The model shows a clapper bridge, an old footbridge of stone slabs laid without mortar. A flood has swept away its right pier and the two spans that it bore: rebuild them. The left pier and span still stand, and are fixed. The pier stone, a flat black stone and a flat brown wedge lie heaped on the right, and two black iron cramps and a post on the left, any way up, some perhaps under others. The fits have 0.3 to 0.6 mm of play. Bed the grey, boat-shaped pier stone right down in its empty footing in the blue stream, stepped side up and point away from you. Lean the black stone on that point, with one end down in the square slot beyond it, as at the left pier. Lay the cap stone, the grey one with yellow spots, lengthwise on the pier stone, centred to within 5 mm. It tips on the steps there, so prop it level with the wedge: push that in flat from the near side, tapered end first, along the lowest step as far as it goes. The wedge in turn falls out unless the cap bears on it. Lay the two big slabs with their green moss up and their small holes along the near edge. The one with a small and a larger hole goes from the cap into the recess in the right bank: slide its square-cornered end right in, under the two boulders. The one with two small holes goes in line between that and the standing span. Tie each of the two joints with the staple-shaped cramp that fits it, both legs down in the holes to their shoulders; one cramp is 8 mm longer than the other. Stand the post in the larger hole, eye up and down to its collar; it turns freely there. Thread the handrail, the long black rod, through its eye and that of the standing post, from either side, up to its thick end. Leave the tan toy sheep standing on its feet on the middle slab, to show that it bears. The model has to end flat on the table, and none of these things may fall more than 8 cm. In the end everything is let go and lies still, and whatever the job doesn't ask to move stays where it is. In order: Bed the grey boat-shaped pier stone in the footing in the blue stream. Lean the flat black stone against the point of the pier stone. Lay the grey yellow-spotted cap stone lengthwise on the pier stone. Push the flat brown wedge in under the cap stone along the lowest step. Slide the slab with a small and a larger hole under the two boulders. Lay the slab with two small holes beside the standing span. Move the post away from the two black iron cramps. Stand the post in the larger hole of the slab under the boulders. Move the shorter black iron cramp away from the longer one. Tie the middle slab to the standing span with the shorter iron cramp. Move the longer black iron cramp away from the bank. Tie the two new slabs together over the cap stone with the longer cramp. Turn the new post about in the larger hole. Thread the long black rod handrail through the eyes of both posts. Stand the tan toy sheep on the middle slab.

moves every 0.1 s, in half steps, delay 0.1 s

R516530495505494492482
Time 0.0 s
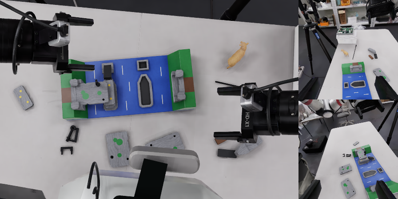C582 R537696271409542504513519597086e600694210 L470694308592538506504507400087e393686245

R531558491511488483482
R547588486512482473466e535462485
R555604483513478469475e533460487
R559610481513478469486
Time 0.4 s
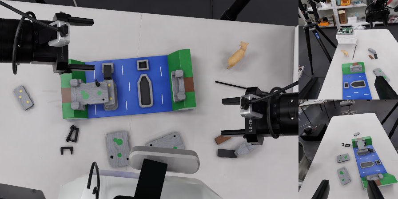C582 R544709270416554499505509600053e604690208 L470694308592538506504507400087e393686245

R557608481514478471500
R557608481512476471500e522472500
R559608481511474469500e527464506
R560610479511472469500
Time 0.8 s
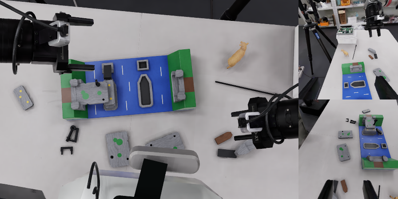C582 R555732267430571493488498599045e608685208 L470694308592538506504507400087e393686245

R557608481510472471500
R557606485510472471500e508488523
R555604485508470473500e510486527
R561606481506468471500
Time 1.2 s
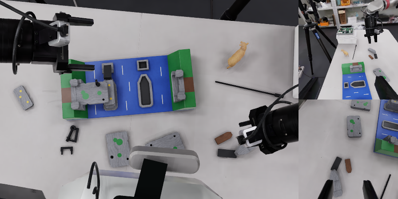C582 R568754263449585487467495594045e609683210 L470694308592538506504507400087e393686245

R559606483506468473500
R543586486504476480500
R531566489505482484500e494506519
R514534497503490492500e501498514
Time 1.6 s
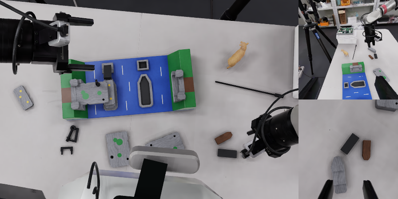C582 R578774260468593482448499586045e608685215 L470694308592538506504507400087e393686245

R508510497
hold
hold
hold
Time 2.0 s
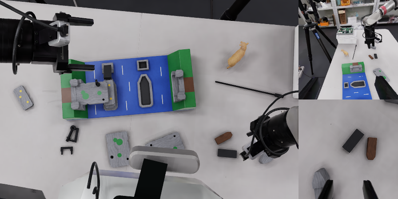C582 R579777260471594482446499584045e608685216 L470694308592538506504507400087e393686245

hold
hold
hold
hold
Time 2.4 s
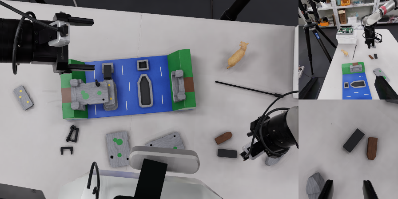C582 R580777260471594482446499584045e608685216 L470694308592538506504507400087e393686245

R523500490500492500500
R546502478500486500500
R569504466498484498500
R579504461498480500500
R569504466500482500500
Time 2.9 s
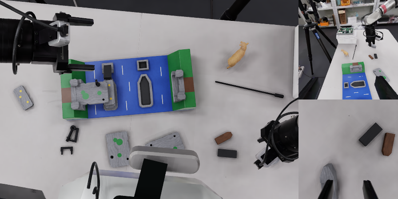C582 R590777255473594478436499577045e610682215 L470694308592538506504507400087e393686245

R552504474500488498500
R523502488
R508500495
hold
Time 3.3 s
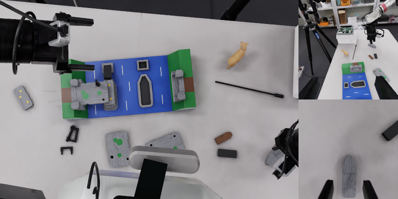C582 R599778250476594476430500571045e611680214 L470694308592538506504507400087e393686245

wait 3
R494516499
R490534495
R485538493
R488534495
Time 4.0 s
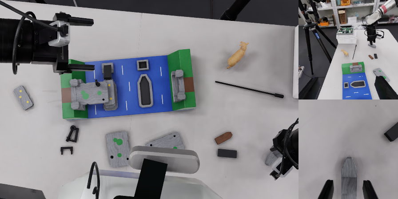C582 R598782250476594477430500572045e610682214 L470694308592538506504507400087e393686245

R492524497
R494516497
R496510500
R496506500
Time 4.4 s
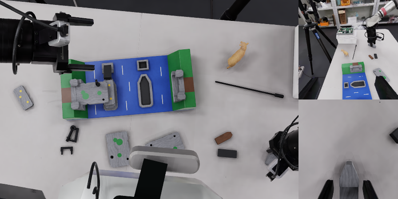C582 R597786249476594476431500572045e608685214 L470694308592538506504507400087e393686245

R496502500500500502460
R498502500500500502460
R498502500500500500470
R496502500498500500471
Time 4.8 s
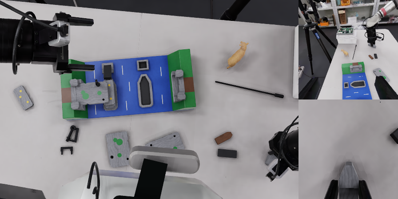C582 R597786249476594477430500572030e608685215 L470694308592538506504507400087e393686245

R498502500500500500471
R498502500500500500471
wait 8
R494470502500506498490
R492440503500512496490
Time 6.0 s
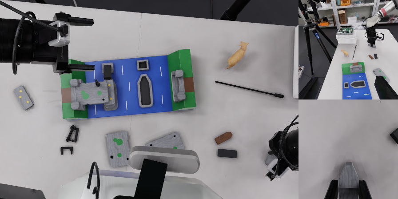C582 R597785249476594476431500573030e608684214 L470694308592538506504507400087e393686245

R479418514499536488490
R460412521496560482490
R433422536498562482490
R417436543498560482490
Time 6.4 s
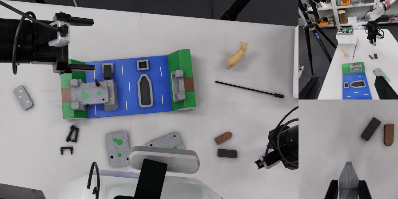C582 R590770253478596483459507591030e613677210 L470694308592538506504507400087e393686245

R402450550501554486490
R398460557501548490490e486524547
R394472555501546492490e477532562
R394478557501542492490
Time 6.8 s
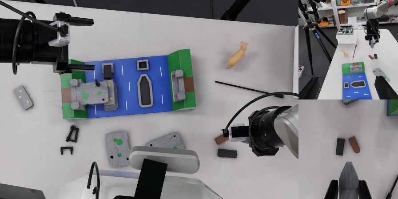C582 R571760263483598490501510599030e611680216 L470694308592538506504507400087e393686245

R390484555501542494490
R390488557503542494490e444546577
R390494557503542494490e439536583
R394498557503542494490
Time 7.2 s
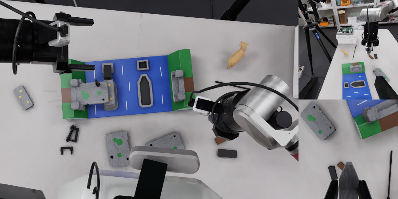C582 R548758275486599497534508594030e600690230 L470694308592538506504507400087e393686245

R392506555502542496490
R392510555504544496490e416518579
R394514557504546496490e412510574
R394520557506546496490
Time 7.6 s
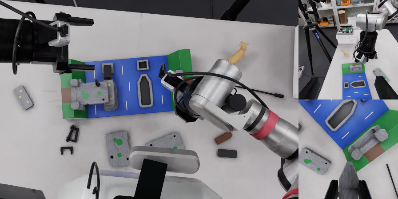C582 R527759287489599503564504577030e583697244 L470694308592538506504507400087e393686245

R396530553506552498490
R400538551506556499490
R412554546508562499490e400498529
R421566539508566501490e404492524
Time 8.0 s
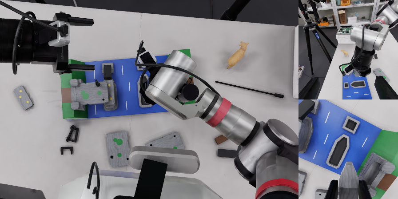C582 R506767298493599511589501545030e561700252 L470694308592538506504507400087e393686245

R456562526508554499490
R475552512506542501490
R492528505504522500490
R498508498500506500490
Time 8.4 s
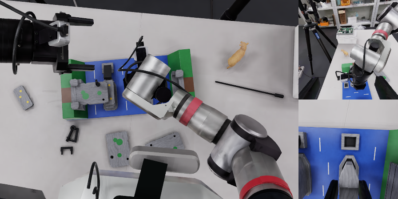C582 R497778303498598518599500511030e548700253 L470694308592538506504507400087e393686245

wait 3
R502506498
R503514494
R501516494
R500514498
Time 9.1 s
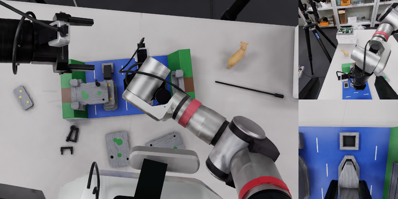C582 R497780302498598518600500509030e547701253 L470694308592538506504507400087e393686245

R498508502
R499504506
R497500506502498500490
R498502504506498501490
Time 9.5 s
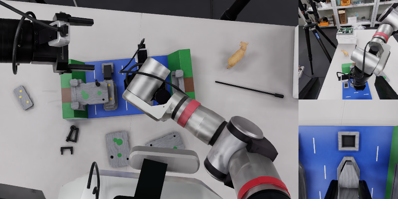C582 R497782303498598518600500509030e546701252 L470694308592538506504507400087e393686245

R498504502512500501490
R500506498514500501490
R500506498516500503490
R500506498514500503490
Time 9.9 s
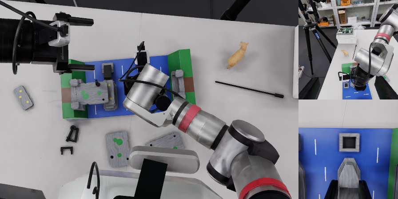C582 R497782303498597526600500509030e547702250 L470694308592538506504507400087e393686245

R500504498512498501490
R500502498510498501490
hold
hold
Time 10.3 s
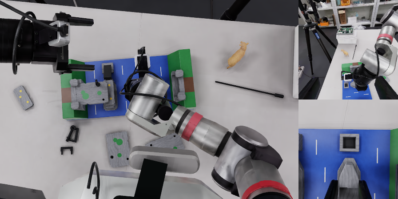C582 R497783303497594533600500509030e550704247 L470694308592538506504507400087e393686245

hold
hold
R500502500
hold
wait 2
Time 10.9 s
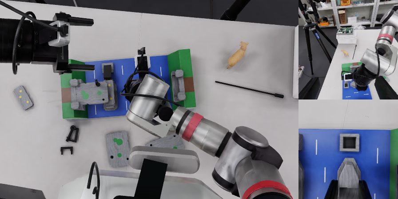C582 R497783303496594534600500509030e550704247 L470694308592538506504507400087e393686245

R500502500500500500514
R500502500500500500507
R500500500500500500505
hold
hold
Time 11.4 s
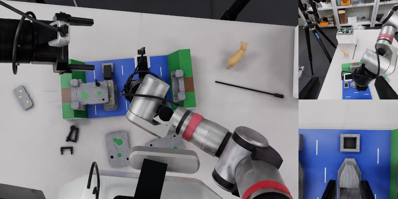C582 R497783303496594534600501510037e550704247 L470694308592538506504507400087e393686245

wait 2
R502472498496496500500
R504444496494490502500
R517434493485468509500
R529438482473450514500
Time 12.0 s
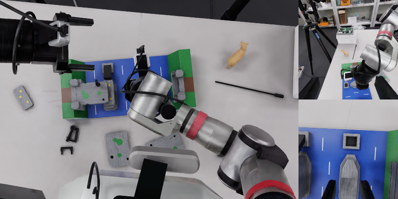C582 R497776301492595529598503517037e556703248 L470694308592538506504507400087e393686245

R559444467473446518500
R574448452478444522500
R597466440486450523500
R597472436490456525500
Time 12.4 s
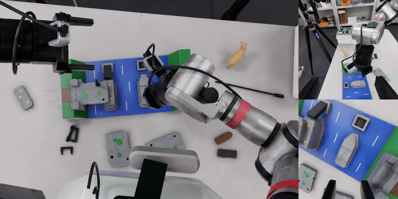C582 R510766292472596504582522553037e576697249 L470694308592538506504507400087e393686245

R602484429496464522500
R599488433500468524500
R602498429504470522500
R603502431508472523500
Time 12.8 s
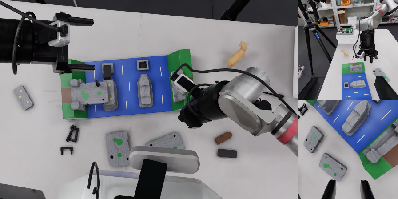C582 R530763277456589492558536573037e598689236 L470694308592538506504507400087e393686245

R602510429512474523500
R605516431514478523500
R599526435520478522500
R561520463515488515500
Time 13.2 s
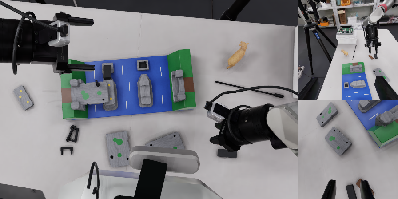C582 R550765263442581490534535587037e610681221 L470694308592538506504507400087e393686245

R555522463515490515500
R540514477515490513500
R545532468519492512500
R529526484523490514500
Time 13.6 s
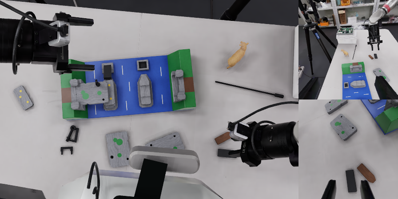C582 R561769256435576494523527594037e611680211 L470694308592538506504507400087e393686245

R541542468525490516500
R529530484525490516500
R525538482523494514500
R514538495531492515500
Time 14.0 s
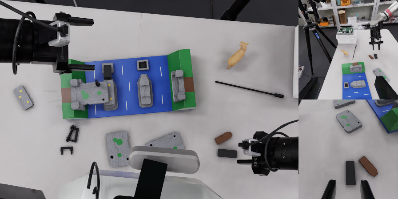C582 R568776251427569501512511599037e607686206 L470694308592538506504507400087e393686245

R506526498519496508500
R501506506506500501500
R501496508
R501498506
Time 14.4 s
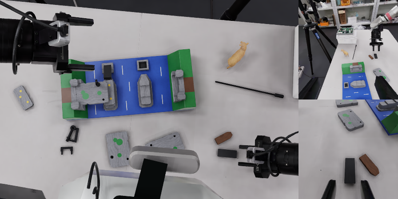C582 R569781250424565506509501600037e602691206 L470694308592538506504507400087e393686245

R502500504
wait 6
R498502502501500514500
R498506502502500528500
R484520503502502522500
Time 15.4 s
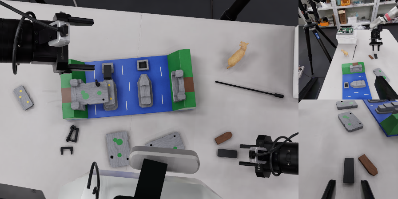C582 R569781250420560507508500600037e601693209 L470694308592538506504507400087e393686245

R472530506501502510500
R472526502
R480518500
R488512499
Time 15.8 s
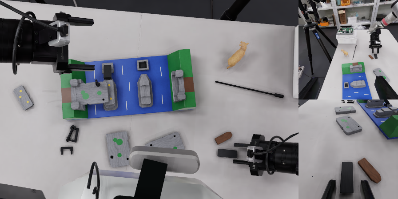C582 R565786251416554509510499600037e593700218 L470694308592538506504507400087e393686245

R490508497
R492504497
R494502497
R496502496498498502464
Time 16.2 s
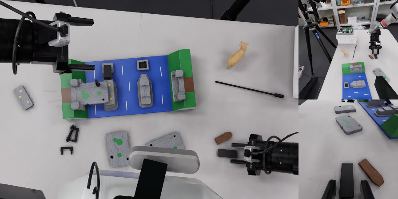C582 R564787252416553509510499600037e592701219 L470694308592538506504507400087e393686245

R498502498498498502464e503496510
R496500498500500500478e506496501
R504500498500500498478e507496493
R501500494498500500478
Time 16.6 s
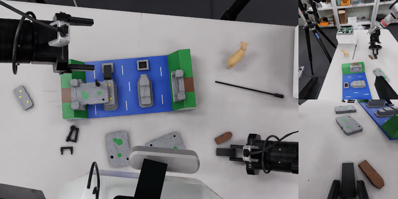C582 R564787252416553508509499600024e592700220 L470694308592538506504507400087e393686245

hold
hold
hold
hold
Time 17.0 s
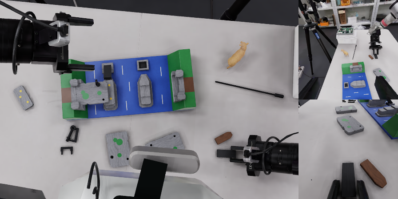C582 R563787251416553507509500600024e592700220 L470694308592538506504507400087e393686245

hold
hold
hold
R500468504498504498490 L480524498485492507500
R498436504494508497490 L461550495469484517500
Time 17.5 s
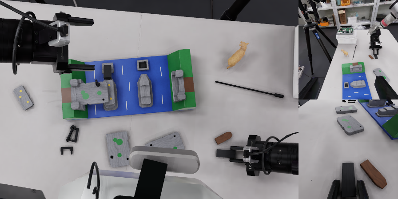C582 R563786251416553508509500600024e594699218 L469695308592539506505505400087e392685245

R485418511485518489490 L439576491454474526500
R479444512487516489490 L459550493469482517500e467460487
R468434521483522487490 L455556492467482519500e467454493
R450434544474532482490 L437578489454470526473
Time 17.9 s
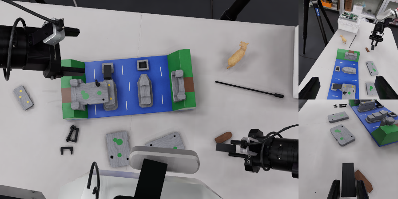C582 R560773255421560513522509597024e605688206 L460706307585552507520482404087e387680242

R429436558479530484490 L423596488447462533473
R451464534489516491490 L455556492469478519484
R455476538491514493490 L455554494473476518487
R464488531489514493490 L467538495481482514488
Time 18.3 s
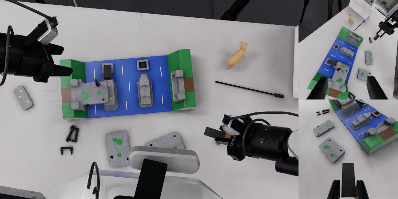C582 R550763265431570518542519589023e613677209 L449720306573568507544461419058e383674241

R453480540494512495490 L453556490473474518493
R464488529491514493490 L469538495479480514500
R452484544496514494490 L455556492476472520500e492482503
R461492537494512495490e486522527 L468538497483480513500
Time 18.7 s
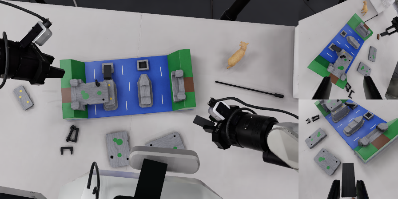C582 R542761273437575521554522582023e613676218 L441730305564577506561454435049e382671240

R442486549494516495490e470544529 L453554492477474518500
R457492538494514495490 L467538495483478513500
R439490557496518494490 L455552492480470520500
R426498573489528489490 L439574491470454527500
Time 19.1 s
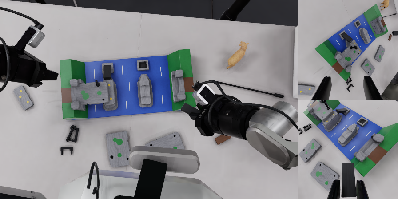C582 R532759281443579524563524574023e607683225 L433739303553584505577454455049e381670241

R405496588491532491490 L425590488468446531500
R411504588489534491490 L427588492475444532500
R411514584489536491490 L429588488479442532500
R413520584491540489490 L431588488481442532500
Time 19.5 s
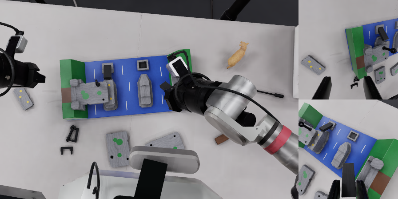C582 R515760298455585529581524554023e589697236 L418757301531595504595469499049e383672242

R418538575491546487490e356540548 L429588488485440531500
R422552569491550487490e349524543 L431588490487440531500
R448556545491546491490 L443572491490452527500
R470552527495540492490 L459554493494464521500
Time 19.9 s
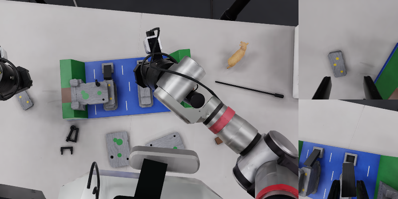C582 R499769313474590536596519522023e562704246 L403774299507600502590493543049e387679244

R493534509498522494490 L480528498497482510500
R492508501e491494509 L496510498
Re503494510
hold
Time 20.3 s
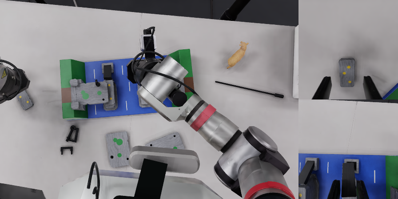C582 R496774315481591537598516509023e553704248 L399780299500600500585500553049e390682245

hold
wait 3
R504508498502504496490
R504514496505508492490
R497516492503504494490
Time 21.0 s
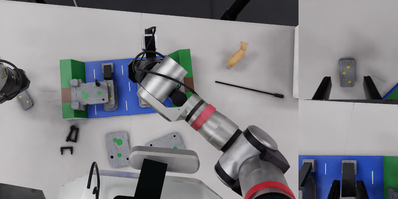C582 R498775316485591539599514507023e553704248 L399780299500600500585500553049e390682245

R495514492
R502508498e507494509
R502502498e509494511
R502502500501498492490
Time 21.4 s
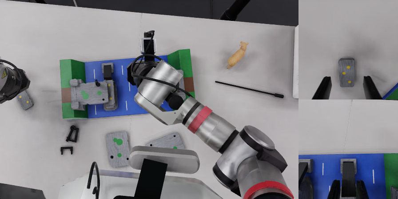C582 R497777315486591540599512506023e551704248 L399780299500600500585500553049e390682245

R498502502501500486490
R496504500500500482490
R496506498500500482490
R498506498501500486490
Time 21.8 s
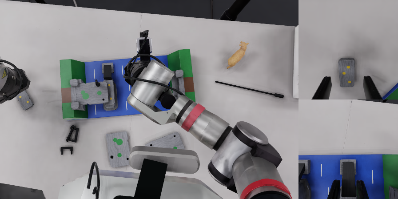C582 R497777315494591540600503507023e548702250 L399780299500600500585500553049e390682245

R500504498501500490490e487488517
R500502498501500494490e495490514
hold
hold
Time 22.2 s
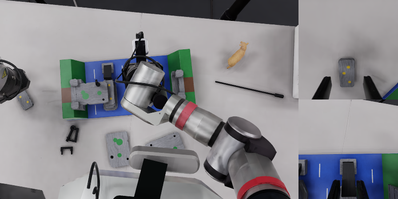C582 R496778314500591541600497506023e545701252 L399780299500600500585500553049e390682245

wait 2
R500502502 L500512500
R500506500 L498526500
R500506500 L498534498
R500504500 L496536498
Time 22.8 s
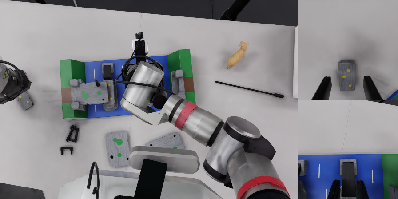C582 R496779315500591541600497507023e545701252 L399783298500600500585500553049e392684246

R500502500500500500514 L498528500
R500502500500500500507 L498520502
R502476498498494496505 L500514502
R502448496497486492500e526486520 L500510500
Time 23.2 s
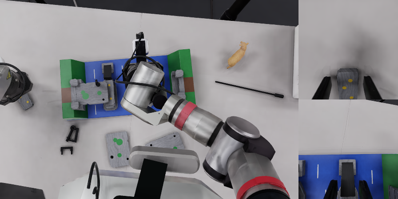C582 R497778314501591541600496507031e545700253 L398788298500600500585500553049e395687247

R515444485494462478500e539480529 L500506500
R532456469491442465500
R554468447489436463506 L500502502502498500460
R569474432487434463506 L500500502502500500460
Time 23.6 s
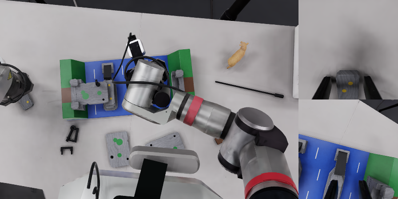C582 R502769310506593537590479537031e554697257 L398790298500600500585500553042e395688247

R586484421483436465500e588468519 L500500500500500500465
R587490414483440467500e586460519 L498500500500500500468
R593496416483442469500 L498500500500500500468
R589502410482444473500 L498500500500500500468
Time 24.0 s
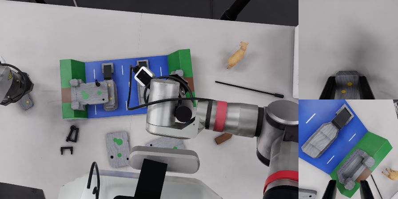C582 R519765293514594531557466575035e570691260 L398790298500600500585500553034e396688247

R591508412482444473500
R591514408480444474500e553456506
R589524410476440472500e539454513
R585528419474434472500
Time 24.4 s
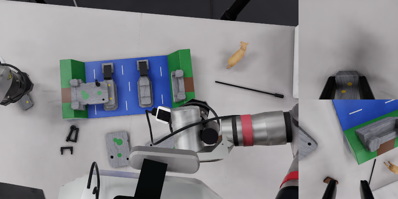C582 R538768275522594525515471595035e583684259 L398790298500600500585500553034e396688247

R570540430472434472500
R559548443472434474500
R533544467476448480500
R514538481481460486500
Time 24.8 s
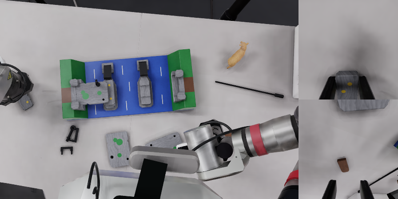C582 R553776262530594519465492594035e586681260 L398790298500600500585500553034e396688247

R499520494490478495500e495516490
R500506496496494498500e507512485
hold
hold
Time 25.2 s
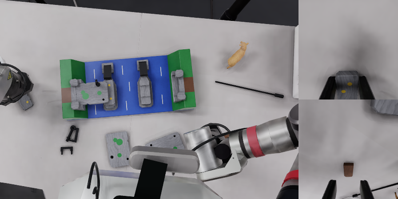C582 R553779261532593517453500588035e584683259 L398790298500600500585500553034e395687247

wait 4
L504470500505502492490
L506442501511506485490
L506434503522514472490
L516440501531518461490
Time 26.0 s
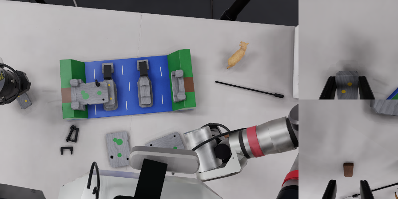C582 R553779261532593517453500588035e584683259 L400782299509599506586489549034e390684242

L522442498536516457490
L530440501542514456490
L542442502547508460490
L556446501549504460490
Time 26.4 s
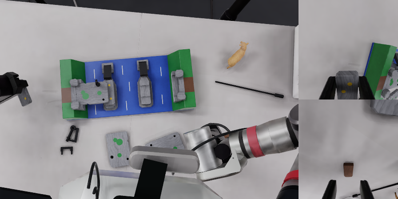C582 R553779261532593517453500588035e584683259 L406770300540586530582451529034e385681228

L577448504553496465490
L587448507554488469490
L607454505550478478490
L613458510547470486490
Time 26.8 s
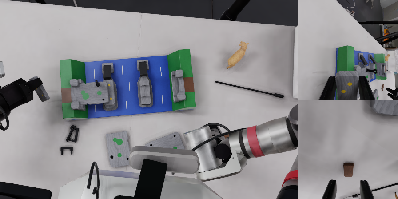C582 R553779261532593517453500588035e584683259 L422760301555558560568427507034e392690209

L625468506534468495490
L625476507522464502490
L624460520520476498490
L589484505504486506490
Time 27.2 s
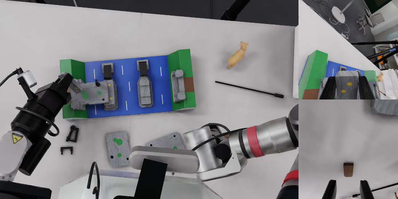C582 R553779261532593517453500588035e584683259 L445754304538540583565425507034e404697199

L536506495493492511490e423468587
L557526485482480520490e471500589
L608518495476478526490
L647506504470482523490
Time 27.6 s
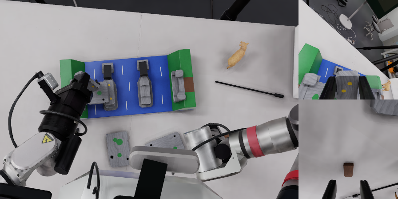C582 R553779261532593517453500588035e584683259 L457755304521548585572433519034e400697213

L631514507460492525490
L621522506452502526490
L597526508448512526490
L587530507446520523490
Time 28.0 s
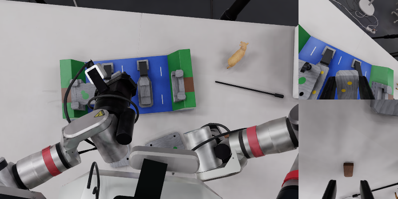C582 R553779261532593517453500588035e584683259 L481761304505576565583460539034e421708233

L563534509446528521490
L553534508445532517490
L535536507447536515490
L529536506449540510490
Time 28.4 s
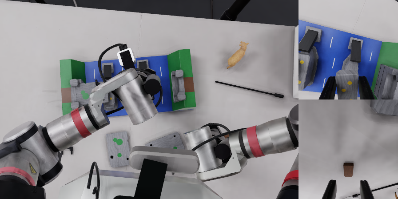C582 R553779261532593517453500588035e584683259 L494770304502596528595489530034e437705252

L516532505460532507490
L516522505470524503490e549458556
L510510503484512501490e525472536
L503500508
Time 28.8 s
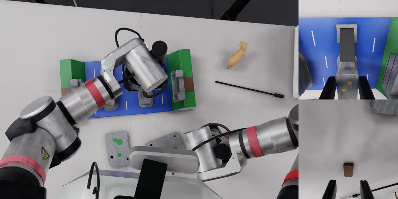C582 R553779261532593517453500588035e584683259 L497776304501600501599499510034e448698264

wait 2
L504498500
L504498500
hold
L502504502
L500510504498500500490
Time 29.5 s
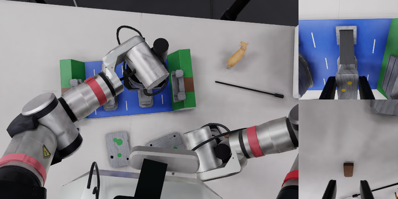C582 R553779261532593517453500588035e584683259 L497777304500600500600500510034e449697265

L498514502
L500514502
L500508502e503490510
Le499490510
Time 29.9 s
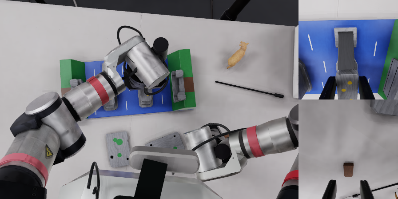C582 R553779261532593517453500588035e584683259 L497779304500600499600500509034e451697265

L496500502
L496500500
hold
hold
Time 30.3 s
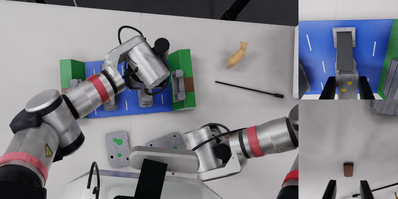C582 R553779261532593517453500588035e584683259 L498779305500600499600500509034e450696266

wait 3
R502512500
R504524502
R502532502
R504534500500502500500e502526474
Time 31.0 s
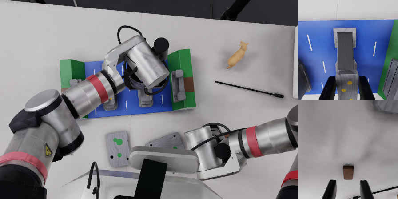C582 R554783261532593517453500588035e584685258 L497779305500600499600500509034e450696267

R504526500e506526471
R502520500
R502514504
R498510502
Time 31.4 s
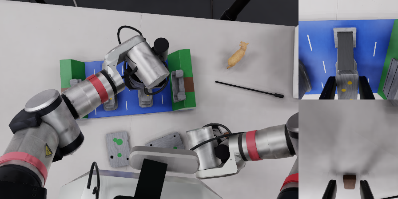C582 R555788261533593516454501589035e584689254 L497779305500600499600500509034e450696267

R498506500
R498504500e507508485
R498502500500498502465e507508485
R502500500500500500465
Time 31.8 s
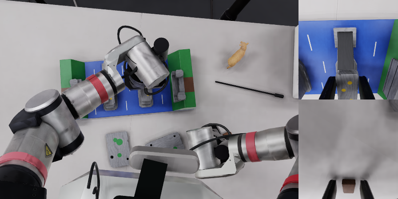C582 R555789261532593516454500589029e584690253 L497779305500600499600500509034e450696267

R502498502502500500479
R498498502500500500480
R500500500500500500480
R500500502500500500480
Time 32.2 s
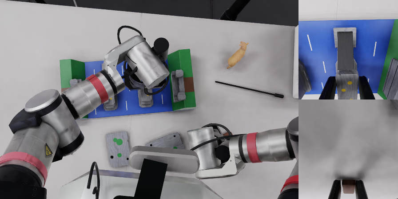C582 R555789261532593516454500589021e585690253 L497779305500600499600500509034e450696267

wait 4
R496474500500492500490
R494448501498484502490
R453452512496456504490
R414470523494432504490
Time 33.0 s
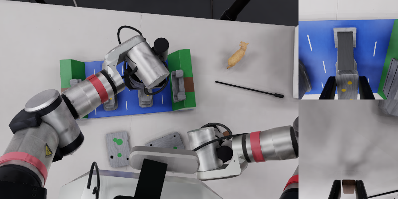C582 R553783262529594518445501583021e585687255 L497779305500600499600500509034e450696267

R378484528495432506490
R370490531498442504490e430518524
R366494529500444504490e421524517
R368498529502446504490
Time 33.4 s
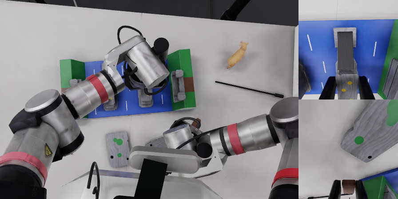C582 R529779268516595526413501549021e574687262 L497779305500600499600500509034e450696267

R370502531504440502490
R372506531506434499490
R413508521508442497490
R453506512508452497490e487512491
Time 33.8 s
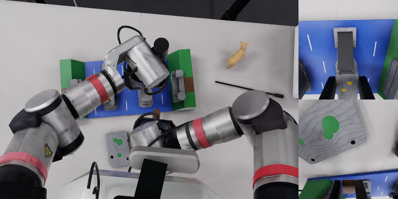C582 R503780274502594533400499507021e557689265 L497779305500600499600500509034e450696267

R486506503504474498490e509516487
R498504496
hold
hold
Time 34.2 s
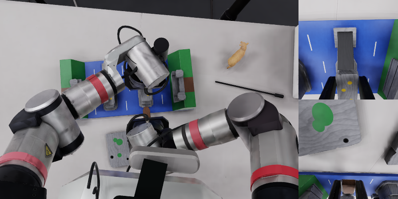C582 R500781275497593536400501491021e556690264 L497779305500600499600500509034e450696267

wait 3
R499504506
R499508514
R500506518
R496500518e505512490
R494498521e505514488
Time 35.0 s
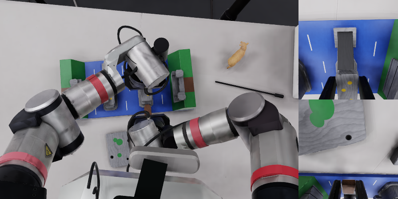C582 R500782277497593536400501491021e556690264 L497779305500600499600500509034e450696267

R500500518
R500500520
R500500522
R500498524
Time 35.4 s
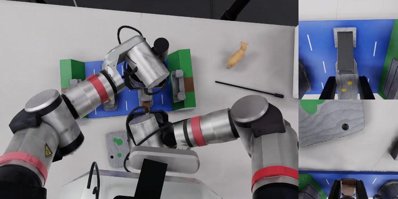C582 R499782280497594535400500491022e557691263 L497779305500600499600500509034e450696267

R497498514
R497498510e501508494
R497498508e501508492
R500500504
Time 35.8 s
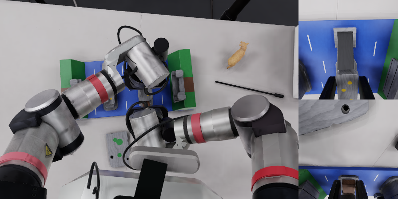C582 R499782283497593535400500491022e557691263 L497779305500600499600500509034e450696267

R502500504
R502498504
R502498504
R502500504
R500500504
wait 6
R500500504502500500514
R500500504502500500507
R500500502502500500505
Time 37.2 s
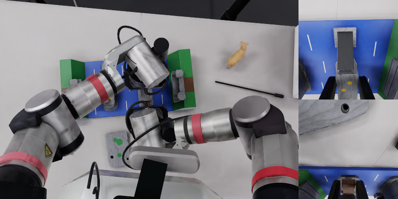C582 R499782284497593536400500491026e557692262 L497779305500600499600500509034e450696267

R498500496
hold
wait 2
R515476489498500500500
R532452477496500498500
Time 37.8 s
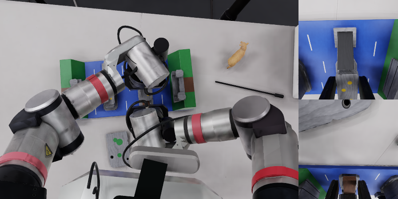C582 R499781283497593536400500491028e559691263 L497779305500600499600500509034e450696267

R571450482492502499500
R595456484490500501500
R617460486488500499500
R615460480486500499500
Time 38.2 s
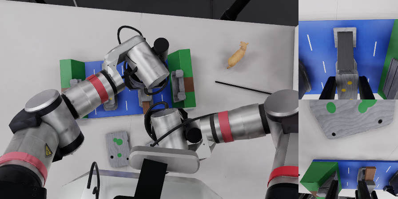C582 R515772279498595530400500491028e574683264 L497779305500600499600500509034e450696267

R617462482488500497500
R617462482488500499500
R595468486490500499500
R575474490492500499500
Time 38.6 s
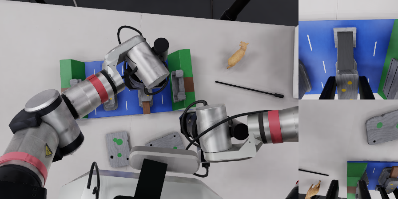C582 R538764275499598521400501491028e594671260 L497779305500600499600500509034e450696267

R536486493e532480477
R514496499e513500485
hold
hold
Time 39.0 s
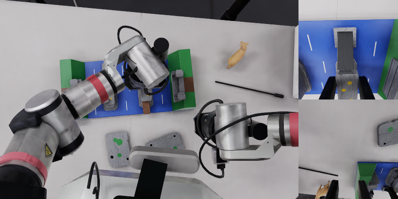C582 R545762274499598519400500491028e600666257 L497779305500600499600500509034e450696267

hold
L500502500
L500504500
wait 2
L502500500498502500514
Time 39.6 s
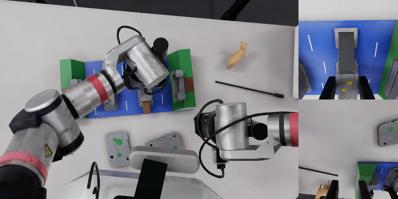C582 R545762274499598519400500491028e600666257 L497779305500600499600500510034e450696267

L502500500498502500507
L502498502500500500505
hold
hold
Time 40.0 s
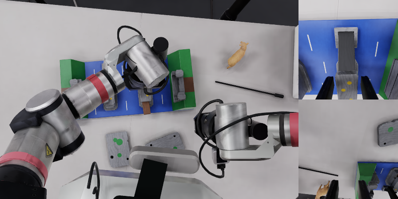C582 R545762274499598519400500491028e600666256 L497780304500600498600500509041e450696267

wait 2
L497472492502498500500
L495446484504498500500
L475458446508498501540
L460480409508496501540e409526464
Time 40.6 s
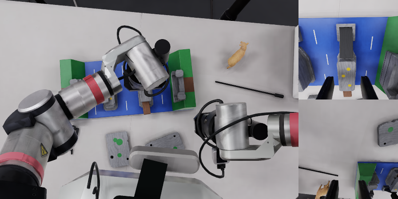C582 R545762274499598519400500491028e600666256 L497773302500600501599500511047e444697265

L452500384506498501527e410526451
L452502386506500501508
L452508384504498502500
L454512385504498502500
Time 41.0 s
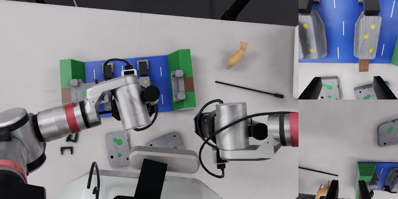C582 R545762274499598519400500491028e600666256 L488771281499600507599500513080e428702256

L454522385504498502500
L454528387506498501500
L465536413506498501500
L477542438504498500500
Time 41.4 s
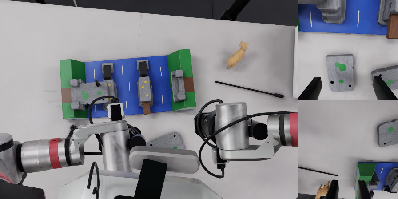C582 R545762274499598519400500491028e600666256 L480775259498599512599500515080e418705243

L486528471
L489512487
L496502500
hold
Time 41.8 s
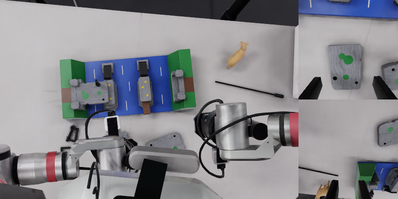C582 R545762274499598519400500491028e600666256 L478780254499599514599499516080e416706238

hold
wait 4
L498512500
L496526500
L496532500
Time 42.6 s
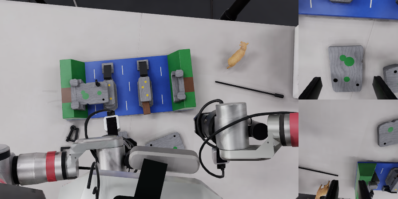C582 R545762274499598519400500491028e600666256 L477782254499599514599499516080e416706238

L498534498
L502526498
L502520498
L504514498
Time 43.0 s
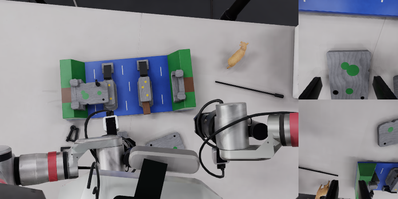C582 R545762274499598519400500491028e600666256 L476788255498599514599500517080e416706237

L502510498
L504506498
L504504498
L504500498500500500460
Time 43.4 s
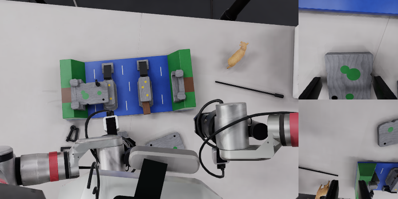C582 R545762274499598519400500491028e600666256 L476789255498599514599500517080e417706237

L504500498500500500460
L504500498500500500460
L504500498500500500460
L502500498500500500460
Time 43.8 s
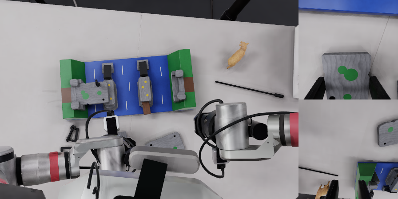C582 R545762274499598519400500491028e600666256 L476789255498599514599500517066e417706237

L502500498500500500460
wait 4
L500470502498508500490
L502440504498516500490
L514430529498546500490
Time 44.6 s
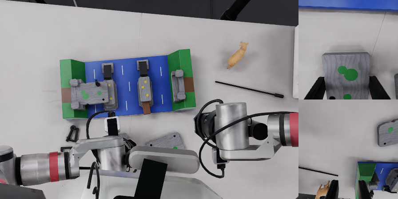C582 R545762274499598519400500491028e600666256 L477786254498599513599500513066e417706239

L524438548496572502490
L541448581498580500490
L550458598498580500490
L558470618502578498490
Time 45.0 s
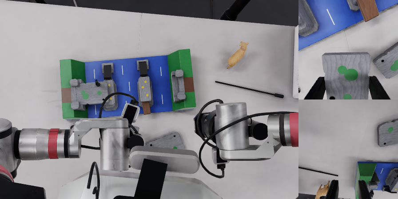C582 R545762274499598519400500491028e600666256 L483775264503600508593500462066e419700254

L565478623502578498490
L566488621502578498490
L564494617504578496490
L552506598504578496490
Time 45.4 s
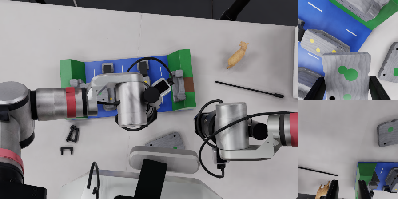C582 R545762274499598519400500491028e600666256 L496772287509600504555499417066e430691271

L543514581504578496490
L526516550504562496490
L514512529504546496490
L505508510502524498490
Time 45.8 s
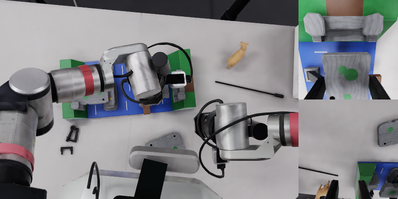C582 R545762274499598519400500491028e600666256 L503775300513599500507499400066e441686276

L502500506
L502496504
L502496504
L502496504
L502496504
L502498504
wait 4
L506502501
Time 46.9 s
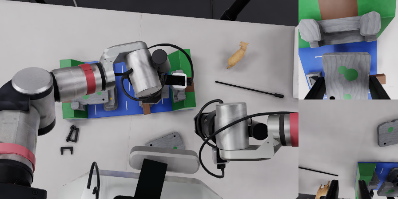C582 R545762274499598519400500491028e600666256 L503776301514599500501500400066e442686276

L512506503
L516506503
L518504500
L512502503
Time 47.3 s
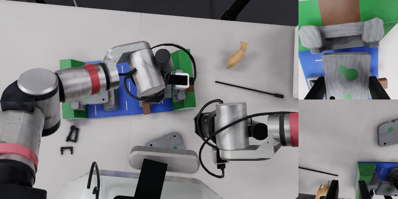C582 R545762274499598519400500491028e600666256 L505777301513599500500500400066e445686276

L506500505
L502500504502496500490
L506498499502494500490
L506500499500492500490
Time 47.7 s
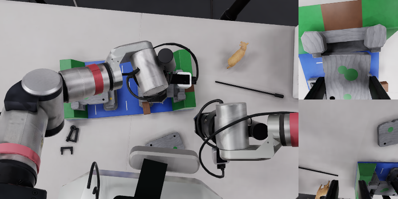C582 R545762274499598519400500491028e600666256 L507777301513599501502500400066e447686276

L506500499500490500490
L506500498500490502490
L506500498500492502490
L504500500
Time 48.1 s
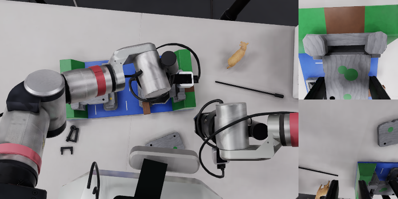C582 R545762274499598519400500491028e600666256 L508777301513599502508501400066e448687275

L502500500
hold
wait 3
L504500500
L508500501
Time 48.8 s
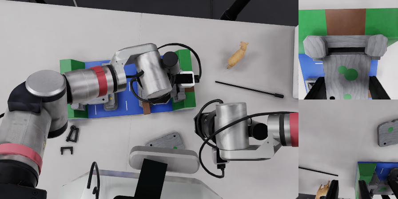C582 R545762274499598519400500491028e600666256 L509777301512599502510501400066e449687275

L512500501
L514500501
L512500501
L510500501
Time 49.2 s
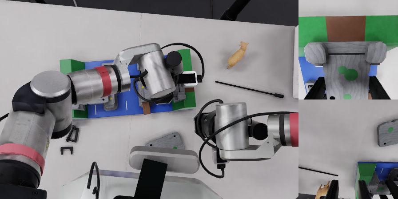C582 R545762274499598519400500491028e600666256 L511777301512599502510501400066e451687275

L506500501
L506500501
L506500501
L506498501
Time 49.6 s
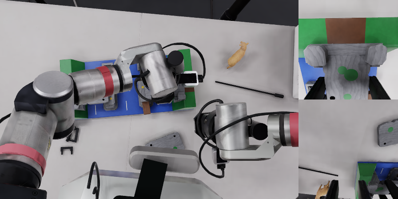C582 R545762274499598519400500491028e600666256 L511777301511599501510500400066e452687275

L504498500
L504500500
L504500502
L504500502
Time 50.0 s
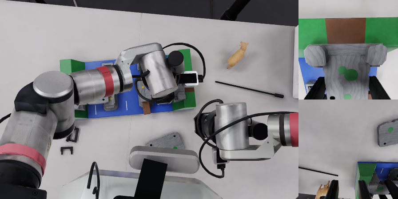C582 R545762274499598519400500491028e600666257 L511777301511599501510500400066e452687275

R483510491498518500500
R468518483494538502500 L502500500501500494490
R445526472492552505540
R441532469492562503540
R433534462492564503539 L502500500500500498514
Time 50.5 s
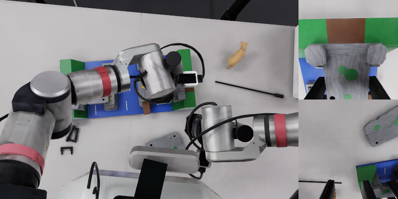C582 R538765270503599515402500522051e594675257 L511777301513599502510501400066e450687275

R437534463494566502519 L502500500500500498507
R435534463496566500507 L502474500498492498505
R435536465498564498500 L494450499496484500500
R433534466500564498500e423550494 L492448499494460499500
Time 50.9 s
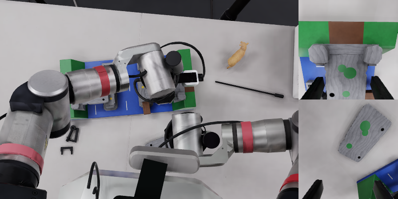C582 R526773262508599508424501565080e581689255 L511774301514599502514500401073e449687275

R435534463502566498500e421540495 L488460497490438499500
R445528472504552498500 L477470490488430499500
R458522475502538498500 L471474486486428497500
R479512488502520498500e469500511 L460478483486426497500
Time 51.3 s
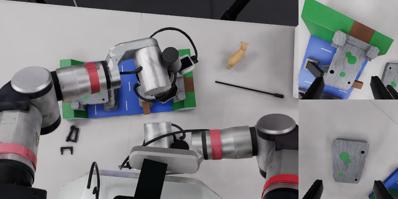C582 R514779256513599505458501591080e568698254 L509765300515599501556492417072e442686276

R490504497e482482528 L454480482486426499500
R499500506 L448482476486428499460
L445484472486428499460
L439488471484426499460
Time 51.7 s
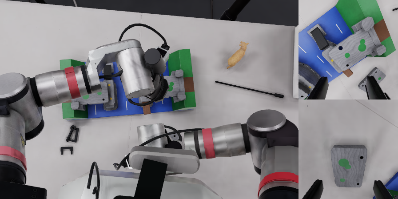C582 R513780255514599505463500593080e564697256 L500761296516599500591485460050e431688273

Re487474531 L435490469484426499475
Re485468537 L429494468484426501487
R501498506 L429498466484428501500e432502460
L427500466484426501500e432500456
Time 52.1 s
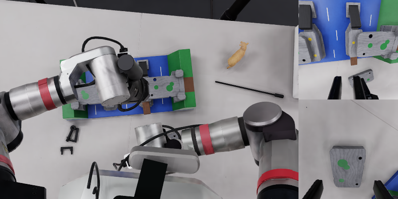C582 R512780255513599505463500593080e562694260 L487758290517598498597483516015e417691265

L425502464484426501500
Re486472529 L423506462482426502500
Re485470531 L423508462482426502500
L425510464482426504500
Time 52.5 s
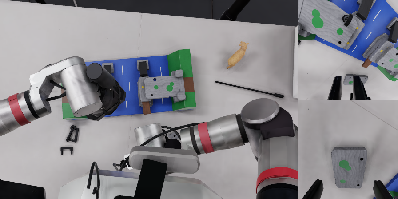C582 R512780255513599505463500593080e561692261 L472759283519598496573489567015e404691255

L427514464482428504500
L429518466482428504500
L429520464482426504500
Re491484515 L435522465482426504500
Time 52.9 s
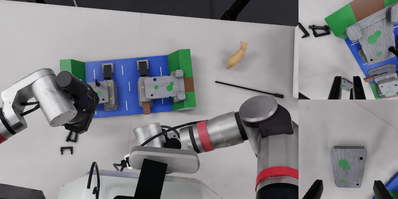C582 R512780255513599505463500593080e561691263 L458761277519598495528500596015e395690242

Re491484515 L437526467482426504500
L443530471482426504500
L445532472480426506500
L456536476480426504500
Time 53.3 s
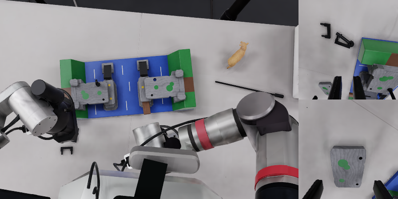C582 R512780255513599505463500593080e560689264 L445767271520598493473512596015e391689229

L462540479480426504500
L472544482480426506500
L479546488480426506500
L487538489484440503500
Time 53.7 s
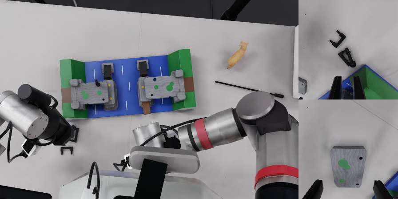C582 R512780255513599505463500593080e559689264 L438775268521597492427521565015e393692221

L491532491486454503500
L498518494492476501500
L500506496
hold
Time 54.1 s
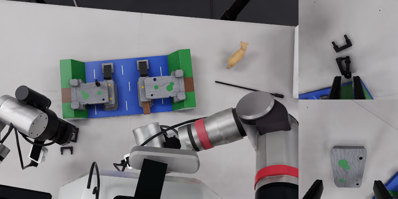C582 R512780255513599505463500593080e559689264 L437780267522597490412524541015e397696218

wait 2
R502512500501500494500
R502526500505502486500
R504532498507502483500
R504532498505500486500
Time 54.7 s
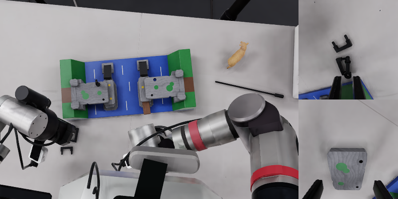C582 R512783256519598507464500593080e555691263 L437780267522597490412524541015e397696218

R506526499503500492500
R506520499
R504514500
R502510500
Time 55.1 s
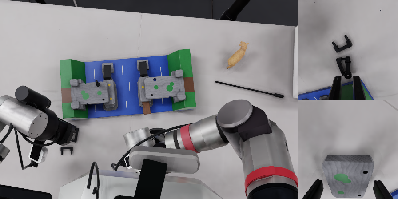C582 R513788256524597509464500593080e551693261 L437780267522597490412524541015e397696218

R502508498
R502506498
R500502498500500500460e505510492
R500500500500500500460e505508492
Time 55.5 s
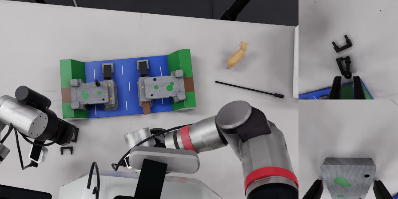C582 R513789255524597509464500593073e551694260 L437780267522597490412524541015e397696218

R502500500500500500460
R504500502500500498460
R504500502500500498460
R502500502500500500460
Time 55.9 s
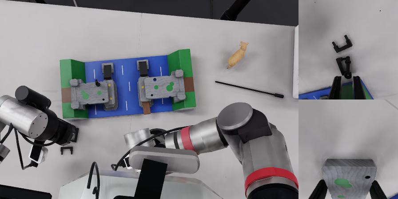C582 R513789255524597509464500593066e551695260 L437780267522597490412524541015e397696218

hold
hold
hold
hold
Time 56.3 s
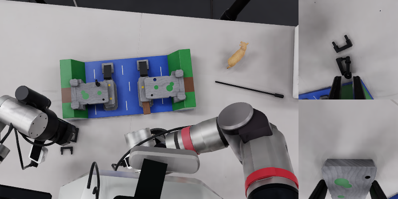C582 R513789255524597509464500593066e552694260 L437780267522597490412524541015e397696218

R498472500498492500490
R498442502496484500490
R491430513488456505490
R487434517483432507490
R482442528485426509490
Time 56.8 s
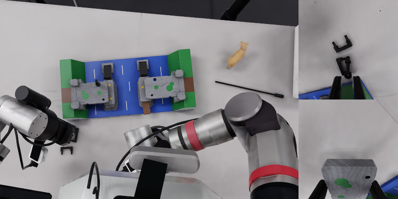C582 R512778256520598508443505582066e554688265 L437780267522597490412524541015e397696218

R477450534487424509490
R472456547489424507490
R466460551489424509490
R463468557491424509490
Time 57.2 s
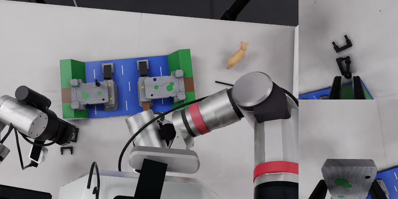C582 R507768263510599506407507536066e555676273 L437780267522597490412524541015e397696218

R461474563495424510490
R457480566497424510490e502482506
R457486566497424510490e502494502
R457494562497426512490
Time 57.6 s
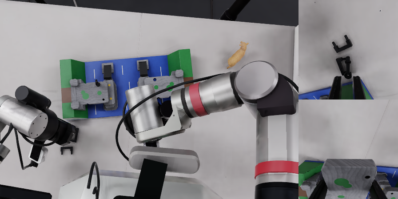C582 R499764276500600504402501478066e554669277 L437780267522597490412524541015e397696218

R457496562501424514490
R457500560505424514490
R459506556505426514490
R462514549507426513490e481522492
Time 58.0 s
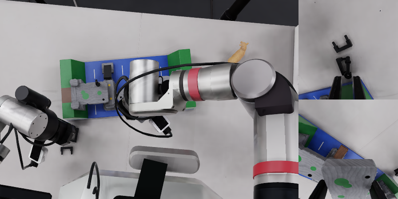C582 R491764288489599502431494428066e552668277 L437780267522597490412524541015e397696218

R466516545509426513490e483530487
R472524528509426513490
R474526524511426515490
R483524513509442513490
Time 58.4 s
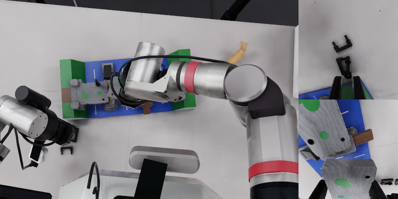C582 R485768297480598500483496402066e549672275 L437780267522597490412524541015e397696218

R489520507507458511490
R492510501504478506490
R494502499
R494498499
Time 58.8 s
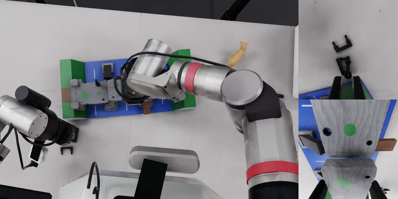C582 R484772298475597498508500400066e548676274 L437780267522597490412524541015e397696218

R494498499
R494498499
R496498500
hold
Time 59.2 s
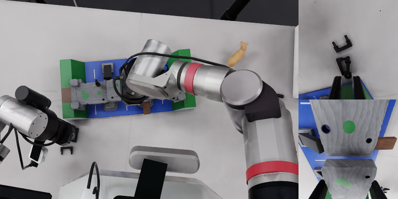C582 R484771298474597498508500400066e548676274 L437780267522597490412524541015e397696218

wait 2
R502504500497500510490
R504506502496500520490
R510512503497504514490
R508514501
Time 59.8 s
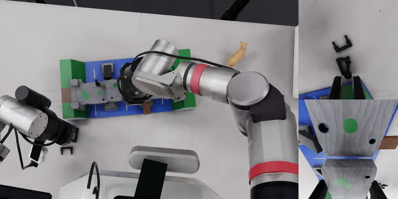C582 R483772298466594497509500400066e551678273 L437780267522597490412524541015e397696218

R504508500
R506504499500500498490
R504504500499500492490
R502506500501500488490
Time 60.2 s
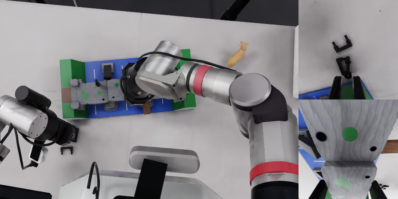C582 R484773298466594497508500400066e551679272 L437780267522597490412524541015e397696218

R502506500501500488490
R502506500501500490490
R502504502
hold
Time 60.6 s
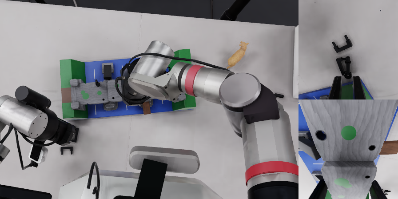C582 R484774298473596498508500400066e547678272 L437780267522597490412524541015e397696218

hold
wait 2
R502502500 L504510498500498500507
R502504500 L506520496500496500507
R502508500 L508530495500498500505
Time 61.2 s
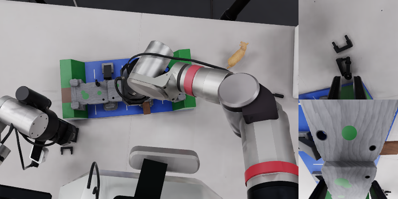C582 R484775298473596498508500400066e547678272 L437781267522597490412524540019e398696218

R500510500 L506534498
R500510500 L506528499
R502508500 L504520502
R502506498 L504514504
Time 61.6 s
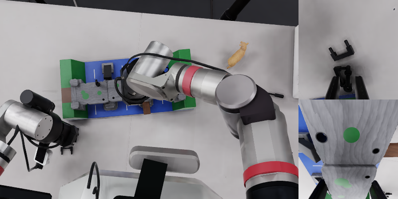C582 R484776299474596498508500400066e546679272 L438787266522597490411525539022e400699218

R502504498 L502510504
R500502498498500500514 L502504504
R500502498498500500507
R504478500498508498505 L500500504502500500479
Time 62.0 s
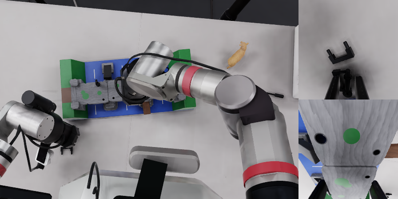C582 R484776299474596498509500400070e546679272 L439789265522597490411525539022e401699218

R504452498496514498500 L500500504502500500479
R516452505491536493500 L500500502500500500490
R526470504485560487500 L500500502500500500494
R544480500485568485500 L500500502500500500494
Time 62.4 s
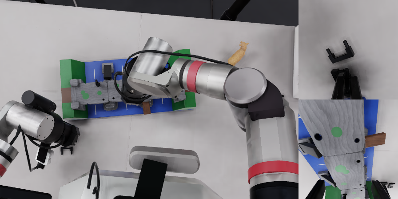C582 R486769298477597497486494401073e550674275 L439789266523597490411525539007e401699218

R558482501487570483500 L500500500500500500494
R578484501489570483477e552490502
R586484501489570485477e562494497
R600490500489572485463
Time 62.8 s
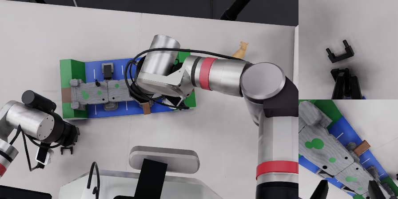C582 R499766298487599497437489423057e558670276 L439789266523597490411524539007e401699218

R606492499491570485474
R616494498495570484486
R624498496494572482500
R626500495497570484500
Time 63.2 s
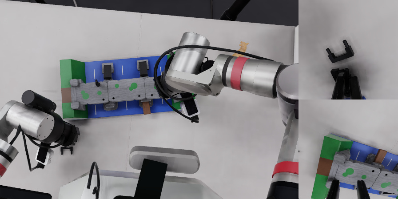C582 R521764298496600496406495467026e572667274 L439789266523597490411524539007e401699218

R626502495499568484500e574498468
R628506495499568484500e569502464
R624506496501568484500
R624508498505568484500
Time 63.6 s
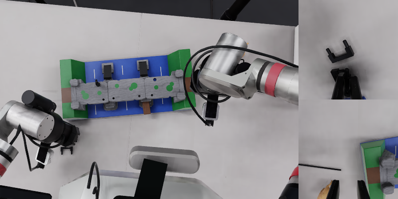C582 R548764297506600495402506518026e586666268 L439789266523597490411524539007e401699218

R624510498505568484500
R622516496507570483500
R620518498509574483500
R610522497511572483500
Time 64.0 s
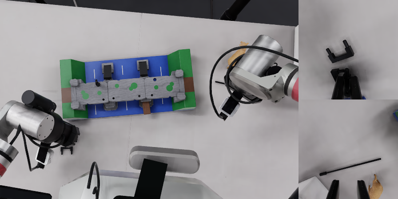C582 R573767297515599494425515564026e595665262 L439789266523597490411524539007e401699218

R604522499513572483500e520522472
R588526499515572483500e510530475
R582530497515572483500
R560534497517570483500
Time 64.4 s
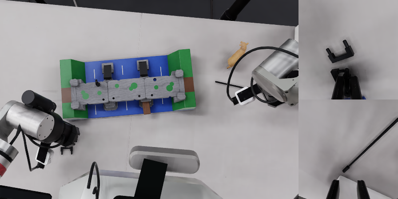C582 R593772297524597493471514595026e598669257 L439789266523597490411524539007e401699218

R544538498519570482500
R522534498517554487500
R514528499513542489500
R504516500506522496500
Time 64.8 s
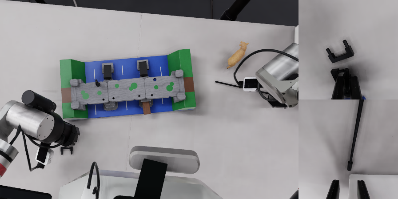C582 R602779296533594493517502599026e595675257 L439789266523597490411524539007e401699218

R500504500
hold
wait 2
L506474496500508504494
L511450489499514508494
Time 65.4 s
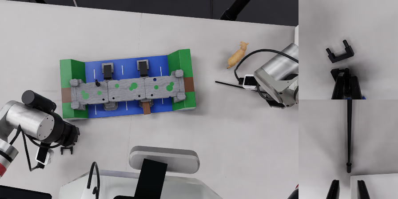C582 R602780297533594492523500597026e594676257 L439788266522597490412524540007e401699218

L549462458495526514494
L580484425494536521494
L605502413491538517494
L603512415491538517494
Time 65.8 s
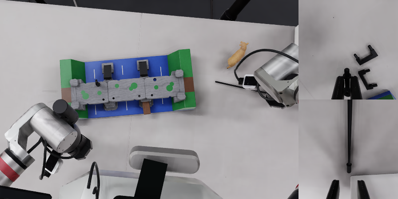C582 R602780297533594492523500597026e594676257 L450782255507598483419516556007e404701219

L570528444491530513494
L536538473493522509494
L508530495499510506494
L506514499
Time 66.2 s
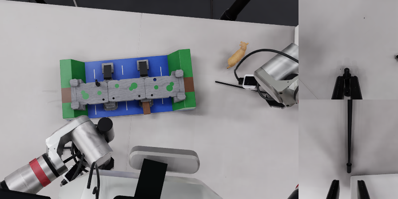C582 R602780297533594492523500597026e594676257 L461788245495597477430513570007e415707221

L500506502
hold
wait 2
L500500502500500500514
L500500502500500500508
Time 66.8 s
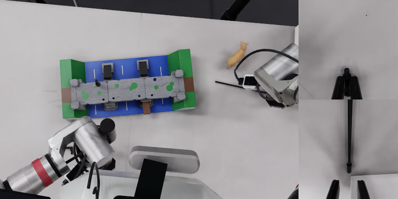C582 R602780296533594492523500597026e594676257 L462789244495597477430512570008e415708222

L500500502500500500505
hold
hold
hold
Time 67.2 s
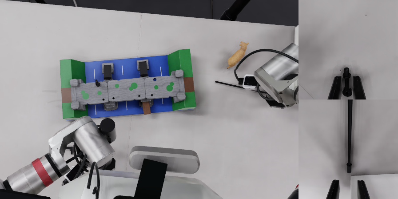C582 R602780296533594492523500597026e594676257 L462789245495597478430512570015e415708222

hold
L502478502498510500500
L502456504498520498500
L502466506497544492500
L498486502493564491500
L498494504491572491505
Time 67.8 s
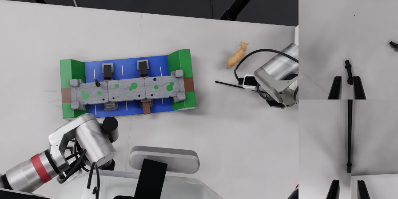C582 R602780296533594492523500597026e594676257 L463783245493597476449517584015e414707226

L496496504491576491505
L496498502491576489506
L496498502489576489500e497484560
L498498504487576489500e501482564
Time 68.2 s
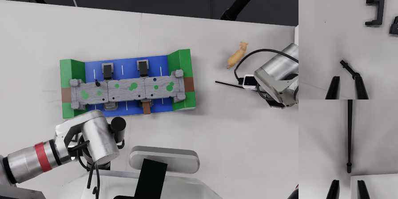C582 R602780296533594492523500597026e594676257 L463782245488596475503526597021e413705236

L497498506487576489500
L496498504487576487500
L498498504485574487500
L498498504483574487500
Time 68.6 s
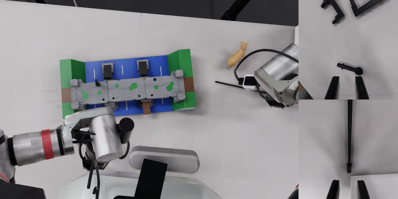C582 R602780296533594492523500597026e594676257 L464782246483595473557532576022e415702247

L498498504483574487500
L500498502483574485500
L502498502481574486500
L502496504481572486500
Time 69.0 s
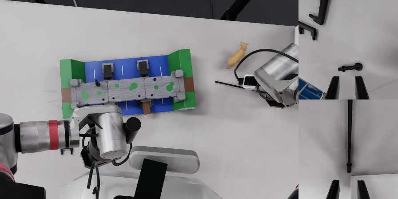C582 R602780296533594492523500597026e594676257 L464782246477593472591531529022e418699255

L502496504479572486500
L500498502477572486500
L502498502477572484500
L500498504477572484500
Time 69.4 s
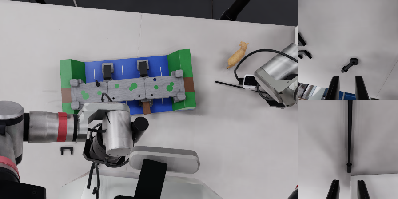C582 R602780296533594492523500597026e594676257 L464781246472591470594520472022e423697261

L500498504477572484500
L500498502479558488500
L502498500483542491500
L500500500492522497500
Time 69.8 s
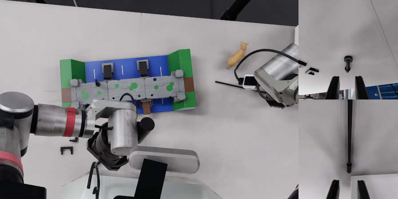C582 R602780296533594492523500597026e594676257 L464780247467589469572502431022e427695265

hold
hold
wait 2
L496512496500498500500
L494522495500496500500
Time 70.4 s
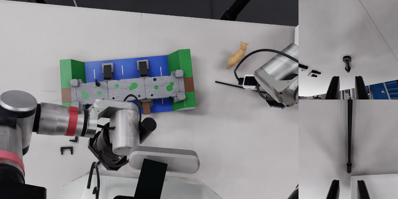C582 R602780296533594492523500597026e594676257 L464781247467589469568500427022e429695266

L491530491
L491532489500496500500
L491526489
L493520491
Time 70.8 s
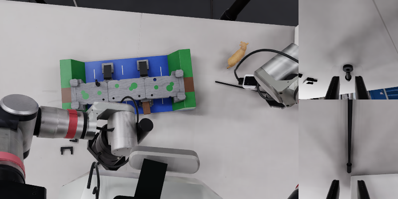C582 R602780296533594492523500597026e594676257 L463786246467589469570501428022e429697264

L496514494
L498510494
L498506496
L500504496
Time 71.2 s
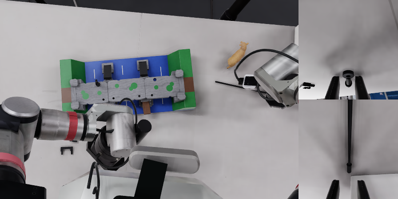C582 R602780296533594492523500597026e594676257 L462789245467589469570501429022e429698263

L498502496500500500478
L500502496500500500478
L500502496500500500490
L500502496500500500494
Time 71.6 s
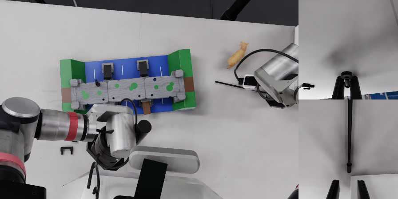C582 R602780296533594492523500597026e594676257 L462789245467589469570501428007e429698263

L500500496500500500494
L500500498500500500494
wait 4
L500474500506498498494
L502448502514498495494
L505444514535496489494
L510450523553494483494
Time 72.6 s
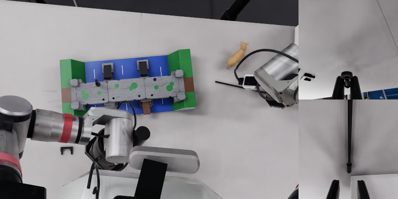C582 R602780296533594492523500597026e594676257 L463783245470593477571505430007e425696263

L514452527559496481494
L519454533560498479494
L530458548560502479494
L535460555558504479494
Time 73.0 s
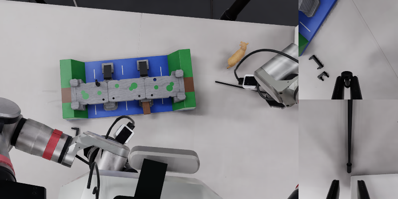C582 R602780296533594492523500597026e594676257 L467773252484597519576524439007e419695262

L550462572558510477494
L557466581556516477494
L565470599554520475494
L567474605550522476494e496504494
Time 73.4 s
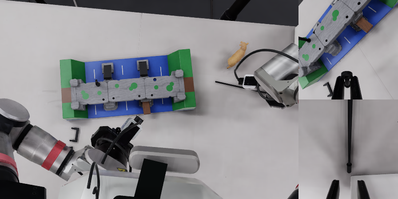C582 R602780296533594492523500597026e594676257 L477766268504582557576535445007e421696262

L570480611542526474494e483498493
L563490607532526471494
L564496611525532466494
L566498611519538460494
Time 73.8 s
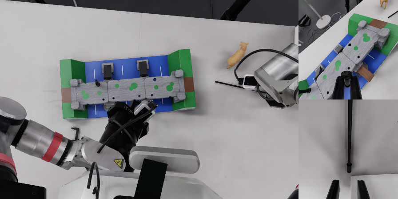C582 R602780296533594492523500597026e594676257 L493763288534560573572533439007e419694263

L550508592506536455494e476484504
L536510571496532454494e479500488
L509512539494518474494
L500510524494512482494
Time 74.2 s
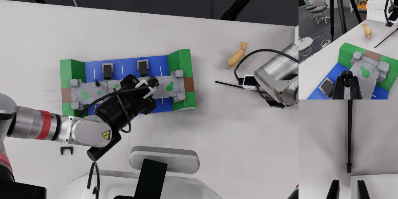C582 R602780296533594492523500597026e594676257 L504765304567542561563512423007e417692264

L507508515488514473494
L501506516495508484494
L501500508
L504496504
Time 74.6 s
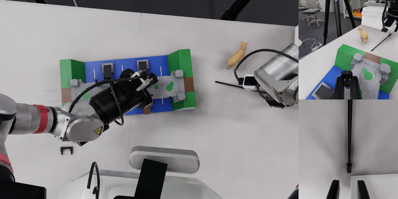C582 R602780296533594492523500597026e594676257 L504766306576537554558500419007e417692264

L502496504
L502496504
L501496506
L500496504
L500498504
hold
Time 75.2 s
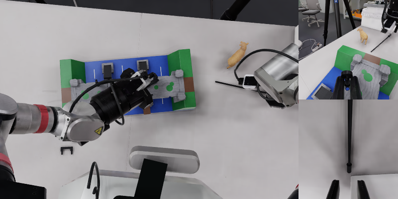C582 R602780296533594492523500597026e594676257 L505766306576536554558500419007e418692264

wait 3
L500502500
L498506498
L498508496
L498512496
L498512496
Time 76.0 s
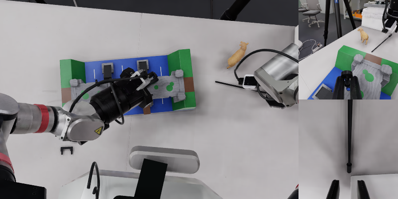C582 R602780296533594492523500597026e594676257 L504767307576535555558501419007e418692264

L498510494
L498508496
L498506496
L498506496
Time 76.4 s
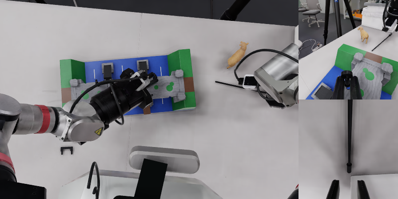C582 R602780296533594492523500597026e594676257 L504768307576535555558501419007e419693264

L500506496
L500506496
L500506496
L498506496
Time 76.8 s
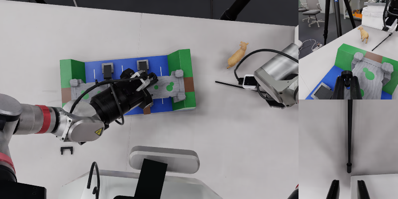C582 R602780296533594492523500597026e594676257 L504768307576535555558501419007e419693264

L498506496
L498506496
L498506496
L498506496
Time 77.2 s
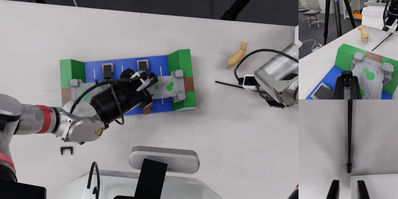C582 R602780296533594492523500597026e594676257 L504768307576535555558501419007e420694264

L498506496
L498506496
L498504496
L500504496
L500506496
L498506496
L498504496
L498502496
L498500496
L498500496
L496500496
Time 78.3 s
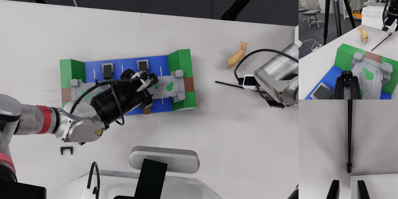C582 R602780296533594492523500597026e594676257 L504768306576535554558501419007e419694264

L496502498
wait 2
L500502500
L500504500
L500504500
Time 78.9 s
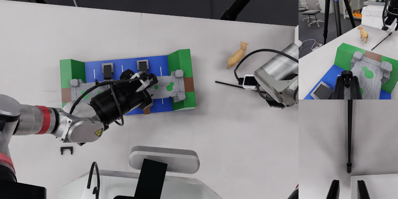C582 R602780296533594492523500597026e594676257 L504769306576535554558501419007e419693264

L500504500
L500504500
hold
L500502498
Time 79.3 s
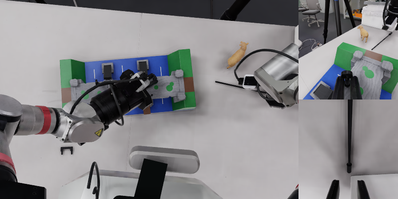C582 R602780296533594492523500597026e594676257 L504769306576536554558501419007e420694264

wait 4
L500504500
L500506500
L500508500
L500508500
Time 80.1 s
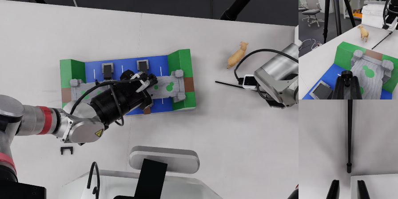C582 R602780296533594492523500597026e594676257 L504770306576536554558501419007e420694263

L500506500
L500504500
L500504500
hold
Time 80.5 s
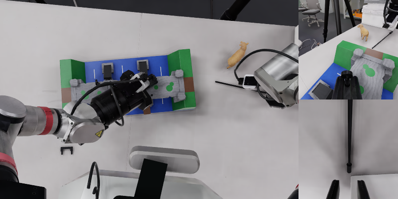C582 R602780296533594492523500597026e594676257 L504771306576535555558501419007e421695263

L500502500498500500514
L500502500498500500513
L500502500498500502510
L500498504
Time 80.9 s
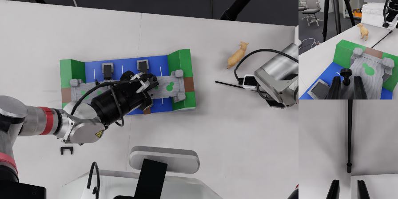C582 R602780296533594492523500597026e594676257 L504772306576536554558500419018e421695263

L502496502
L498496504
L479476488
L460458473496498500500
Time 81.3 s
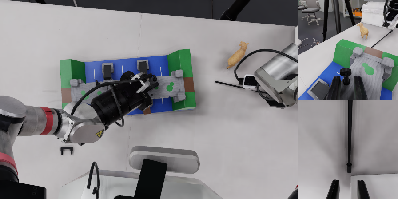C582 R602780296533594492523500597026e594676257 L503771305576537554558500418019e419694263

L443468463477484508507
L461484469475484510507e442478479
L465484465469480509500e453474488
L470490474475482508500
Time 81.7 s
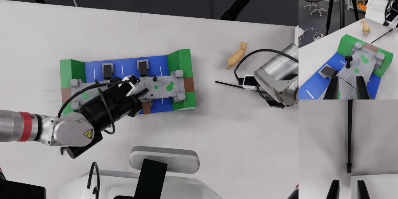C582 R602780296533594492523500597026e594676257 L494766299568548555566493425025e407688261

L444494451473480510526
L416496429467474515526
L398502412465472517516
L398504412469472515500
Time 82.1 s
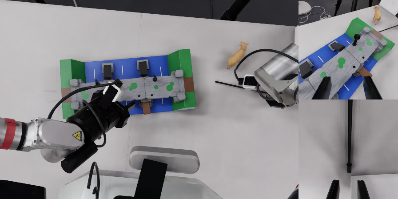C582 R602780296533594492523500597026e594676257 L481764289553565554579485440050e398681259

L396512410471472514500
L398516412473472514500e451478446
L398522412473468516500e459486443
L396526412475466516500
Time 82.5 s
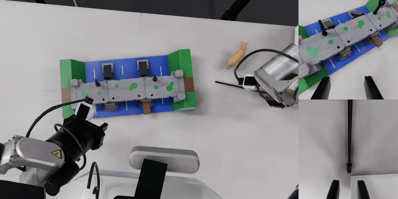C582 R602780296533594492523500597026e594676257 L459767271535580549591484461052e389676252

L403538416473460518500
L405552418472454522500
L439552443476460520500
L467550467481466518500
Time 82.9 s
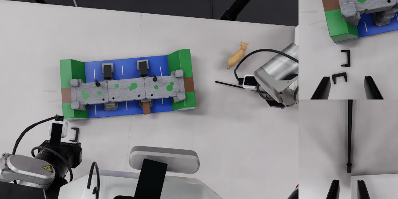C582 R602780296533594492523500597026e594676257 L439775256508591540600494493052e386676244

L493528491493482509500
L502508496
hold
hold
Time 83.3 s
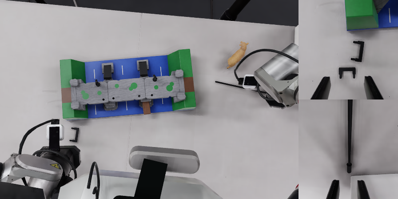C582 R602780296533594492523500597026e594676257 L437780253499594535600500504052e388680244

L494500495482500500480
L487502491466500499480
L484502501460500497478
L484504497456500498488
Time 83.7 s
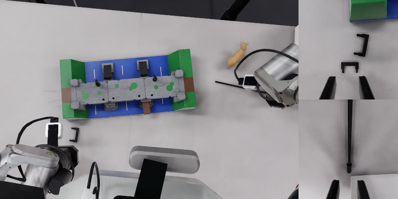C582 R602780296533594492523500597026e594676257 L435781251499598518600500505031e388677248

L484522503472500500494
L493540507488500501500
L500538498
L502526500
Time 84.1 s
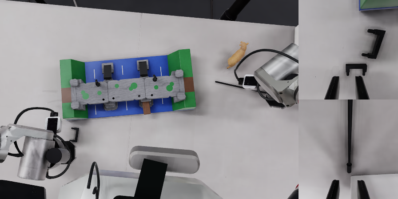C582 R602780296533594492523500597026e594676257 L433786251499600500600501505022e390675255

L502518500
L500514496
L500508496
L502504496
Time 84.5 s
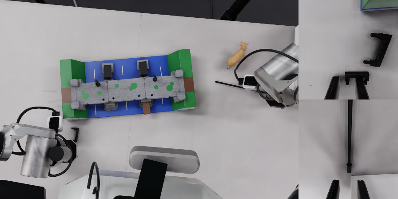C582 R602780296533594492523500597026e594676257 L433790252499600500600501505022e392677255

L502502496500502498479
L502500496500502498479
L500500496500500500490
L498500496498500500495
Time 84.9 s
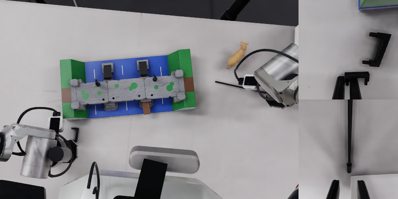C582 R602780296533594492523500597026e594676257 L433790252500600501600500504006e392677255

L500500496498500500495
L500500498500500500495
hold
hold
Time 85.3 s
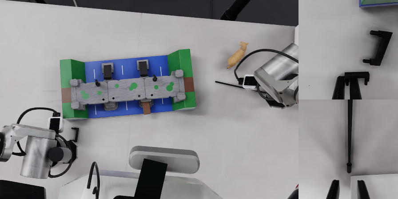C582 R602780296533594492523500597026e594676257 L433790251500600500600500504006e392677255

hold
hold
L502478500500492500495
L502454500500484500495
L512462505500454500495
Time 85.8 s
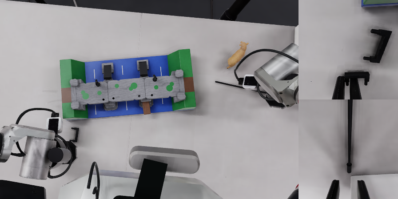C582 R602780296533594492523500597026e594676257 L433787250500600500600500508006e391677254

L523482508502428500495
L539492509502420498495
L553494508500420498495
L565494513500420498495
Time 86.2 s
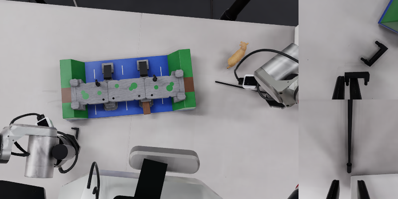C582 R602780296533594492523500597026e594676257 L438783252499600500583501556006e390678251

L571496514500420498495
L575498514500420498495
L576500516502420498495e540562471
L576502516502420498495e545562464
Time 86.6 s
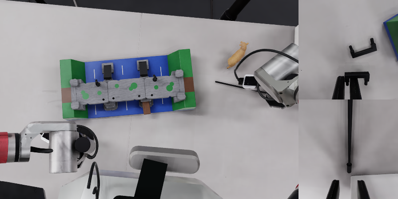C582 R602780296533594492523500597026e594676257 L451783255499600500536500593006e396687248

L571506514500420498495
L565508513500420498495
L557508511500420498495
L545510508500420500495
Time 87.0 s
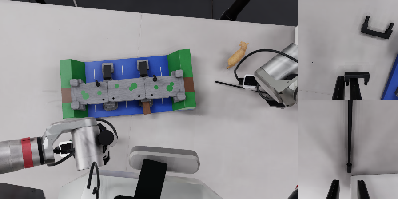C582 R602780296533594492523500597026e594676257 L465784257500600500478500597006e406699241

L533512507500418500495
L518522504500442498495
L508528501500468500495
L502522502500486500495e516512481
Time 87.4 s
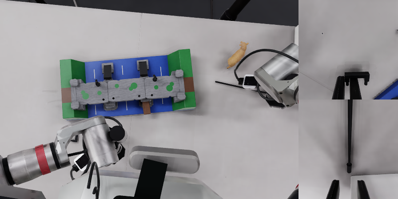C582 R602780296533594492523500597026e594676257 L470787258500600500435500576006e413705234

L504512502e509506487
L500504502
hold
hold
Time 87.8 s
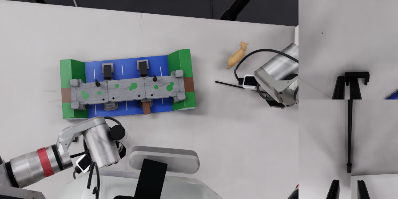C582 R602780296533594492523500597026e594676257 L470790258500600500432500574006e414706232

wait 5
L502500500500500500514
L502500500500500500508
L500500500500500500505
hold
hold
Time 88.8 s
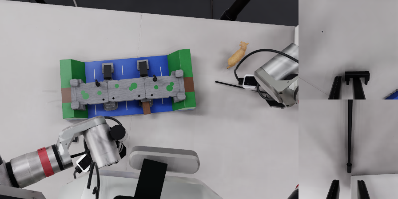C582 R602780296533594492523500597026e594676257 L471790258500600500432500574014e414706232

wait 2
L500476500502506500500
L500452500504514498500
L498462502509540493500
L498480500515562491500
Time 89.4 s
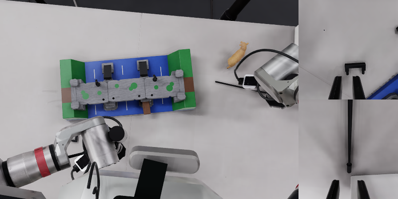C582 R602780296533594492523500597026e594676257 L471784259502600502439499579014e411705233

L494490499519570490500
L494490499519572490500
L490492497522572494532
L492492499524570496532e464470507
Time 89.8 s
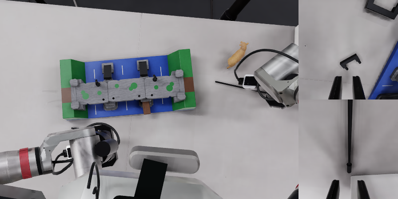C582 R602780296533594492523500597026e594676257 L470782259513598512485490598020e403698236

L490494495526570498526e468472503
L489496493528568498509
L487498491530568501500
L488496495532568503500
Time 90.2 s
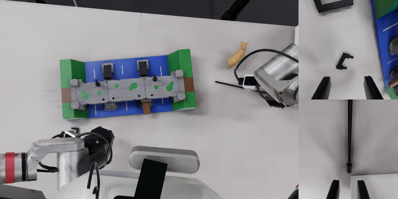C582 R602780296533594492523500597026e594676257 L469780258524594523535470589051e396692238

L487498493533566505500
L485498493535564507500
L485500493537564509500
L486502495539564509500
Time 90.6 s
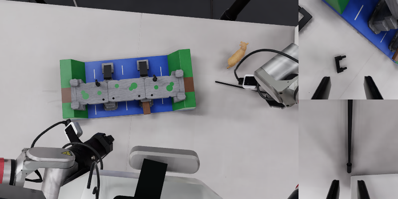C582 R602780296533594492523500597026e594676257 L467779257534588533571453552051e392688238

L485504493539562511500
L483504491541558515500
L485504491544558516500e490498471
L485506491546556516500e491500469
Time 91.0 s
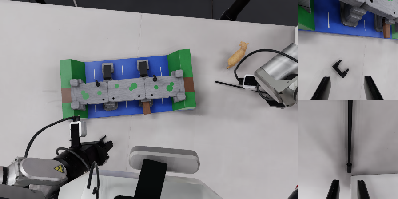C582 R602780296533594492523500597026e594676257 L465779257544580541588452499051e390686237

L485508493546552518500
L489508493548552520500
L495506492550552520500
L496508494550550522500
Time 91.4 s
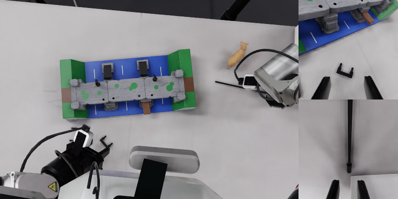C582 R602780296533594492523500597026e594676257 L463780257552570549583473450051e389687232

L496508494542538517500
L498506496533528513500e507512485
L500504496517514507500
hold
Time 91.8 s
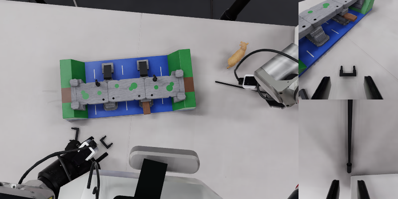C582 R602780296533594492523500597026e594676257 L463781256558561554568499427051e390689231

hold
hold
L507514507507500491500
L513528513517500483500
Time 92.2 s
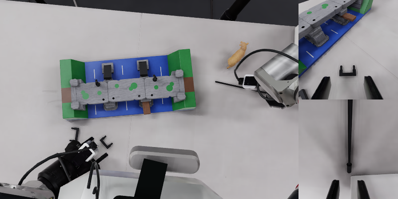C582 R602780296533594492523500597026e594676257 L463782256559560554568500427051e391690230

L517532513515500487500
L517528511507502493500
L513516511
L509510507
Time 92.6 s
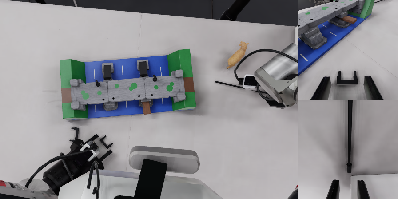C582 R602780296533594492523500597026e594676257 L466787258563550559568500427051e398697229

L506506503
L502504502
L502500500500500500460
L502500500500500500460
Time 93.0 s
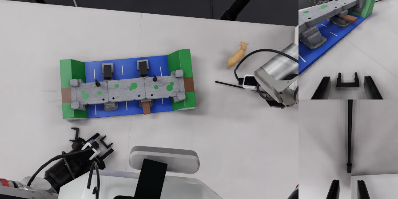C582 R602780296533594492523500597026e594676257 L466788259563550559568500427045e400698230

L502500500500500500463
L502500500500500500465
L500500500500500500465
L500500500500500500465
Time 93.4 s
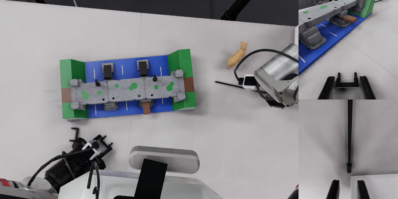C582 R602780296533594492523500597026e594676257 L466788259563550559568500427036e399697230

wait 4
L500472502504502506490
L500444502507506511490
L497444506516512529490
L497466506516512529490
L501470508517514531490
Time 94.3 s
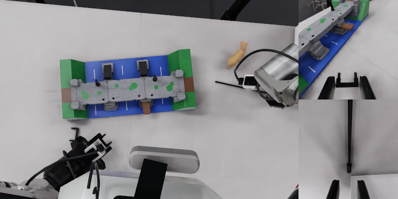C582 R602780296533594492523500597026e594676257 L467780260560554559562516423036e393692229

L497478508514512529490
L499474514515514533490
L497482512515514531490
L502476520517518533490
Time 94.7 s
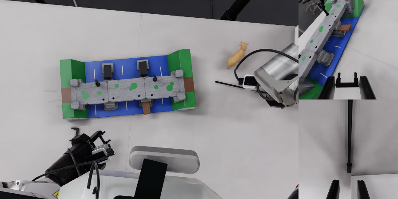C582 R602780296533594492523500597026e594676257 L467775262553560560546538420036e391689229

L499482516514516529490
L504476528515522539490
L503476536521534556490
L508472551523540564490e513498555
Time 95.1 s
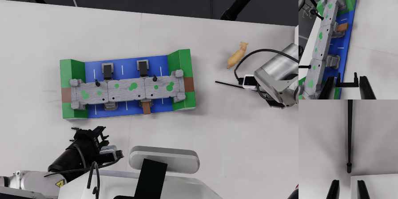C582 R602780296533594492523500597026e594676257 L467772266544567559520557421036e390688233

L508478551522542564490e521502560
L513482553517544563490
L515484553513544559490
L512490551511546559490
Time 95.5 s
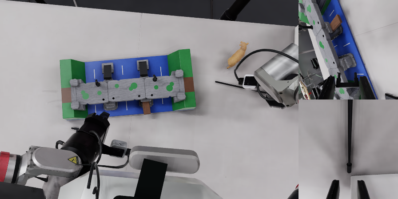C582 R602780296533594492523500597026e594676257 L468768276528577558465564432036e395688246

L510494549509548559490
L510498545505550560490
L508502542503550560490
L507504534501550558490
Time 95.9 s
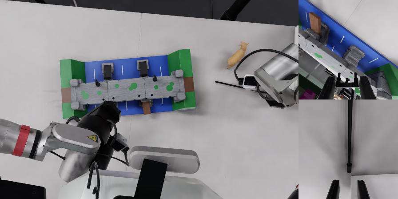C582 R602780296533594492523500597026e594676257 L469768285512583554420540456036e405686262

L504506528497552556490
L504506520496542547490
L501504514497532536490
L502504504498516518490e532484527
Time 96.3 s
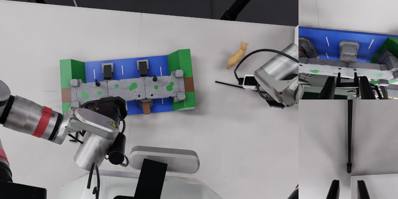C582 R602780296533594492523500597026e594676257 L469769289497587550401505486036e416683272

L500500504e515488517
hold
hold
hold
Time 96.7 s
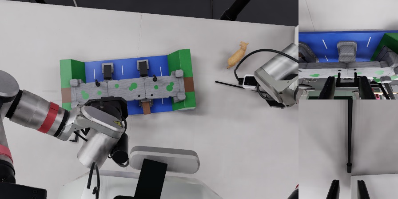C582 R602780296533594492523500597026e594676257 L470769290495587550400500490036e420682275

L500502500
L500506500502498500490
L498506500
L500508496500496500490e515498507
L500506498e515496509
hold
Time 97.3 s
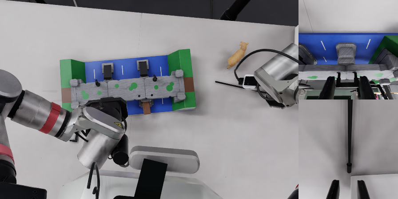C582 R602780296533594492523500597026e594676257 L469771290494586550401500488036e421682275

L500502500
hold
L502504500
L502504500
L500504500
L500506500
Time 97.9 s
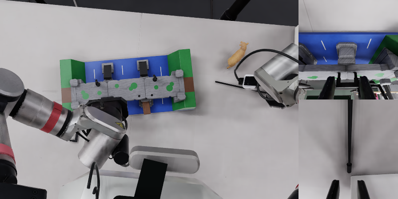C582 R602780296533594492523500597026e594676257 L469771290494586550401500488036e422682276

L500506500
L500504498
hold
hold
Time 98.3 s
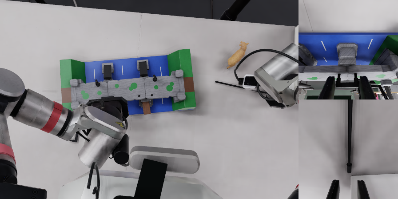C582 R602780296533594492523500597026e594676257 L470772290494586550401500488037e422682275

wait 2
L500502498
L500504498500502500490
L500508500500504500490
L500510500
L500506500
L500504500
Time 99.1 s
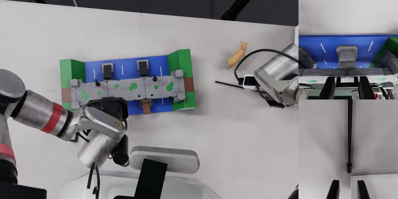C582 R602780296533594492523500597026e594676257 L470773290495586550401500490037e423683275

hold
hold
L500502500500502500514
L500502500500502500507
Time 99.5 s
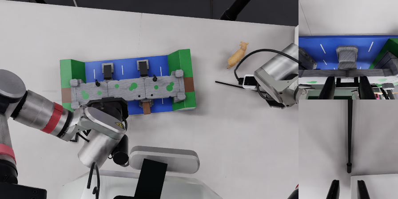C582 R602780296533594492523500597026e594676257 L470773290495586551401500490037e423683275

L500500500500500500505
hold
hold
hold
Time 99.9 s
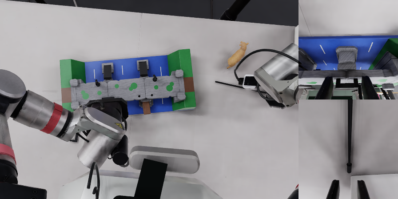C582 R602780296533594492523500597026e594676257 L469774290495586550400500490043e422683275

hold
L502478496500494498500
L501456492499486494500
L499464494498462482500
L496484498498442472500
L492496495497434470500
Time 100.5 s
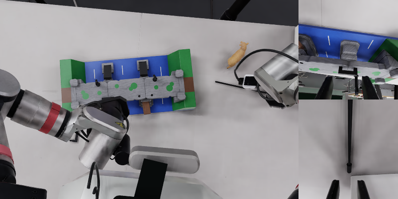C582 R602780296533594492523500597026e594676257 L470768288494587549405509471043e420682274

L489498493497432470500
L487500489499430470500
L483500487500428472500
L483500485500428474517
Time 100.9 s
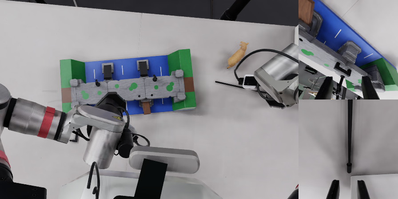C582 R602780296533594492523500597026e594676257 L468767287490589544435527429043e416687269

L483500485500428474517
L480500482500430474510
L478500482502430476500
L476502482504428478500
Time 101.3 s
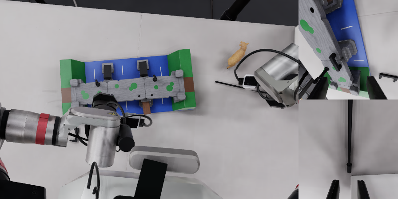C582 R602780296533594492523500597026e594676257 L465767283486592538486536408059e412692261

L478504480504428478500
L480504478504428480500
L478504478504426482500
L478504478504426482500
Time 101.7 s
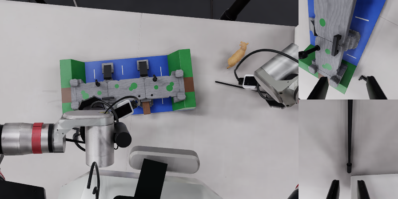C582 R602780296533594492523500597026e594676257 L460768280481593532541537417059e409696252

L478504478506428481500
L478506478509428483500
L478508478509426483500e495512460
L478508478509426485500e497512462
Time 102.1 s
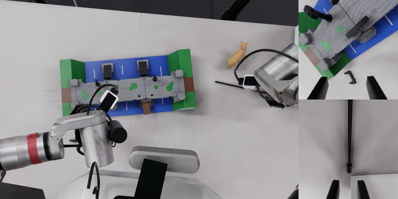C582 R602780296533594492523500597026e594676257 L455769275478594526582532453059e408700243

L478508480509428487500
L480510478509426487500
L480512480509424489500
L480514482511426491500
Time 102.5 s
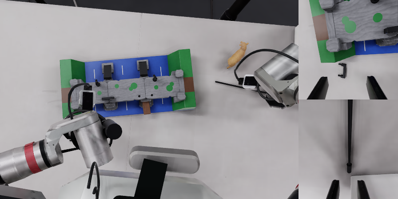C582 R602780296533594492523500597026e594676257 L451771271475595520597525506059e409703234

L480514482511426491500
L482516481511426493500
L483516485514424495500
L487518485514426495500
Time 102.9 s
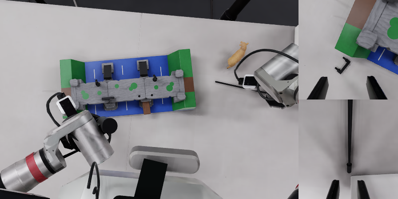C582 R602780296533594492523500597026e594676257 L448774268471595514580516558059e413706224

L487520487514426497500
L491522491514426499500
L493522493516426499500
L496518494514440499500
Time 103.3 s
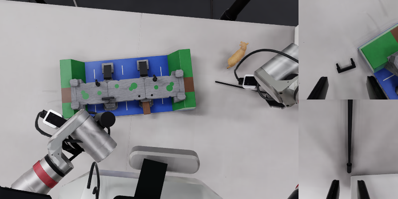C582 R602780296533594492523500597026e594676257 L445778266467594508537506593059e420709216

L498516494510454499500
L500508498504476500500
L500502498500494500500
hold
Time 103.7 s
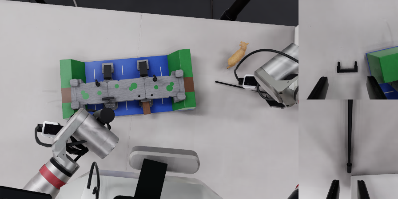C582 R602780296533594492523500597026e594676257 L445780265466594504511500599059e426711213

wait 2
L496512500
L492524501
L490532501
L490532501
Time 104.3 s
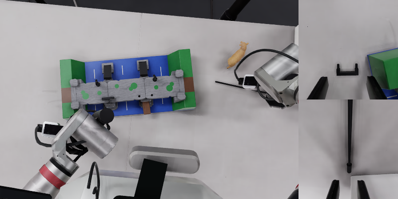C582 R602780296533594492523500597026e594676257 L444783265466594504511500599059e426711213

L492526503e483498517
L494518502e482498520
L494512504
L498510502
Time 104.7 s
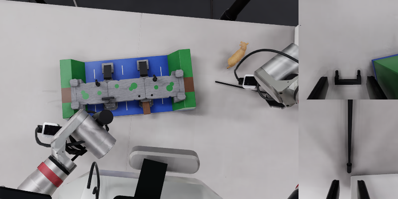C582 R602780296533594492523500597026e594676257 L443788265466594504511500599059e424710215

L498506502
hold
L500500502500500500460e489498511
L500500502500500500460e489498511
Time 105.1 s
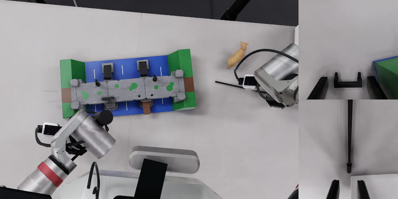C582 R602780296533594492523500597026e594676257 L443789265466594504511500599053e424710216

L498500502502502500460
L500500500500500500460
L500500498500500500460
L500500500500500500460
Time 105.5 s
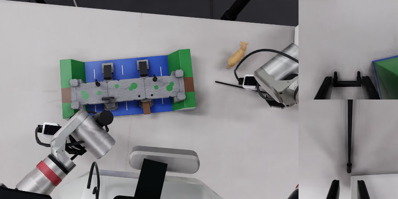C582 R602780296533594492523500597026e594676257 L442789266466594504511500599045e423710217

hold
hold
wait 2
L500478500498506498490
L500456500498514496490
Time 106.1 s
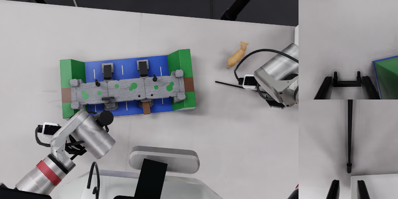C582 R602780296533594492523500597026e594676257 L442788266466594504512500599045e422710217

L502464498493540493490
L503484492487562489490
L505494490487570487490
L507494489489572487490
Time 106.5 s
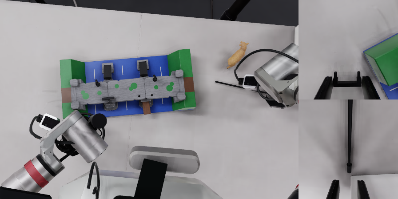C582 R602780296533594492523500597026e594676257 L444783265475596508544504590045e413706218

L507496485491572489490
L509496485495572490490
L511498485499574490490
L513498485499574490490
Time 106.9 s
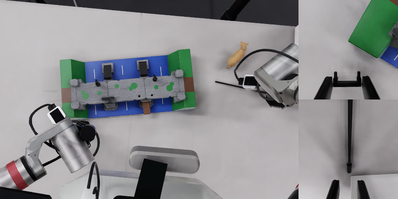C582 R602780296533594492523500597026e594676257 L446782263489599513584503554045e402700221

L513500483501574492490
L513502485505574492490
L511504483507572493490
L511504485510572495490
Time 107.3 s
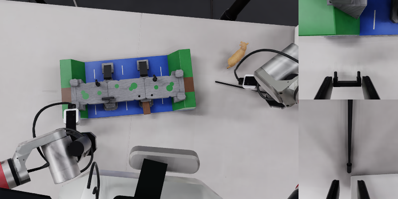C582 R602780296533594492523500597026e594676257 L449782259503598517600496502045e394693225

L511506487514574495490
L509508489516572497490
L503512492518570498490
L504514496520570496490
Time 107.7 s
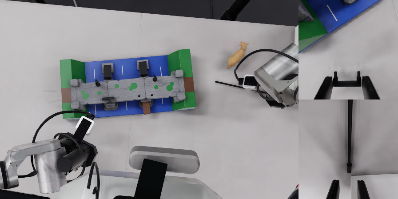C582 R602780296533594492523500597026e594676257 L451784257517596522587496450045e389687229

L498522496512548499490
L498528498506524501490
L500520502504510500490
L504510500
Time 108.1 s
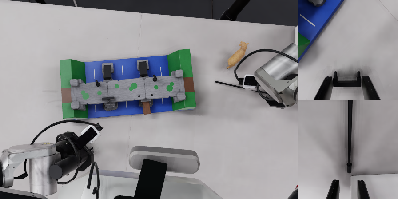C582 R602780296533594492523500597025e594676257 L451788256525594523568500427045e388686231

L502504500
L504502498
hold
hold
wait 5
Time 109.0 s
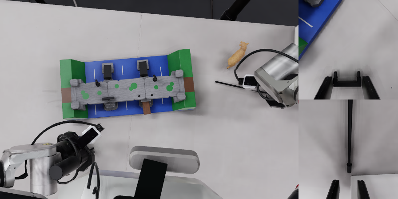C582 R602780296533594492523500597025e594676257 L451789256525594524568500426045e389686231

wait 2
L500500500500500500514
L500500500500500500508
L500500500500500500506
hold
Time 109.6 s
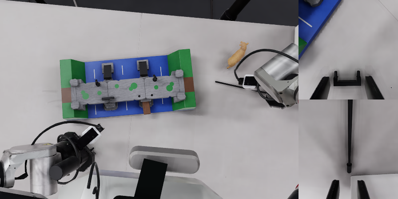C582 R602780296533594492523500597025e594676257 L451789256525594524568500426053e389686231

hold
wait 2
L498476498504496502500
L496452498508494501500
L494458501528484502500
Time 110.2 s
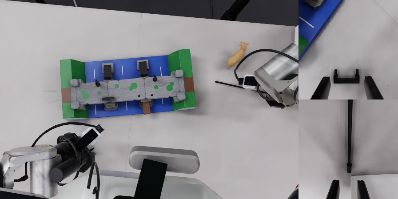C582 R602780296533594492523500597025e594676257 L451786256525593526568502427052e388686228

L490474503547474504500
L491486483550474498508
L485492489546482494508
L485496485532490497505
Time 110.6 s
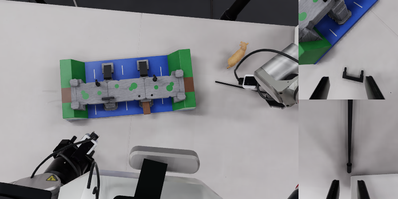C582 R602780296533594492523500597025e594676257 L450780257519580557578523442057e390688209

L487498489525502488500
L492500495517508483500
L481508488515512485500
L487502493517512485500
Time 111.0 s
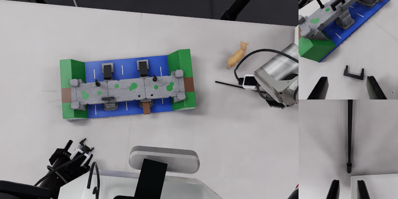C582 R602780296533594492523500597025e594676257 L448780254527566570581524446059e393687200

L491508491508522477500
L496504498502520478500
L490508501500526478500
L498506498498520480500
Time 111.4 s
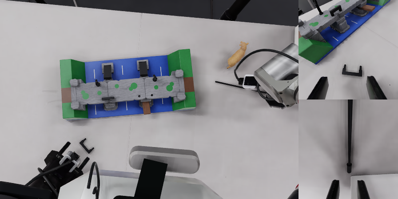C582 R602780296533594492523500597025e594676257 L447781252546557568576513437059e390686207

L492506505498520482500
L502504502496518476500
L495504506499514488500
L499502506
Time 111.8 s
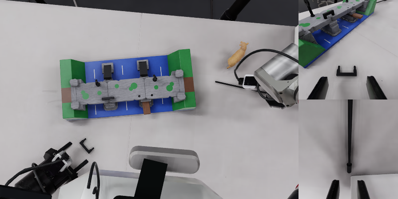C582 R602780296533594492523500597025e594676257 L447782252563550559569500427059e389688217

hold
L498498504
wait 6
L509512509507500493500
L517524517513500485500
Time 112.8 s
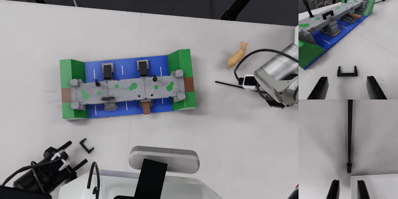C582 R602780296533594492523500597025e594676257 L447782253564549559568500426059e390689219

L524528518511500487500
L519526516507502493500
L515518511
L511512507
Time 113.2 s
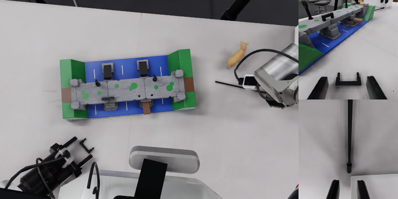C582 R602780296533594492523500597025e594676257 L450787256568540562567500426059e398697220

L506506503
L504504502
L504502500500500500460
L504500498500500498460
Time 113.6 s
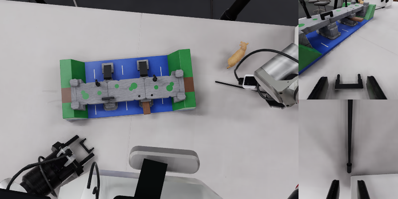C582 R602780296533594492523500597025e594676257 L451788257568539562567500426053e400699221

L502500498500500498460
L502502500500500500460
L502500500500500500460
L502500500500500500460
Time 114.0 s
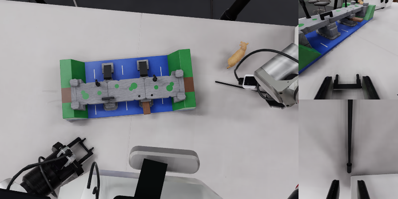C582 R602780296533594492523500597025e594676257 L451788257568539562567500426045e399698221

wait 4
L500472500500504504490
L502446500499510508490
L502438506498530522490
L513442509499548534490
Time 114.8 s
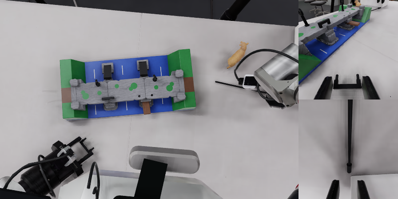C582 R602780296533594492523500597025e594676257 L453782256570544556561503421045e393691223

L524444526505556538490
L535448531509558535490
L546454542515560535490
L554460546521560532490
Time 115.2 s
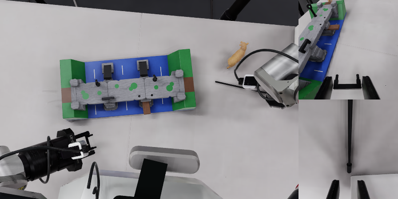C582 R602780296533594492523500597025e594676257 L458772260573563528522518404045e383677235

L565464553527560530490
L567470557531560532490
L573476562535560531490
L577480562537558529490e555512586
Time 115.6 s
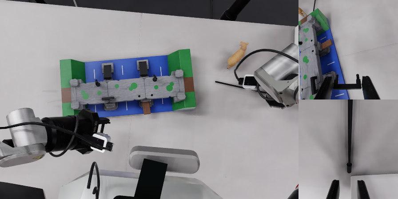C582 R602780296533594492523500597025e594676257 L470767270564577510473535410045e387674248

L575486560537556531490e568516587
L573492556537556533490
L569498552539552537490
L563502551541548539490
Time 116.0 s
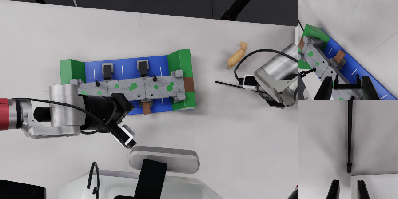C582 R602780296533594492523500597025e594676257 L485765281547588510431543441045e401678264

L556506541538544543490
L547508538536540545490
L539512529534534549490
L528514524535530553490
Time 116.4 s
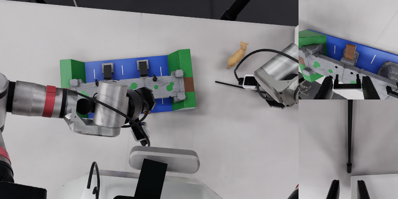C582 R602780296533594492523500597025e594676257 L494767290521595524407527476045e421682275

L519512512526524544490e599516508
L511510509519516535490
L500508504509506517490
hold
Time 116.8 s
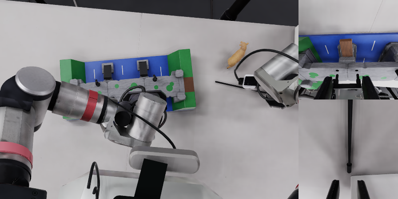C582 R602780296533594492523500597025e594676257 L498769292499592538400501493045e440685277

hold
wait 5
L500502500
L500506498502498500490
L498508498
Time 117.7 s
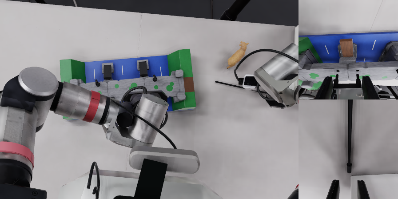C582 R602780296533594492523500597025e594676257 L498770293498592539400501493045e441685277

L498510494500498500490e513490507
L500506496e515484511
hold
L502502500
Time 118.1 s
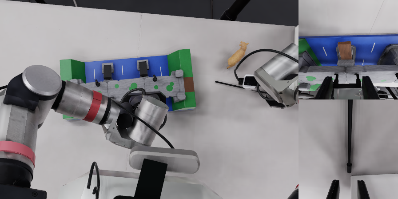C582 R602780296533594492523500597025e594676257 L497771292498592540400501492045e442684278

L504502500
L504502500e515490507
L504504500e515488509
L502504500
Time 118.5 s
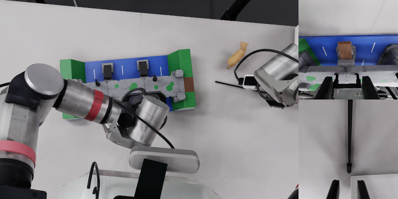C582 R602780296533594492523500597025e594676257 L497771292497592540400501491045e443683279

L502504500
L502506500
L502506500
L502506498
L502504498
L502504498
L502506498
L502506498
L502504498
L502504498
L502506498
L502502498
L504500500
L504500498
L502498496
L502500496
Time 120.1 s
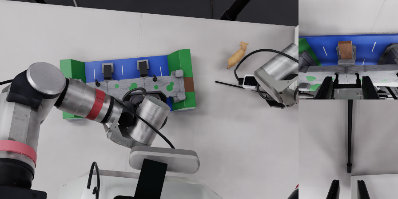C582 R602780296533594492523500597025e594676257 L497771293497592540400501492045e444682279

hold
Le508492505
L500502500e508492505
hold
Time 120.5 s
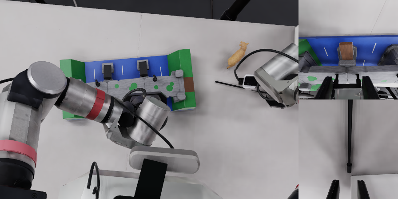C582 R602780296533594492523500597025e594676257 L497771292498592540400501492045e444681279

L500504500
L502504500
L502504500
L500506500
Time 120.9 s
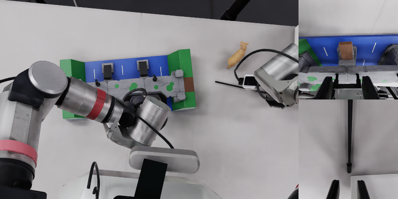C582 R602780296533594492523500597025e594676257 L497771292498592540400501492045e445681280

L500504498
hold
hold
hold
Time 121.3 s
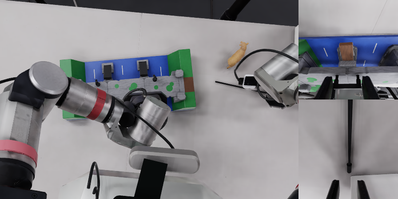C582 R602780296533594492523500597025e594676257 L497772292498592540400501492045e445681279

hold
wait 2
L500504500
L500506500500498500490
L500506500
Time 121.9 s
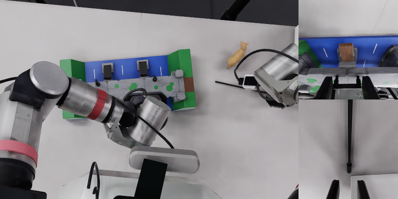C582 R602780296533594492523500597025e594676257 L498772292498592540400501492045e445681279

L500508500
L500506500
L500504500
hold
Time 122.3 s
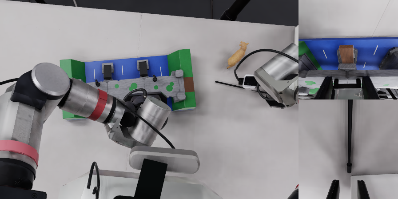C582 R602780296533594492523500597025e594676257 L498773292497592540400501491045e446682279

hold
L500502500500498500514
L500502500500498500507
L500502500500500500505
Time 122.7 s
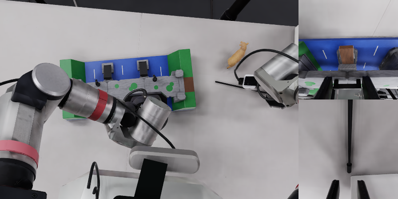C582 R602780296533594492523500597025e594676257 L497774292497592540400501491049e446682279

hold
hold
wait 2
L502470498498496500500
L502442496
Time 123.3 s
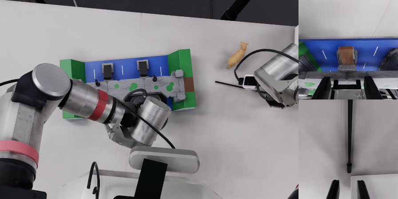C582 R602780296533594492523500597025e594676257 L497773292496592539400500490051e446682279

L517434535492478495476
L530444570483460493476
L535464585483454493486
L534488573482454496500e557476505
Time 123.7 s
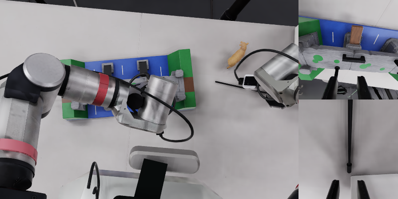C582 R602780296533594492523500597025e594676257 L501763300492595530404501471028e447676282

L519510541490472499500e546486500
L510516521500492500500
L500524500
L498518500
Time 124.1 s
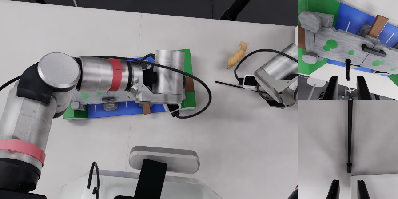C582 R602780296533594492523500597025e594676257 L505764307489597522410500456027e455675282

L498510498
L498506498
L500504500500500500479
L500502500500500500479e504490504
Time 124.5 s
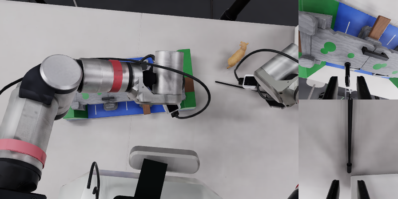C582 R602780296533594492523500597025e594676257 L504766307489597522410500456022e455676282

L500500498500502500489e504490504
hold
hold
hold
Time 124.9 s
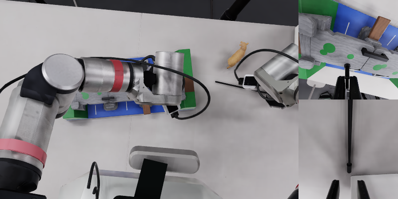C582 R602780296533594492523500597025e594676257 L504767307489597522410500456005e455675282

L500500502500538500507
L500500502500578500500
L500498500500554500500
L498498500502518500500
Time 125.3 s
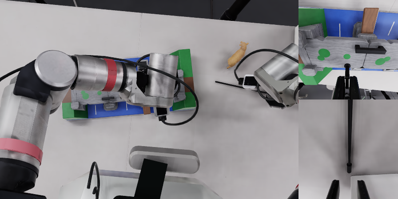C582 R602780296533594492523500597025e594676257 L504767307496597524401500486005e452673283

L500498500502504500516
L500500502500502500516
L500500502500500500510
hold
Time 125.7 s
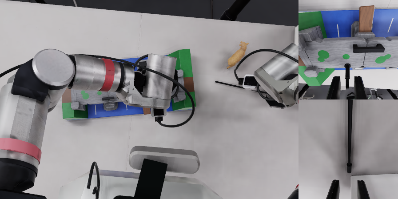C582 R602780296533594492523500597025e594676257 L505767307498597524400500491020e451673284

hold
hold
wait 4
R504512500 L500478498495500492500
R506524499 L498456498491500485500
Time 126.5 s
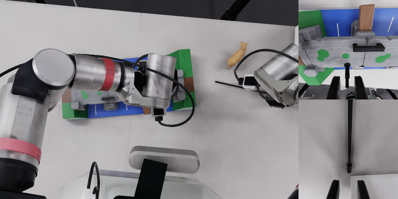C582 R602780297533594492523500597025e593677257 L504766306498597524400501491020e449672284

R506532496 L496456500483496465500
R508534495 L496470494474494450500
R506528496 L483482487466488449500
R504522498 L479482484462482449500
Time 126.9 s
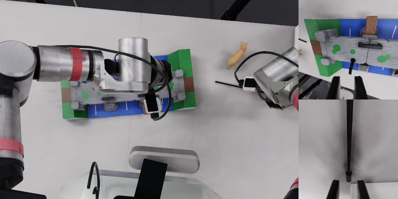C582 R604786296533594492523500597025e590681257 L504759305525596509404526487020e433669285

R502514500 L472484478458476451500
R502510498 L464486475454472456500
R500506500 L457490471449466462540
R500504500 L451492468447462466540
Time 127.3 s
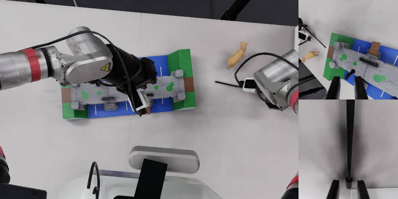C582 R604789296533594492523500597025e588683257 L500755299557581487422548460026e415673278

R500502500500500500475 L444498461446456474527
R500502500500500500475 L438502457444452479508
R498502498500500500488 L436506453446448482500
R498500498500500500491 L434512451449444488500
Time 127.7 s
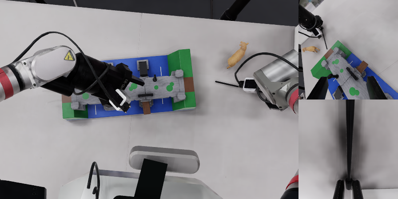C582 R604789296534594492523500597010e587683257 L489753291576562480450537422060e402679265

R498500498500500500491 L438518451453440492500
R500502498500500500491 L438522453459438493500
L442526455465436493500e451510392
L444532459471432494500e462514383
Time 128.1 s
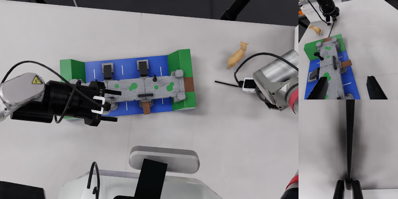C582 R604789296533594492523500597010e587683257 L477757282585552498491511401060e391681248

L453534464479430494500
L457536467485430491500
L468540473495432488500
L470544478501432490500
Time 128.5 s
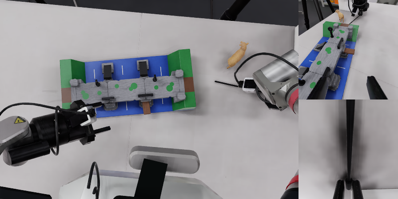C582 R604789296533594492523500597010e587683257 L468763276581548534540498408060e389686221

L475546486507432489500
L477548490513432489500
L481540492513444489500
L485532493511458491500
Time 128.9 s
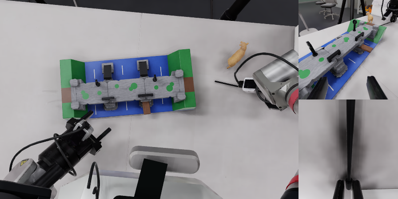C582 R604789296533594492523500597010e587683257 L465772274560538570576500435060e410698192

L490518499506478498500
L496508496500492500500
L494502501
hold
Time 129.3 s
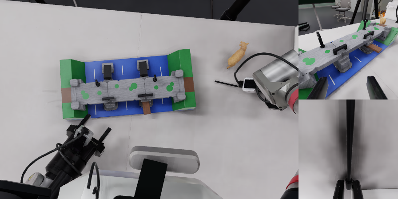C582 R604789296533594492523500597011e588683257 L463775274551534579584500446060e423701187

hold
R498470500500498500491
R496440500502498500491
R479416516508490499491
R454410524512484501491
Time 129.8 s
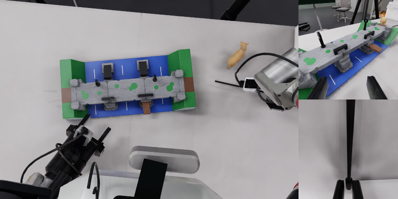C582 R603781296533594493522499598011e593677256 L463775274551534579584501446060e423701187

R424426530512482503491
R413444535510482501491
R399462539510484501491
R393472541512484499491
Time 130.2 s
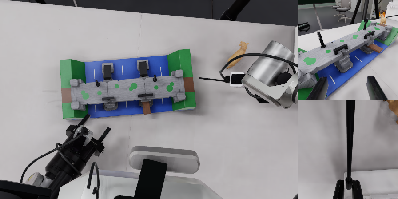C582 R587768301533594504510492599011e597669258 L463775274551534579584501446060e423701187

R391482539512482499491
R391490539512482499491
R415500533512482499491
R436504527514480499491
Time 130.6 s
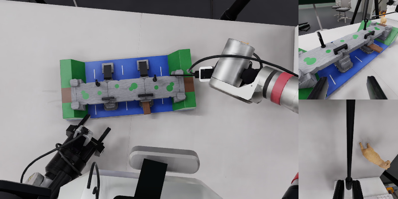C582 R566766308532594516498484599011e588672264 L463775274551534579584501446060e423701187

R473502514508490499491
R486500505
R498496504
R499496506
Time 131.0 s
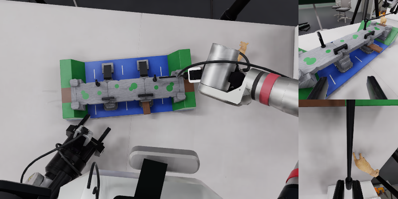C582 R560767310531593522492480598011e585673266 L463775274551534579584501446060e423701187

R499496506
R498496504
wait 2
R496498502
R492500501
R490500501
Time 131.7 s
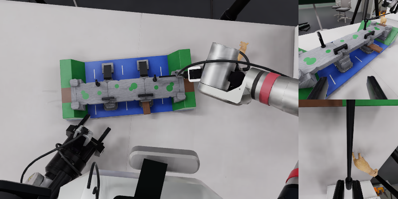C582 R560766311531593522492480598011e584673266 L463775274551534579584501446060e423701187

R492500501
R494498501
R492500501
R492500501
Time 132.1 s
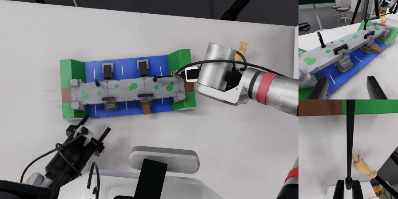C582 R558766311531593522491480598011e583674266 L463775274551534579584501446060e423701187

R492500501e491490511
R492500501e489488513
R490500501
R490500499
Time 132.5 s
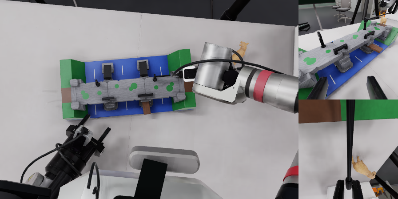C582 R556766311531593522492479597011e582672268 L463775274551534579584501446060e423701187

R492500499
R496500498
hold
hold
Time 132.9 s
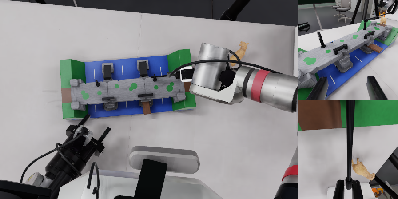C582 R555766311530593522491479597010e580673268 L463775274551534579584501446060e423701187

hold
R486500497
R470500497
R451502496
R445500495
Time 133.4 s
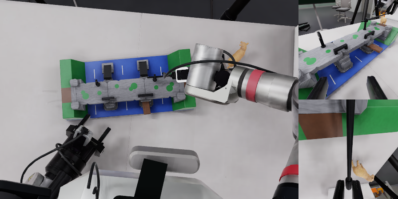C582 R550766310531593522492479598010e577674269 L463775274551534579584501446060e423701187

R439500495
R441500495
R441500495e449496516
R441498495e445492519
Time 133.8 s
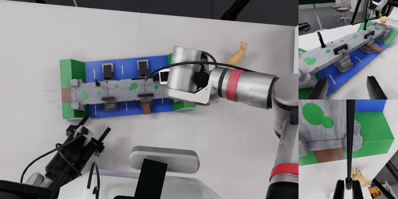C582 R538766309531593522492480598011e569676271 L463775274551534579584501446060e423701187

R442498497
R441500495
R441500495
R441500495
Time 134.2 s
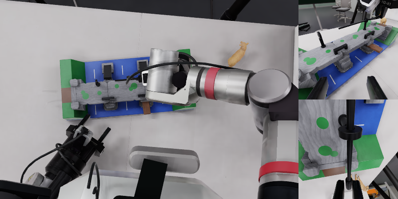C582 R526766308531593522491480598011e558675274 L463775274551534579584501446060e423701187

R451500496e450490506
R464500497e456486508
R482498502
R494500499
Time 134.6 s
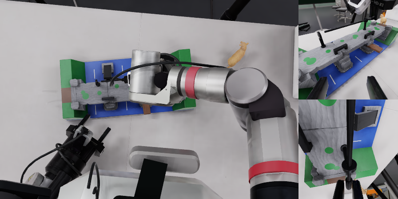C582 R517766307531593522492480598011e550675274 L463775274551534579584501446060e423701187

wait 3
R498502500
R496500500500498498491
R494500499e484488503
R494500499e484486505
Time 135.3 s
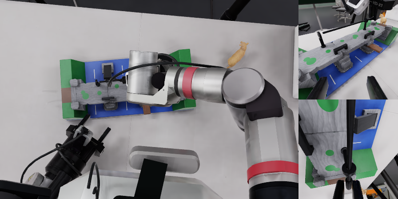C582 R516766307531592522491480598011e548674274 L463775274551534579584501446060e423701187

R494500502
R494500501
R494500499
R492500499
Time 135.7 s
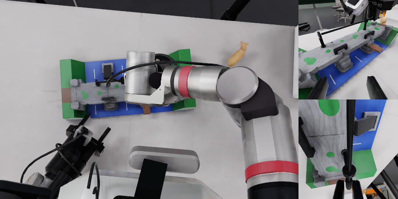C582 R515766307531592522491480597011e546673275 L463775274551534579584501446060e423701187

R492500499500502498491
R492500499
R494502499
hold
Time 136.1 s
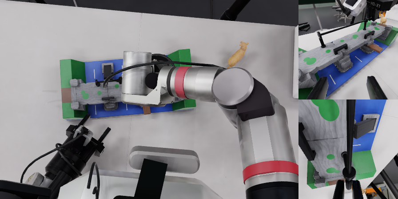C582 R514766307533592522491479597011e544673275 L463775274551534579584501446060e423701187

hold
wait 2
R494500499
R488500497
R482500498
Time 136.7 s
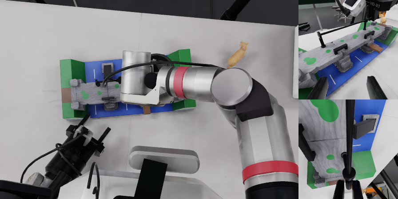C582 R514766307533592522491480597010e543673274 L463775274551534579584501446060e423701187

R478502496
R482502498
R486500497
R490500497
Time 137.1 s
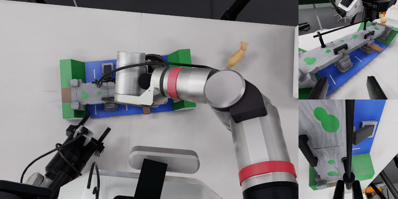C582 R511766307533592522491479597010e540674274 L463775274551534579584501446060e423701187

R492502497
R496502498500500502514
R498500498500500502509
R498500500500500502506
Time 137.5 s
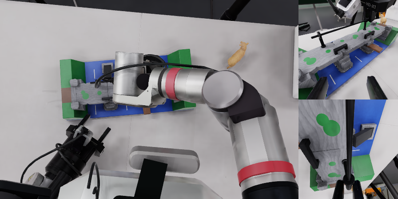C582 R509766306532592522491480597016e540674274 L463775274551534579584501446060e423701187

hold
hold
hold
R504472500498496500500
R506446501498494500500
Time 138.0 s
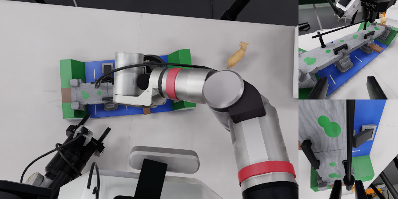C582 R509765306532592522491480598019e541673274 L463775274551534579584501446060e423701187

R544452516490476501534e558444527
R582472525482460502534e590446522
R613488535486464501521
R609498531488470503500
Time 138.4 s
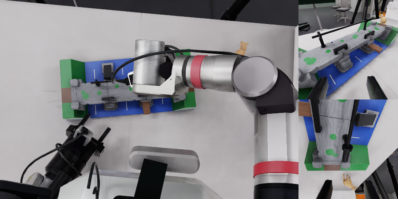C582 R521758310526594520472488595050e554664278 L463775274551534579584501446060e423701187

R611508531488474501500
R613514529488476501500
R613520529490476503500e578510473
R613526529490476503500e570518470
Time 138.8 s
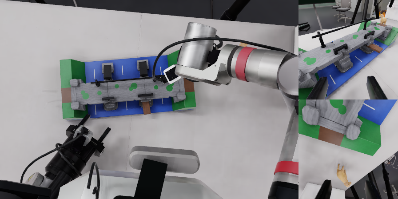C582 R543759317521596517452495588052e571661276 L463775274551534579584501446060e423701187

R603542527490472503500
R597552528490468505500
R570558516490472505500
R543556508492478503500
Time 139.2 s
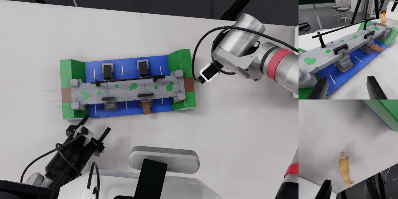C582 R564768323515598514434499575052e580666271 L463775274551534579584501446060e423701187

R508536501496488502500
R500512498
R496502500
R496500500
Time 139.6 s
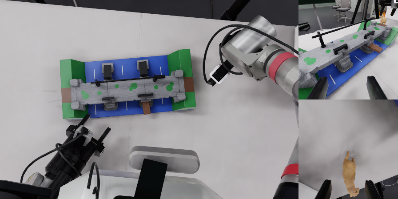C582 R567773323513598513429500570052e579670270 L463775274551534579584501446060e423701187

R496500500
R496500498
R496500498
hold
hold
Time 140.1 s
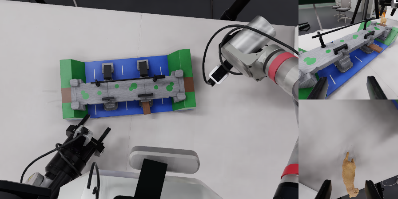C582 R567773323512598513429500570052e579670270 L463775274551534579584501446060e423701187

hold
R500514502
R502526502
R504534500498502500500
R504534502
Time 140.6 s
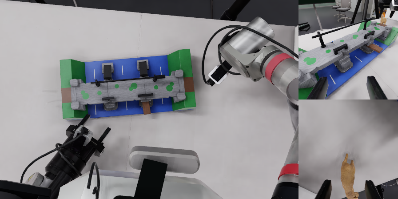C582 R567777324513598513428500570052e577673270 L463775274551534579584501446060e423701187

R502528502
R502522500
R502514500
R500512498
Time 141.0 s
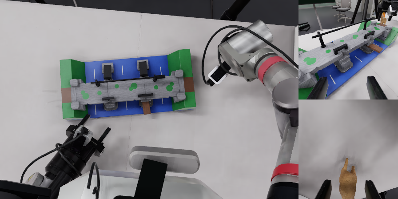C582 R568782324513598512429501570052e572678269 L463775274551534579584501446060e423701187

R500508500
R500504498
R500502498500502500460
R500502498500502500460
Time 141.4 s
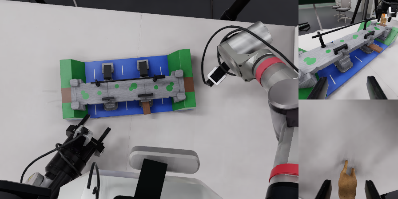C582 R567783324513598512429500571045e571679269 L463775274551534579584501446060e423701187

R502500500500500500462
R502500500500500500473
R502500500500500500473
R502502500500500500473
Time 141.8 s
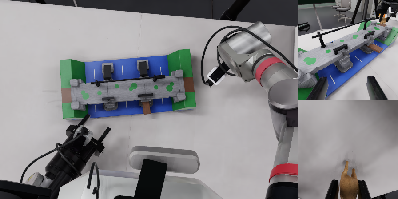C582 R567783324513598512429500571028e571679269 L463775274551534579584501446060e423701187

hold
hold
hold
hold
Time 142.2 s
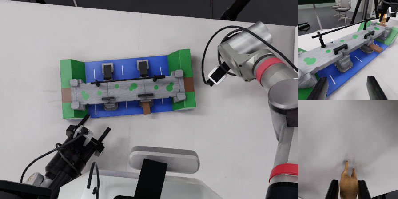C582 R568783325513598512429500571028e572678269 L463775274551534579584501446060e423700186

R496468498498492500490 L494472499
R494434497498486500490 L486442499
R484404499496456500490 L454430500
R467400493490430499490 L428434500
R436410483490422501490 L422458503
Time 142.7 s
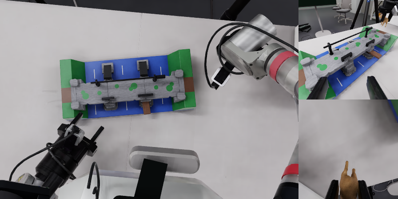C582 R564770323509599511415502552028e580668270 L457764274551534579584500446060e416695183

R418420475492422503490 L434480502
R401436466492424503490 L464494501
R393448467494428502490 L488500499
R382462462496430502490e471496514
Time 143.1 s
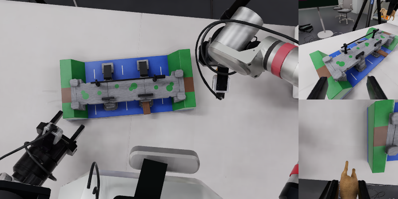C582 R546755317502600508400502498028e582658273 L446760275550534579584501446060e409690182

R378470460498432502490e461506515
R376482460498432504490
R376488462499432506490
R376496462501430506490
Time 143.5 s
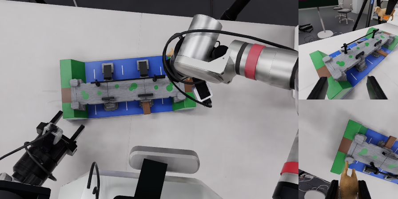C582 R521751308497600505413499450028e573659276 L446760275550534579584501446060e409690182

R376502460502428506490
R385514464502424506490
R391524467505422508490e426538498
R413536473505424508490e441544491
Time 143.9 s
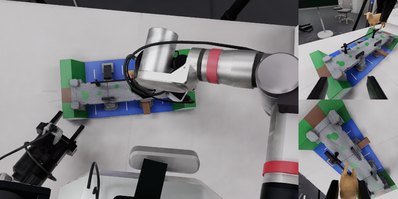C582 R496753299490599502453497412028e558662278 L446760274550534579584501446060e409690182

R430544478505424510490
R459540489507440507490
R479534494504454506490
R496520500502476502490
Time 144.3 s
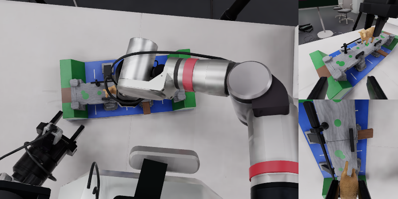C582 R483760295483599499502499400028e549670276 L446760274550534579584501446060e409690182

R500506500
hold
hold
R500510502
R500520502
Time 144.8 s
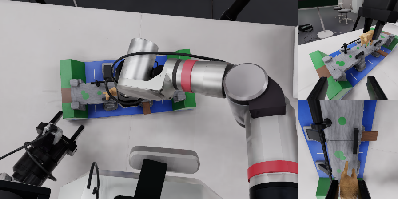C582 R483762295483598498508500400028e548671276 L446760274550534579584501446060e409690182

R500524500502500500490
R500524500
R500516500
R502510502
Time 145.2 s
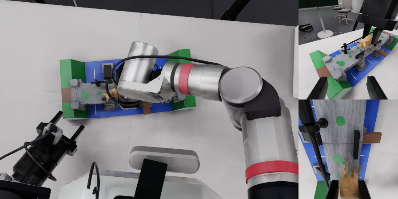C582 R483767295483598499508500400028e546674275 L446760274550534579584501446060e409690182

R500504502
hold
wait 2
R502502502500500500514
R502502502500500500508
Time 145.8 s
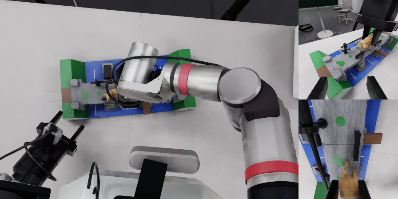C582 R483767295483598499508501400028e546674274 L446760274550534579584501446060e409690182

R500502500500500500506
hold
hold
hold
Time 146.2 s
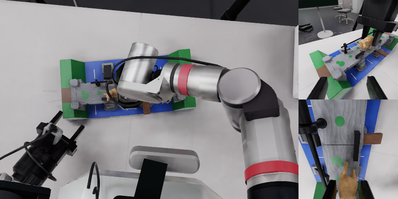C582 R483768295483598499508500400036e547674275 L446760274550534579584501446060e409690182

hold
R502470502
R502442500
R543444490
R582460475
R610482469
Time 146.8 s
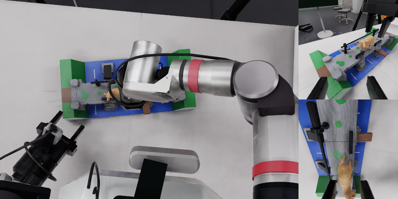C582 R488759293482598499508500400036e554668276 L446760274550534579584501446060e409690182

R609492463
R613502458e612492470
R613502460e609494461
R611502459
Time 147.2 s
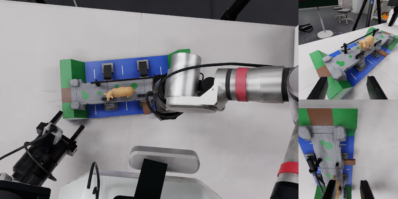C582 R511757285483598499509501400036e577664273 L446760274550534579584501446060e409690182

R611504461
R613510458
R611512461
R588516469
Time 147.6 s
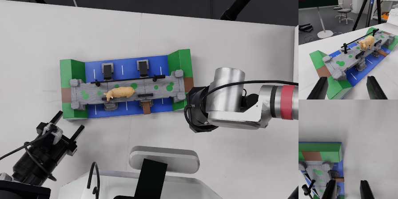C582 R534759278482598499509501400036e595660264 L446760274550534579584501446060e409690182

R568520474
R533512485e524504472
R514504495e511506485
hold
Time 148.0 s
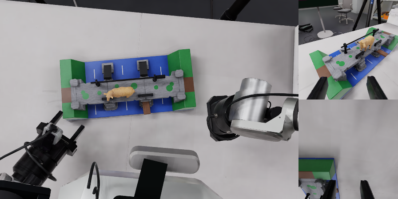C582 R545762273483598499508500400036e602659257 L446760274550534579584501446060e409690182

hold
hold
hold
hold
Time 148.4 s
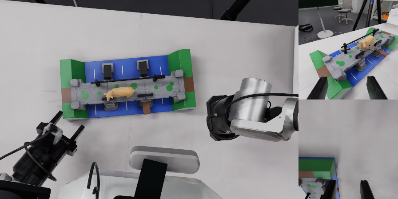C582 R545762273483598499508500400036e603659256 L446760274550534579584501446060e409690182

hold
hold
hold
hold
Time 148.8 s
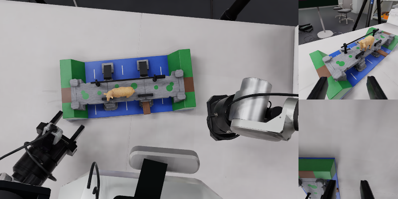C582 R545762274483598499508501400036e603659256 L446760274550534579584501446060e409690182

hold
hold
hold
hold
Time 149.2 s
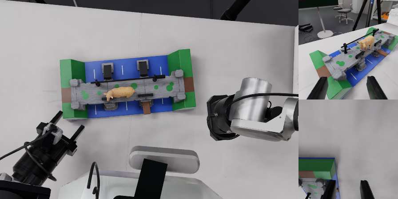C582 R545762274483598499508501400036e603659256 L446760274550534579584501446060e409690182

done
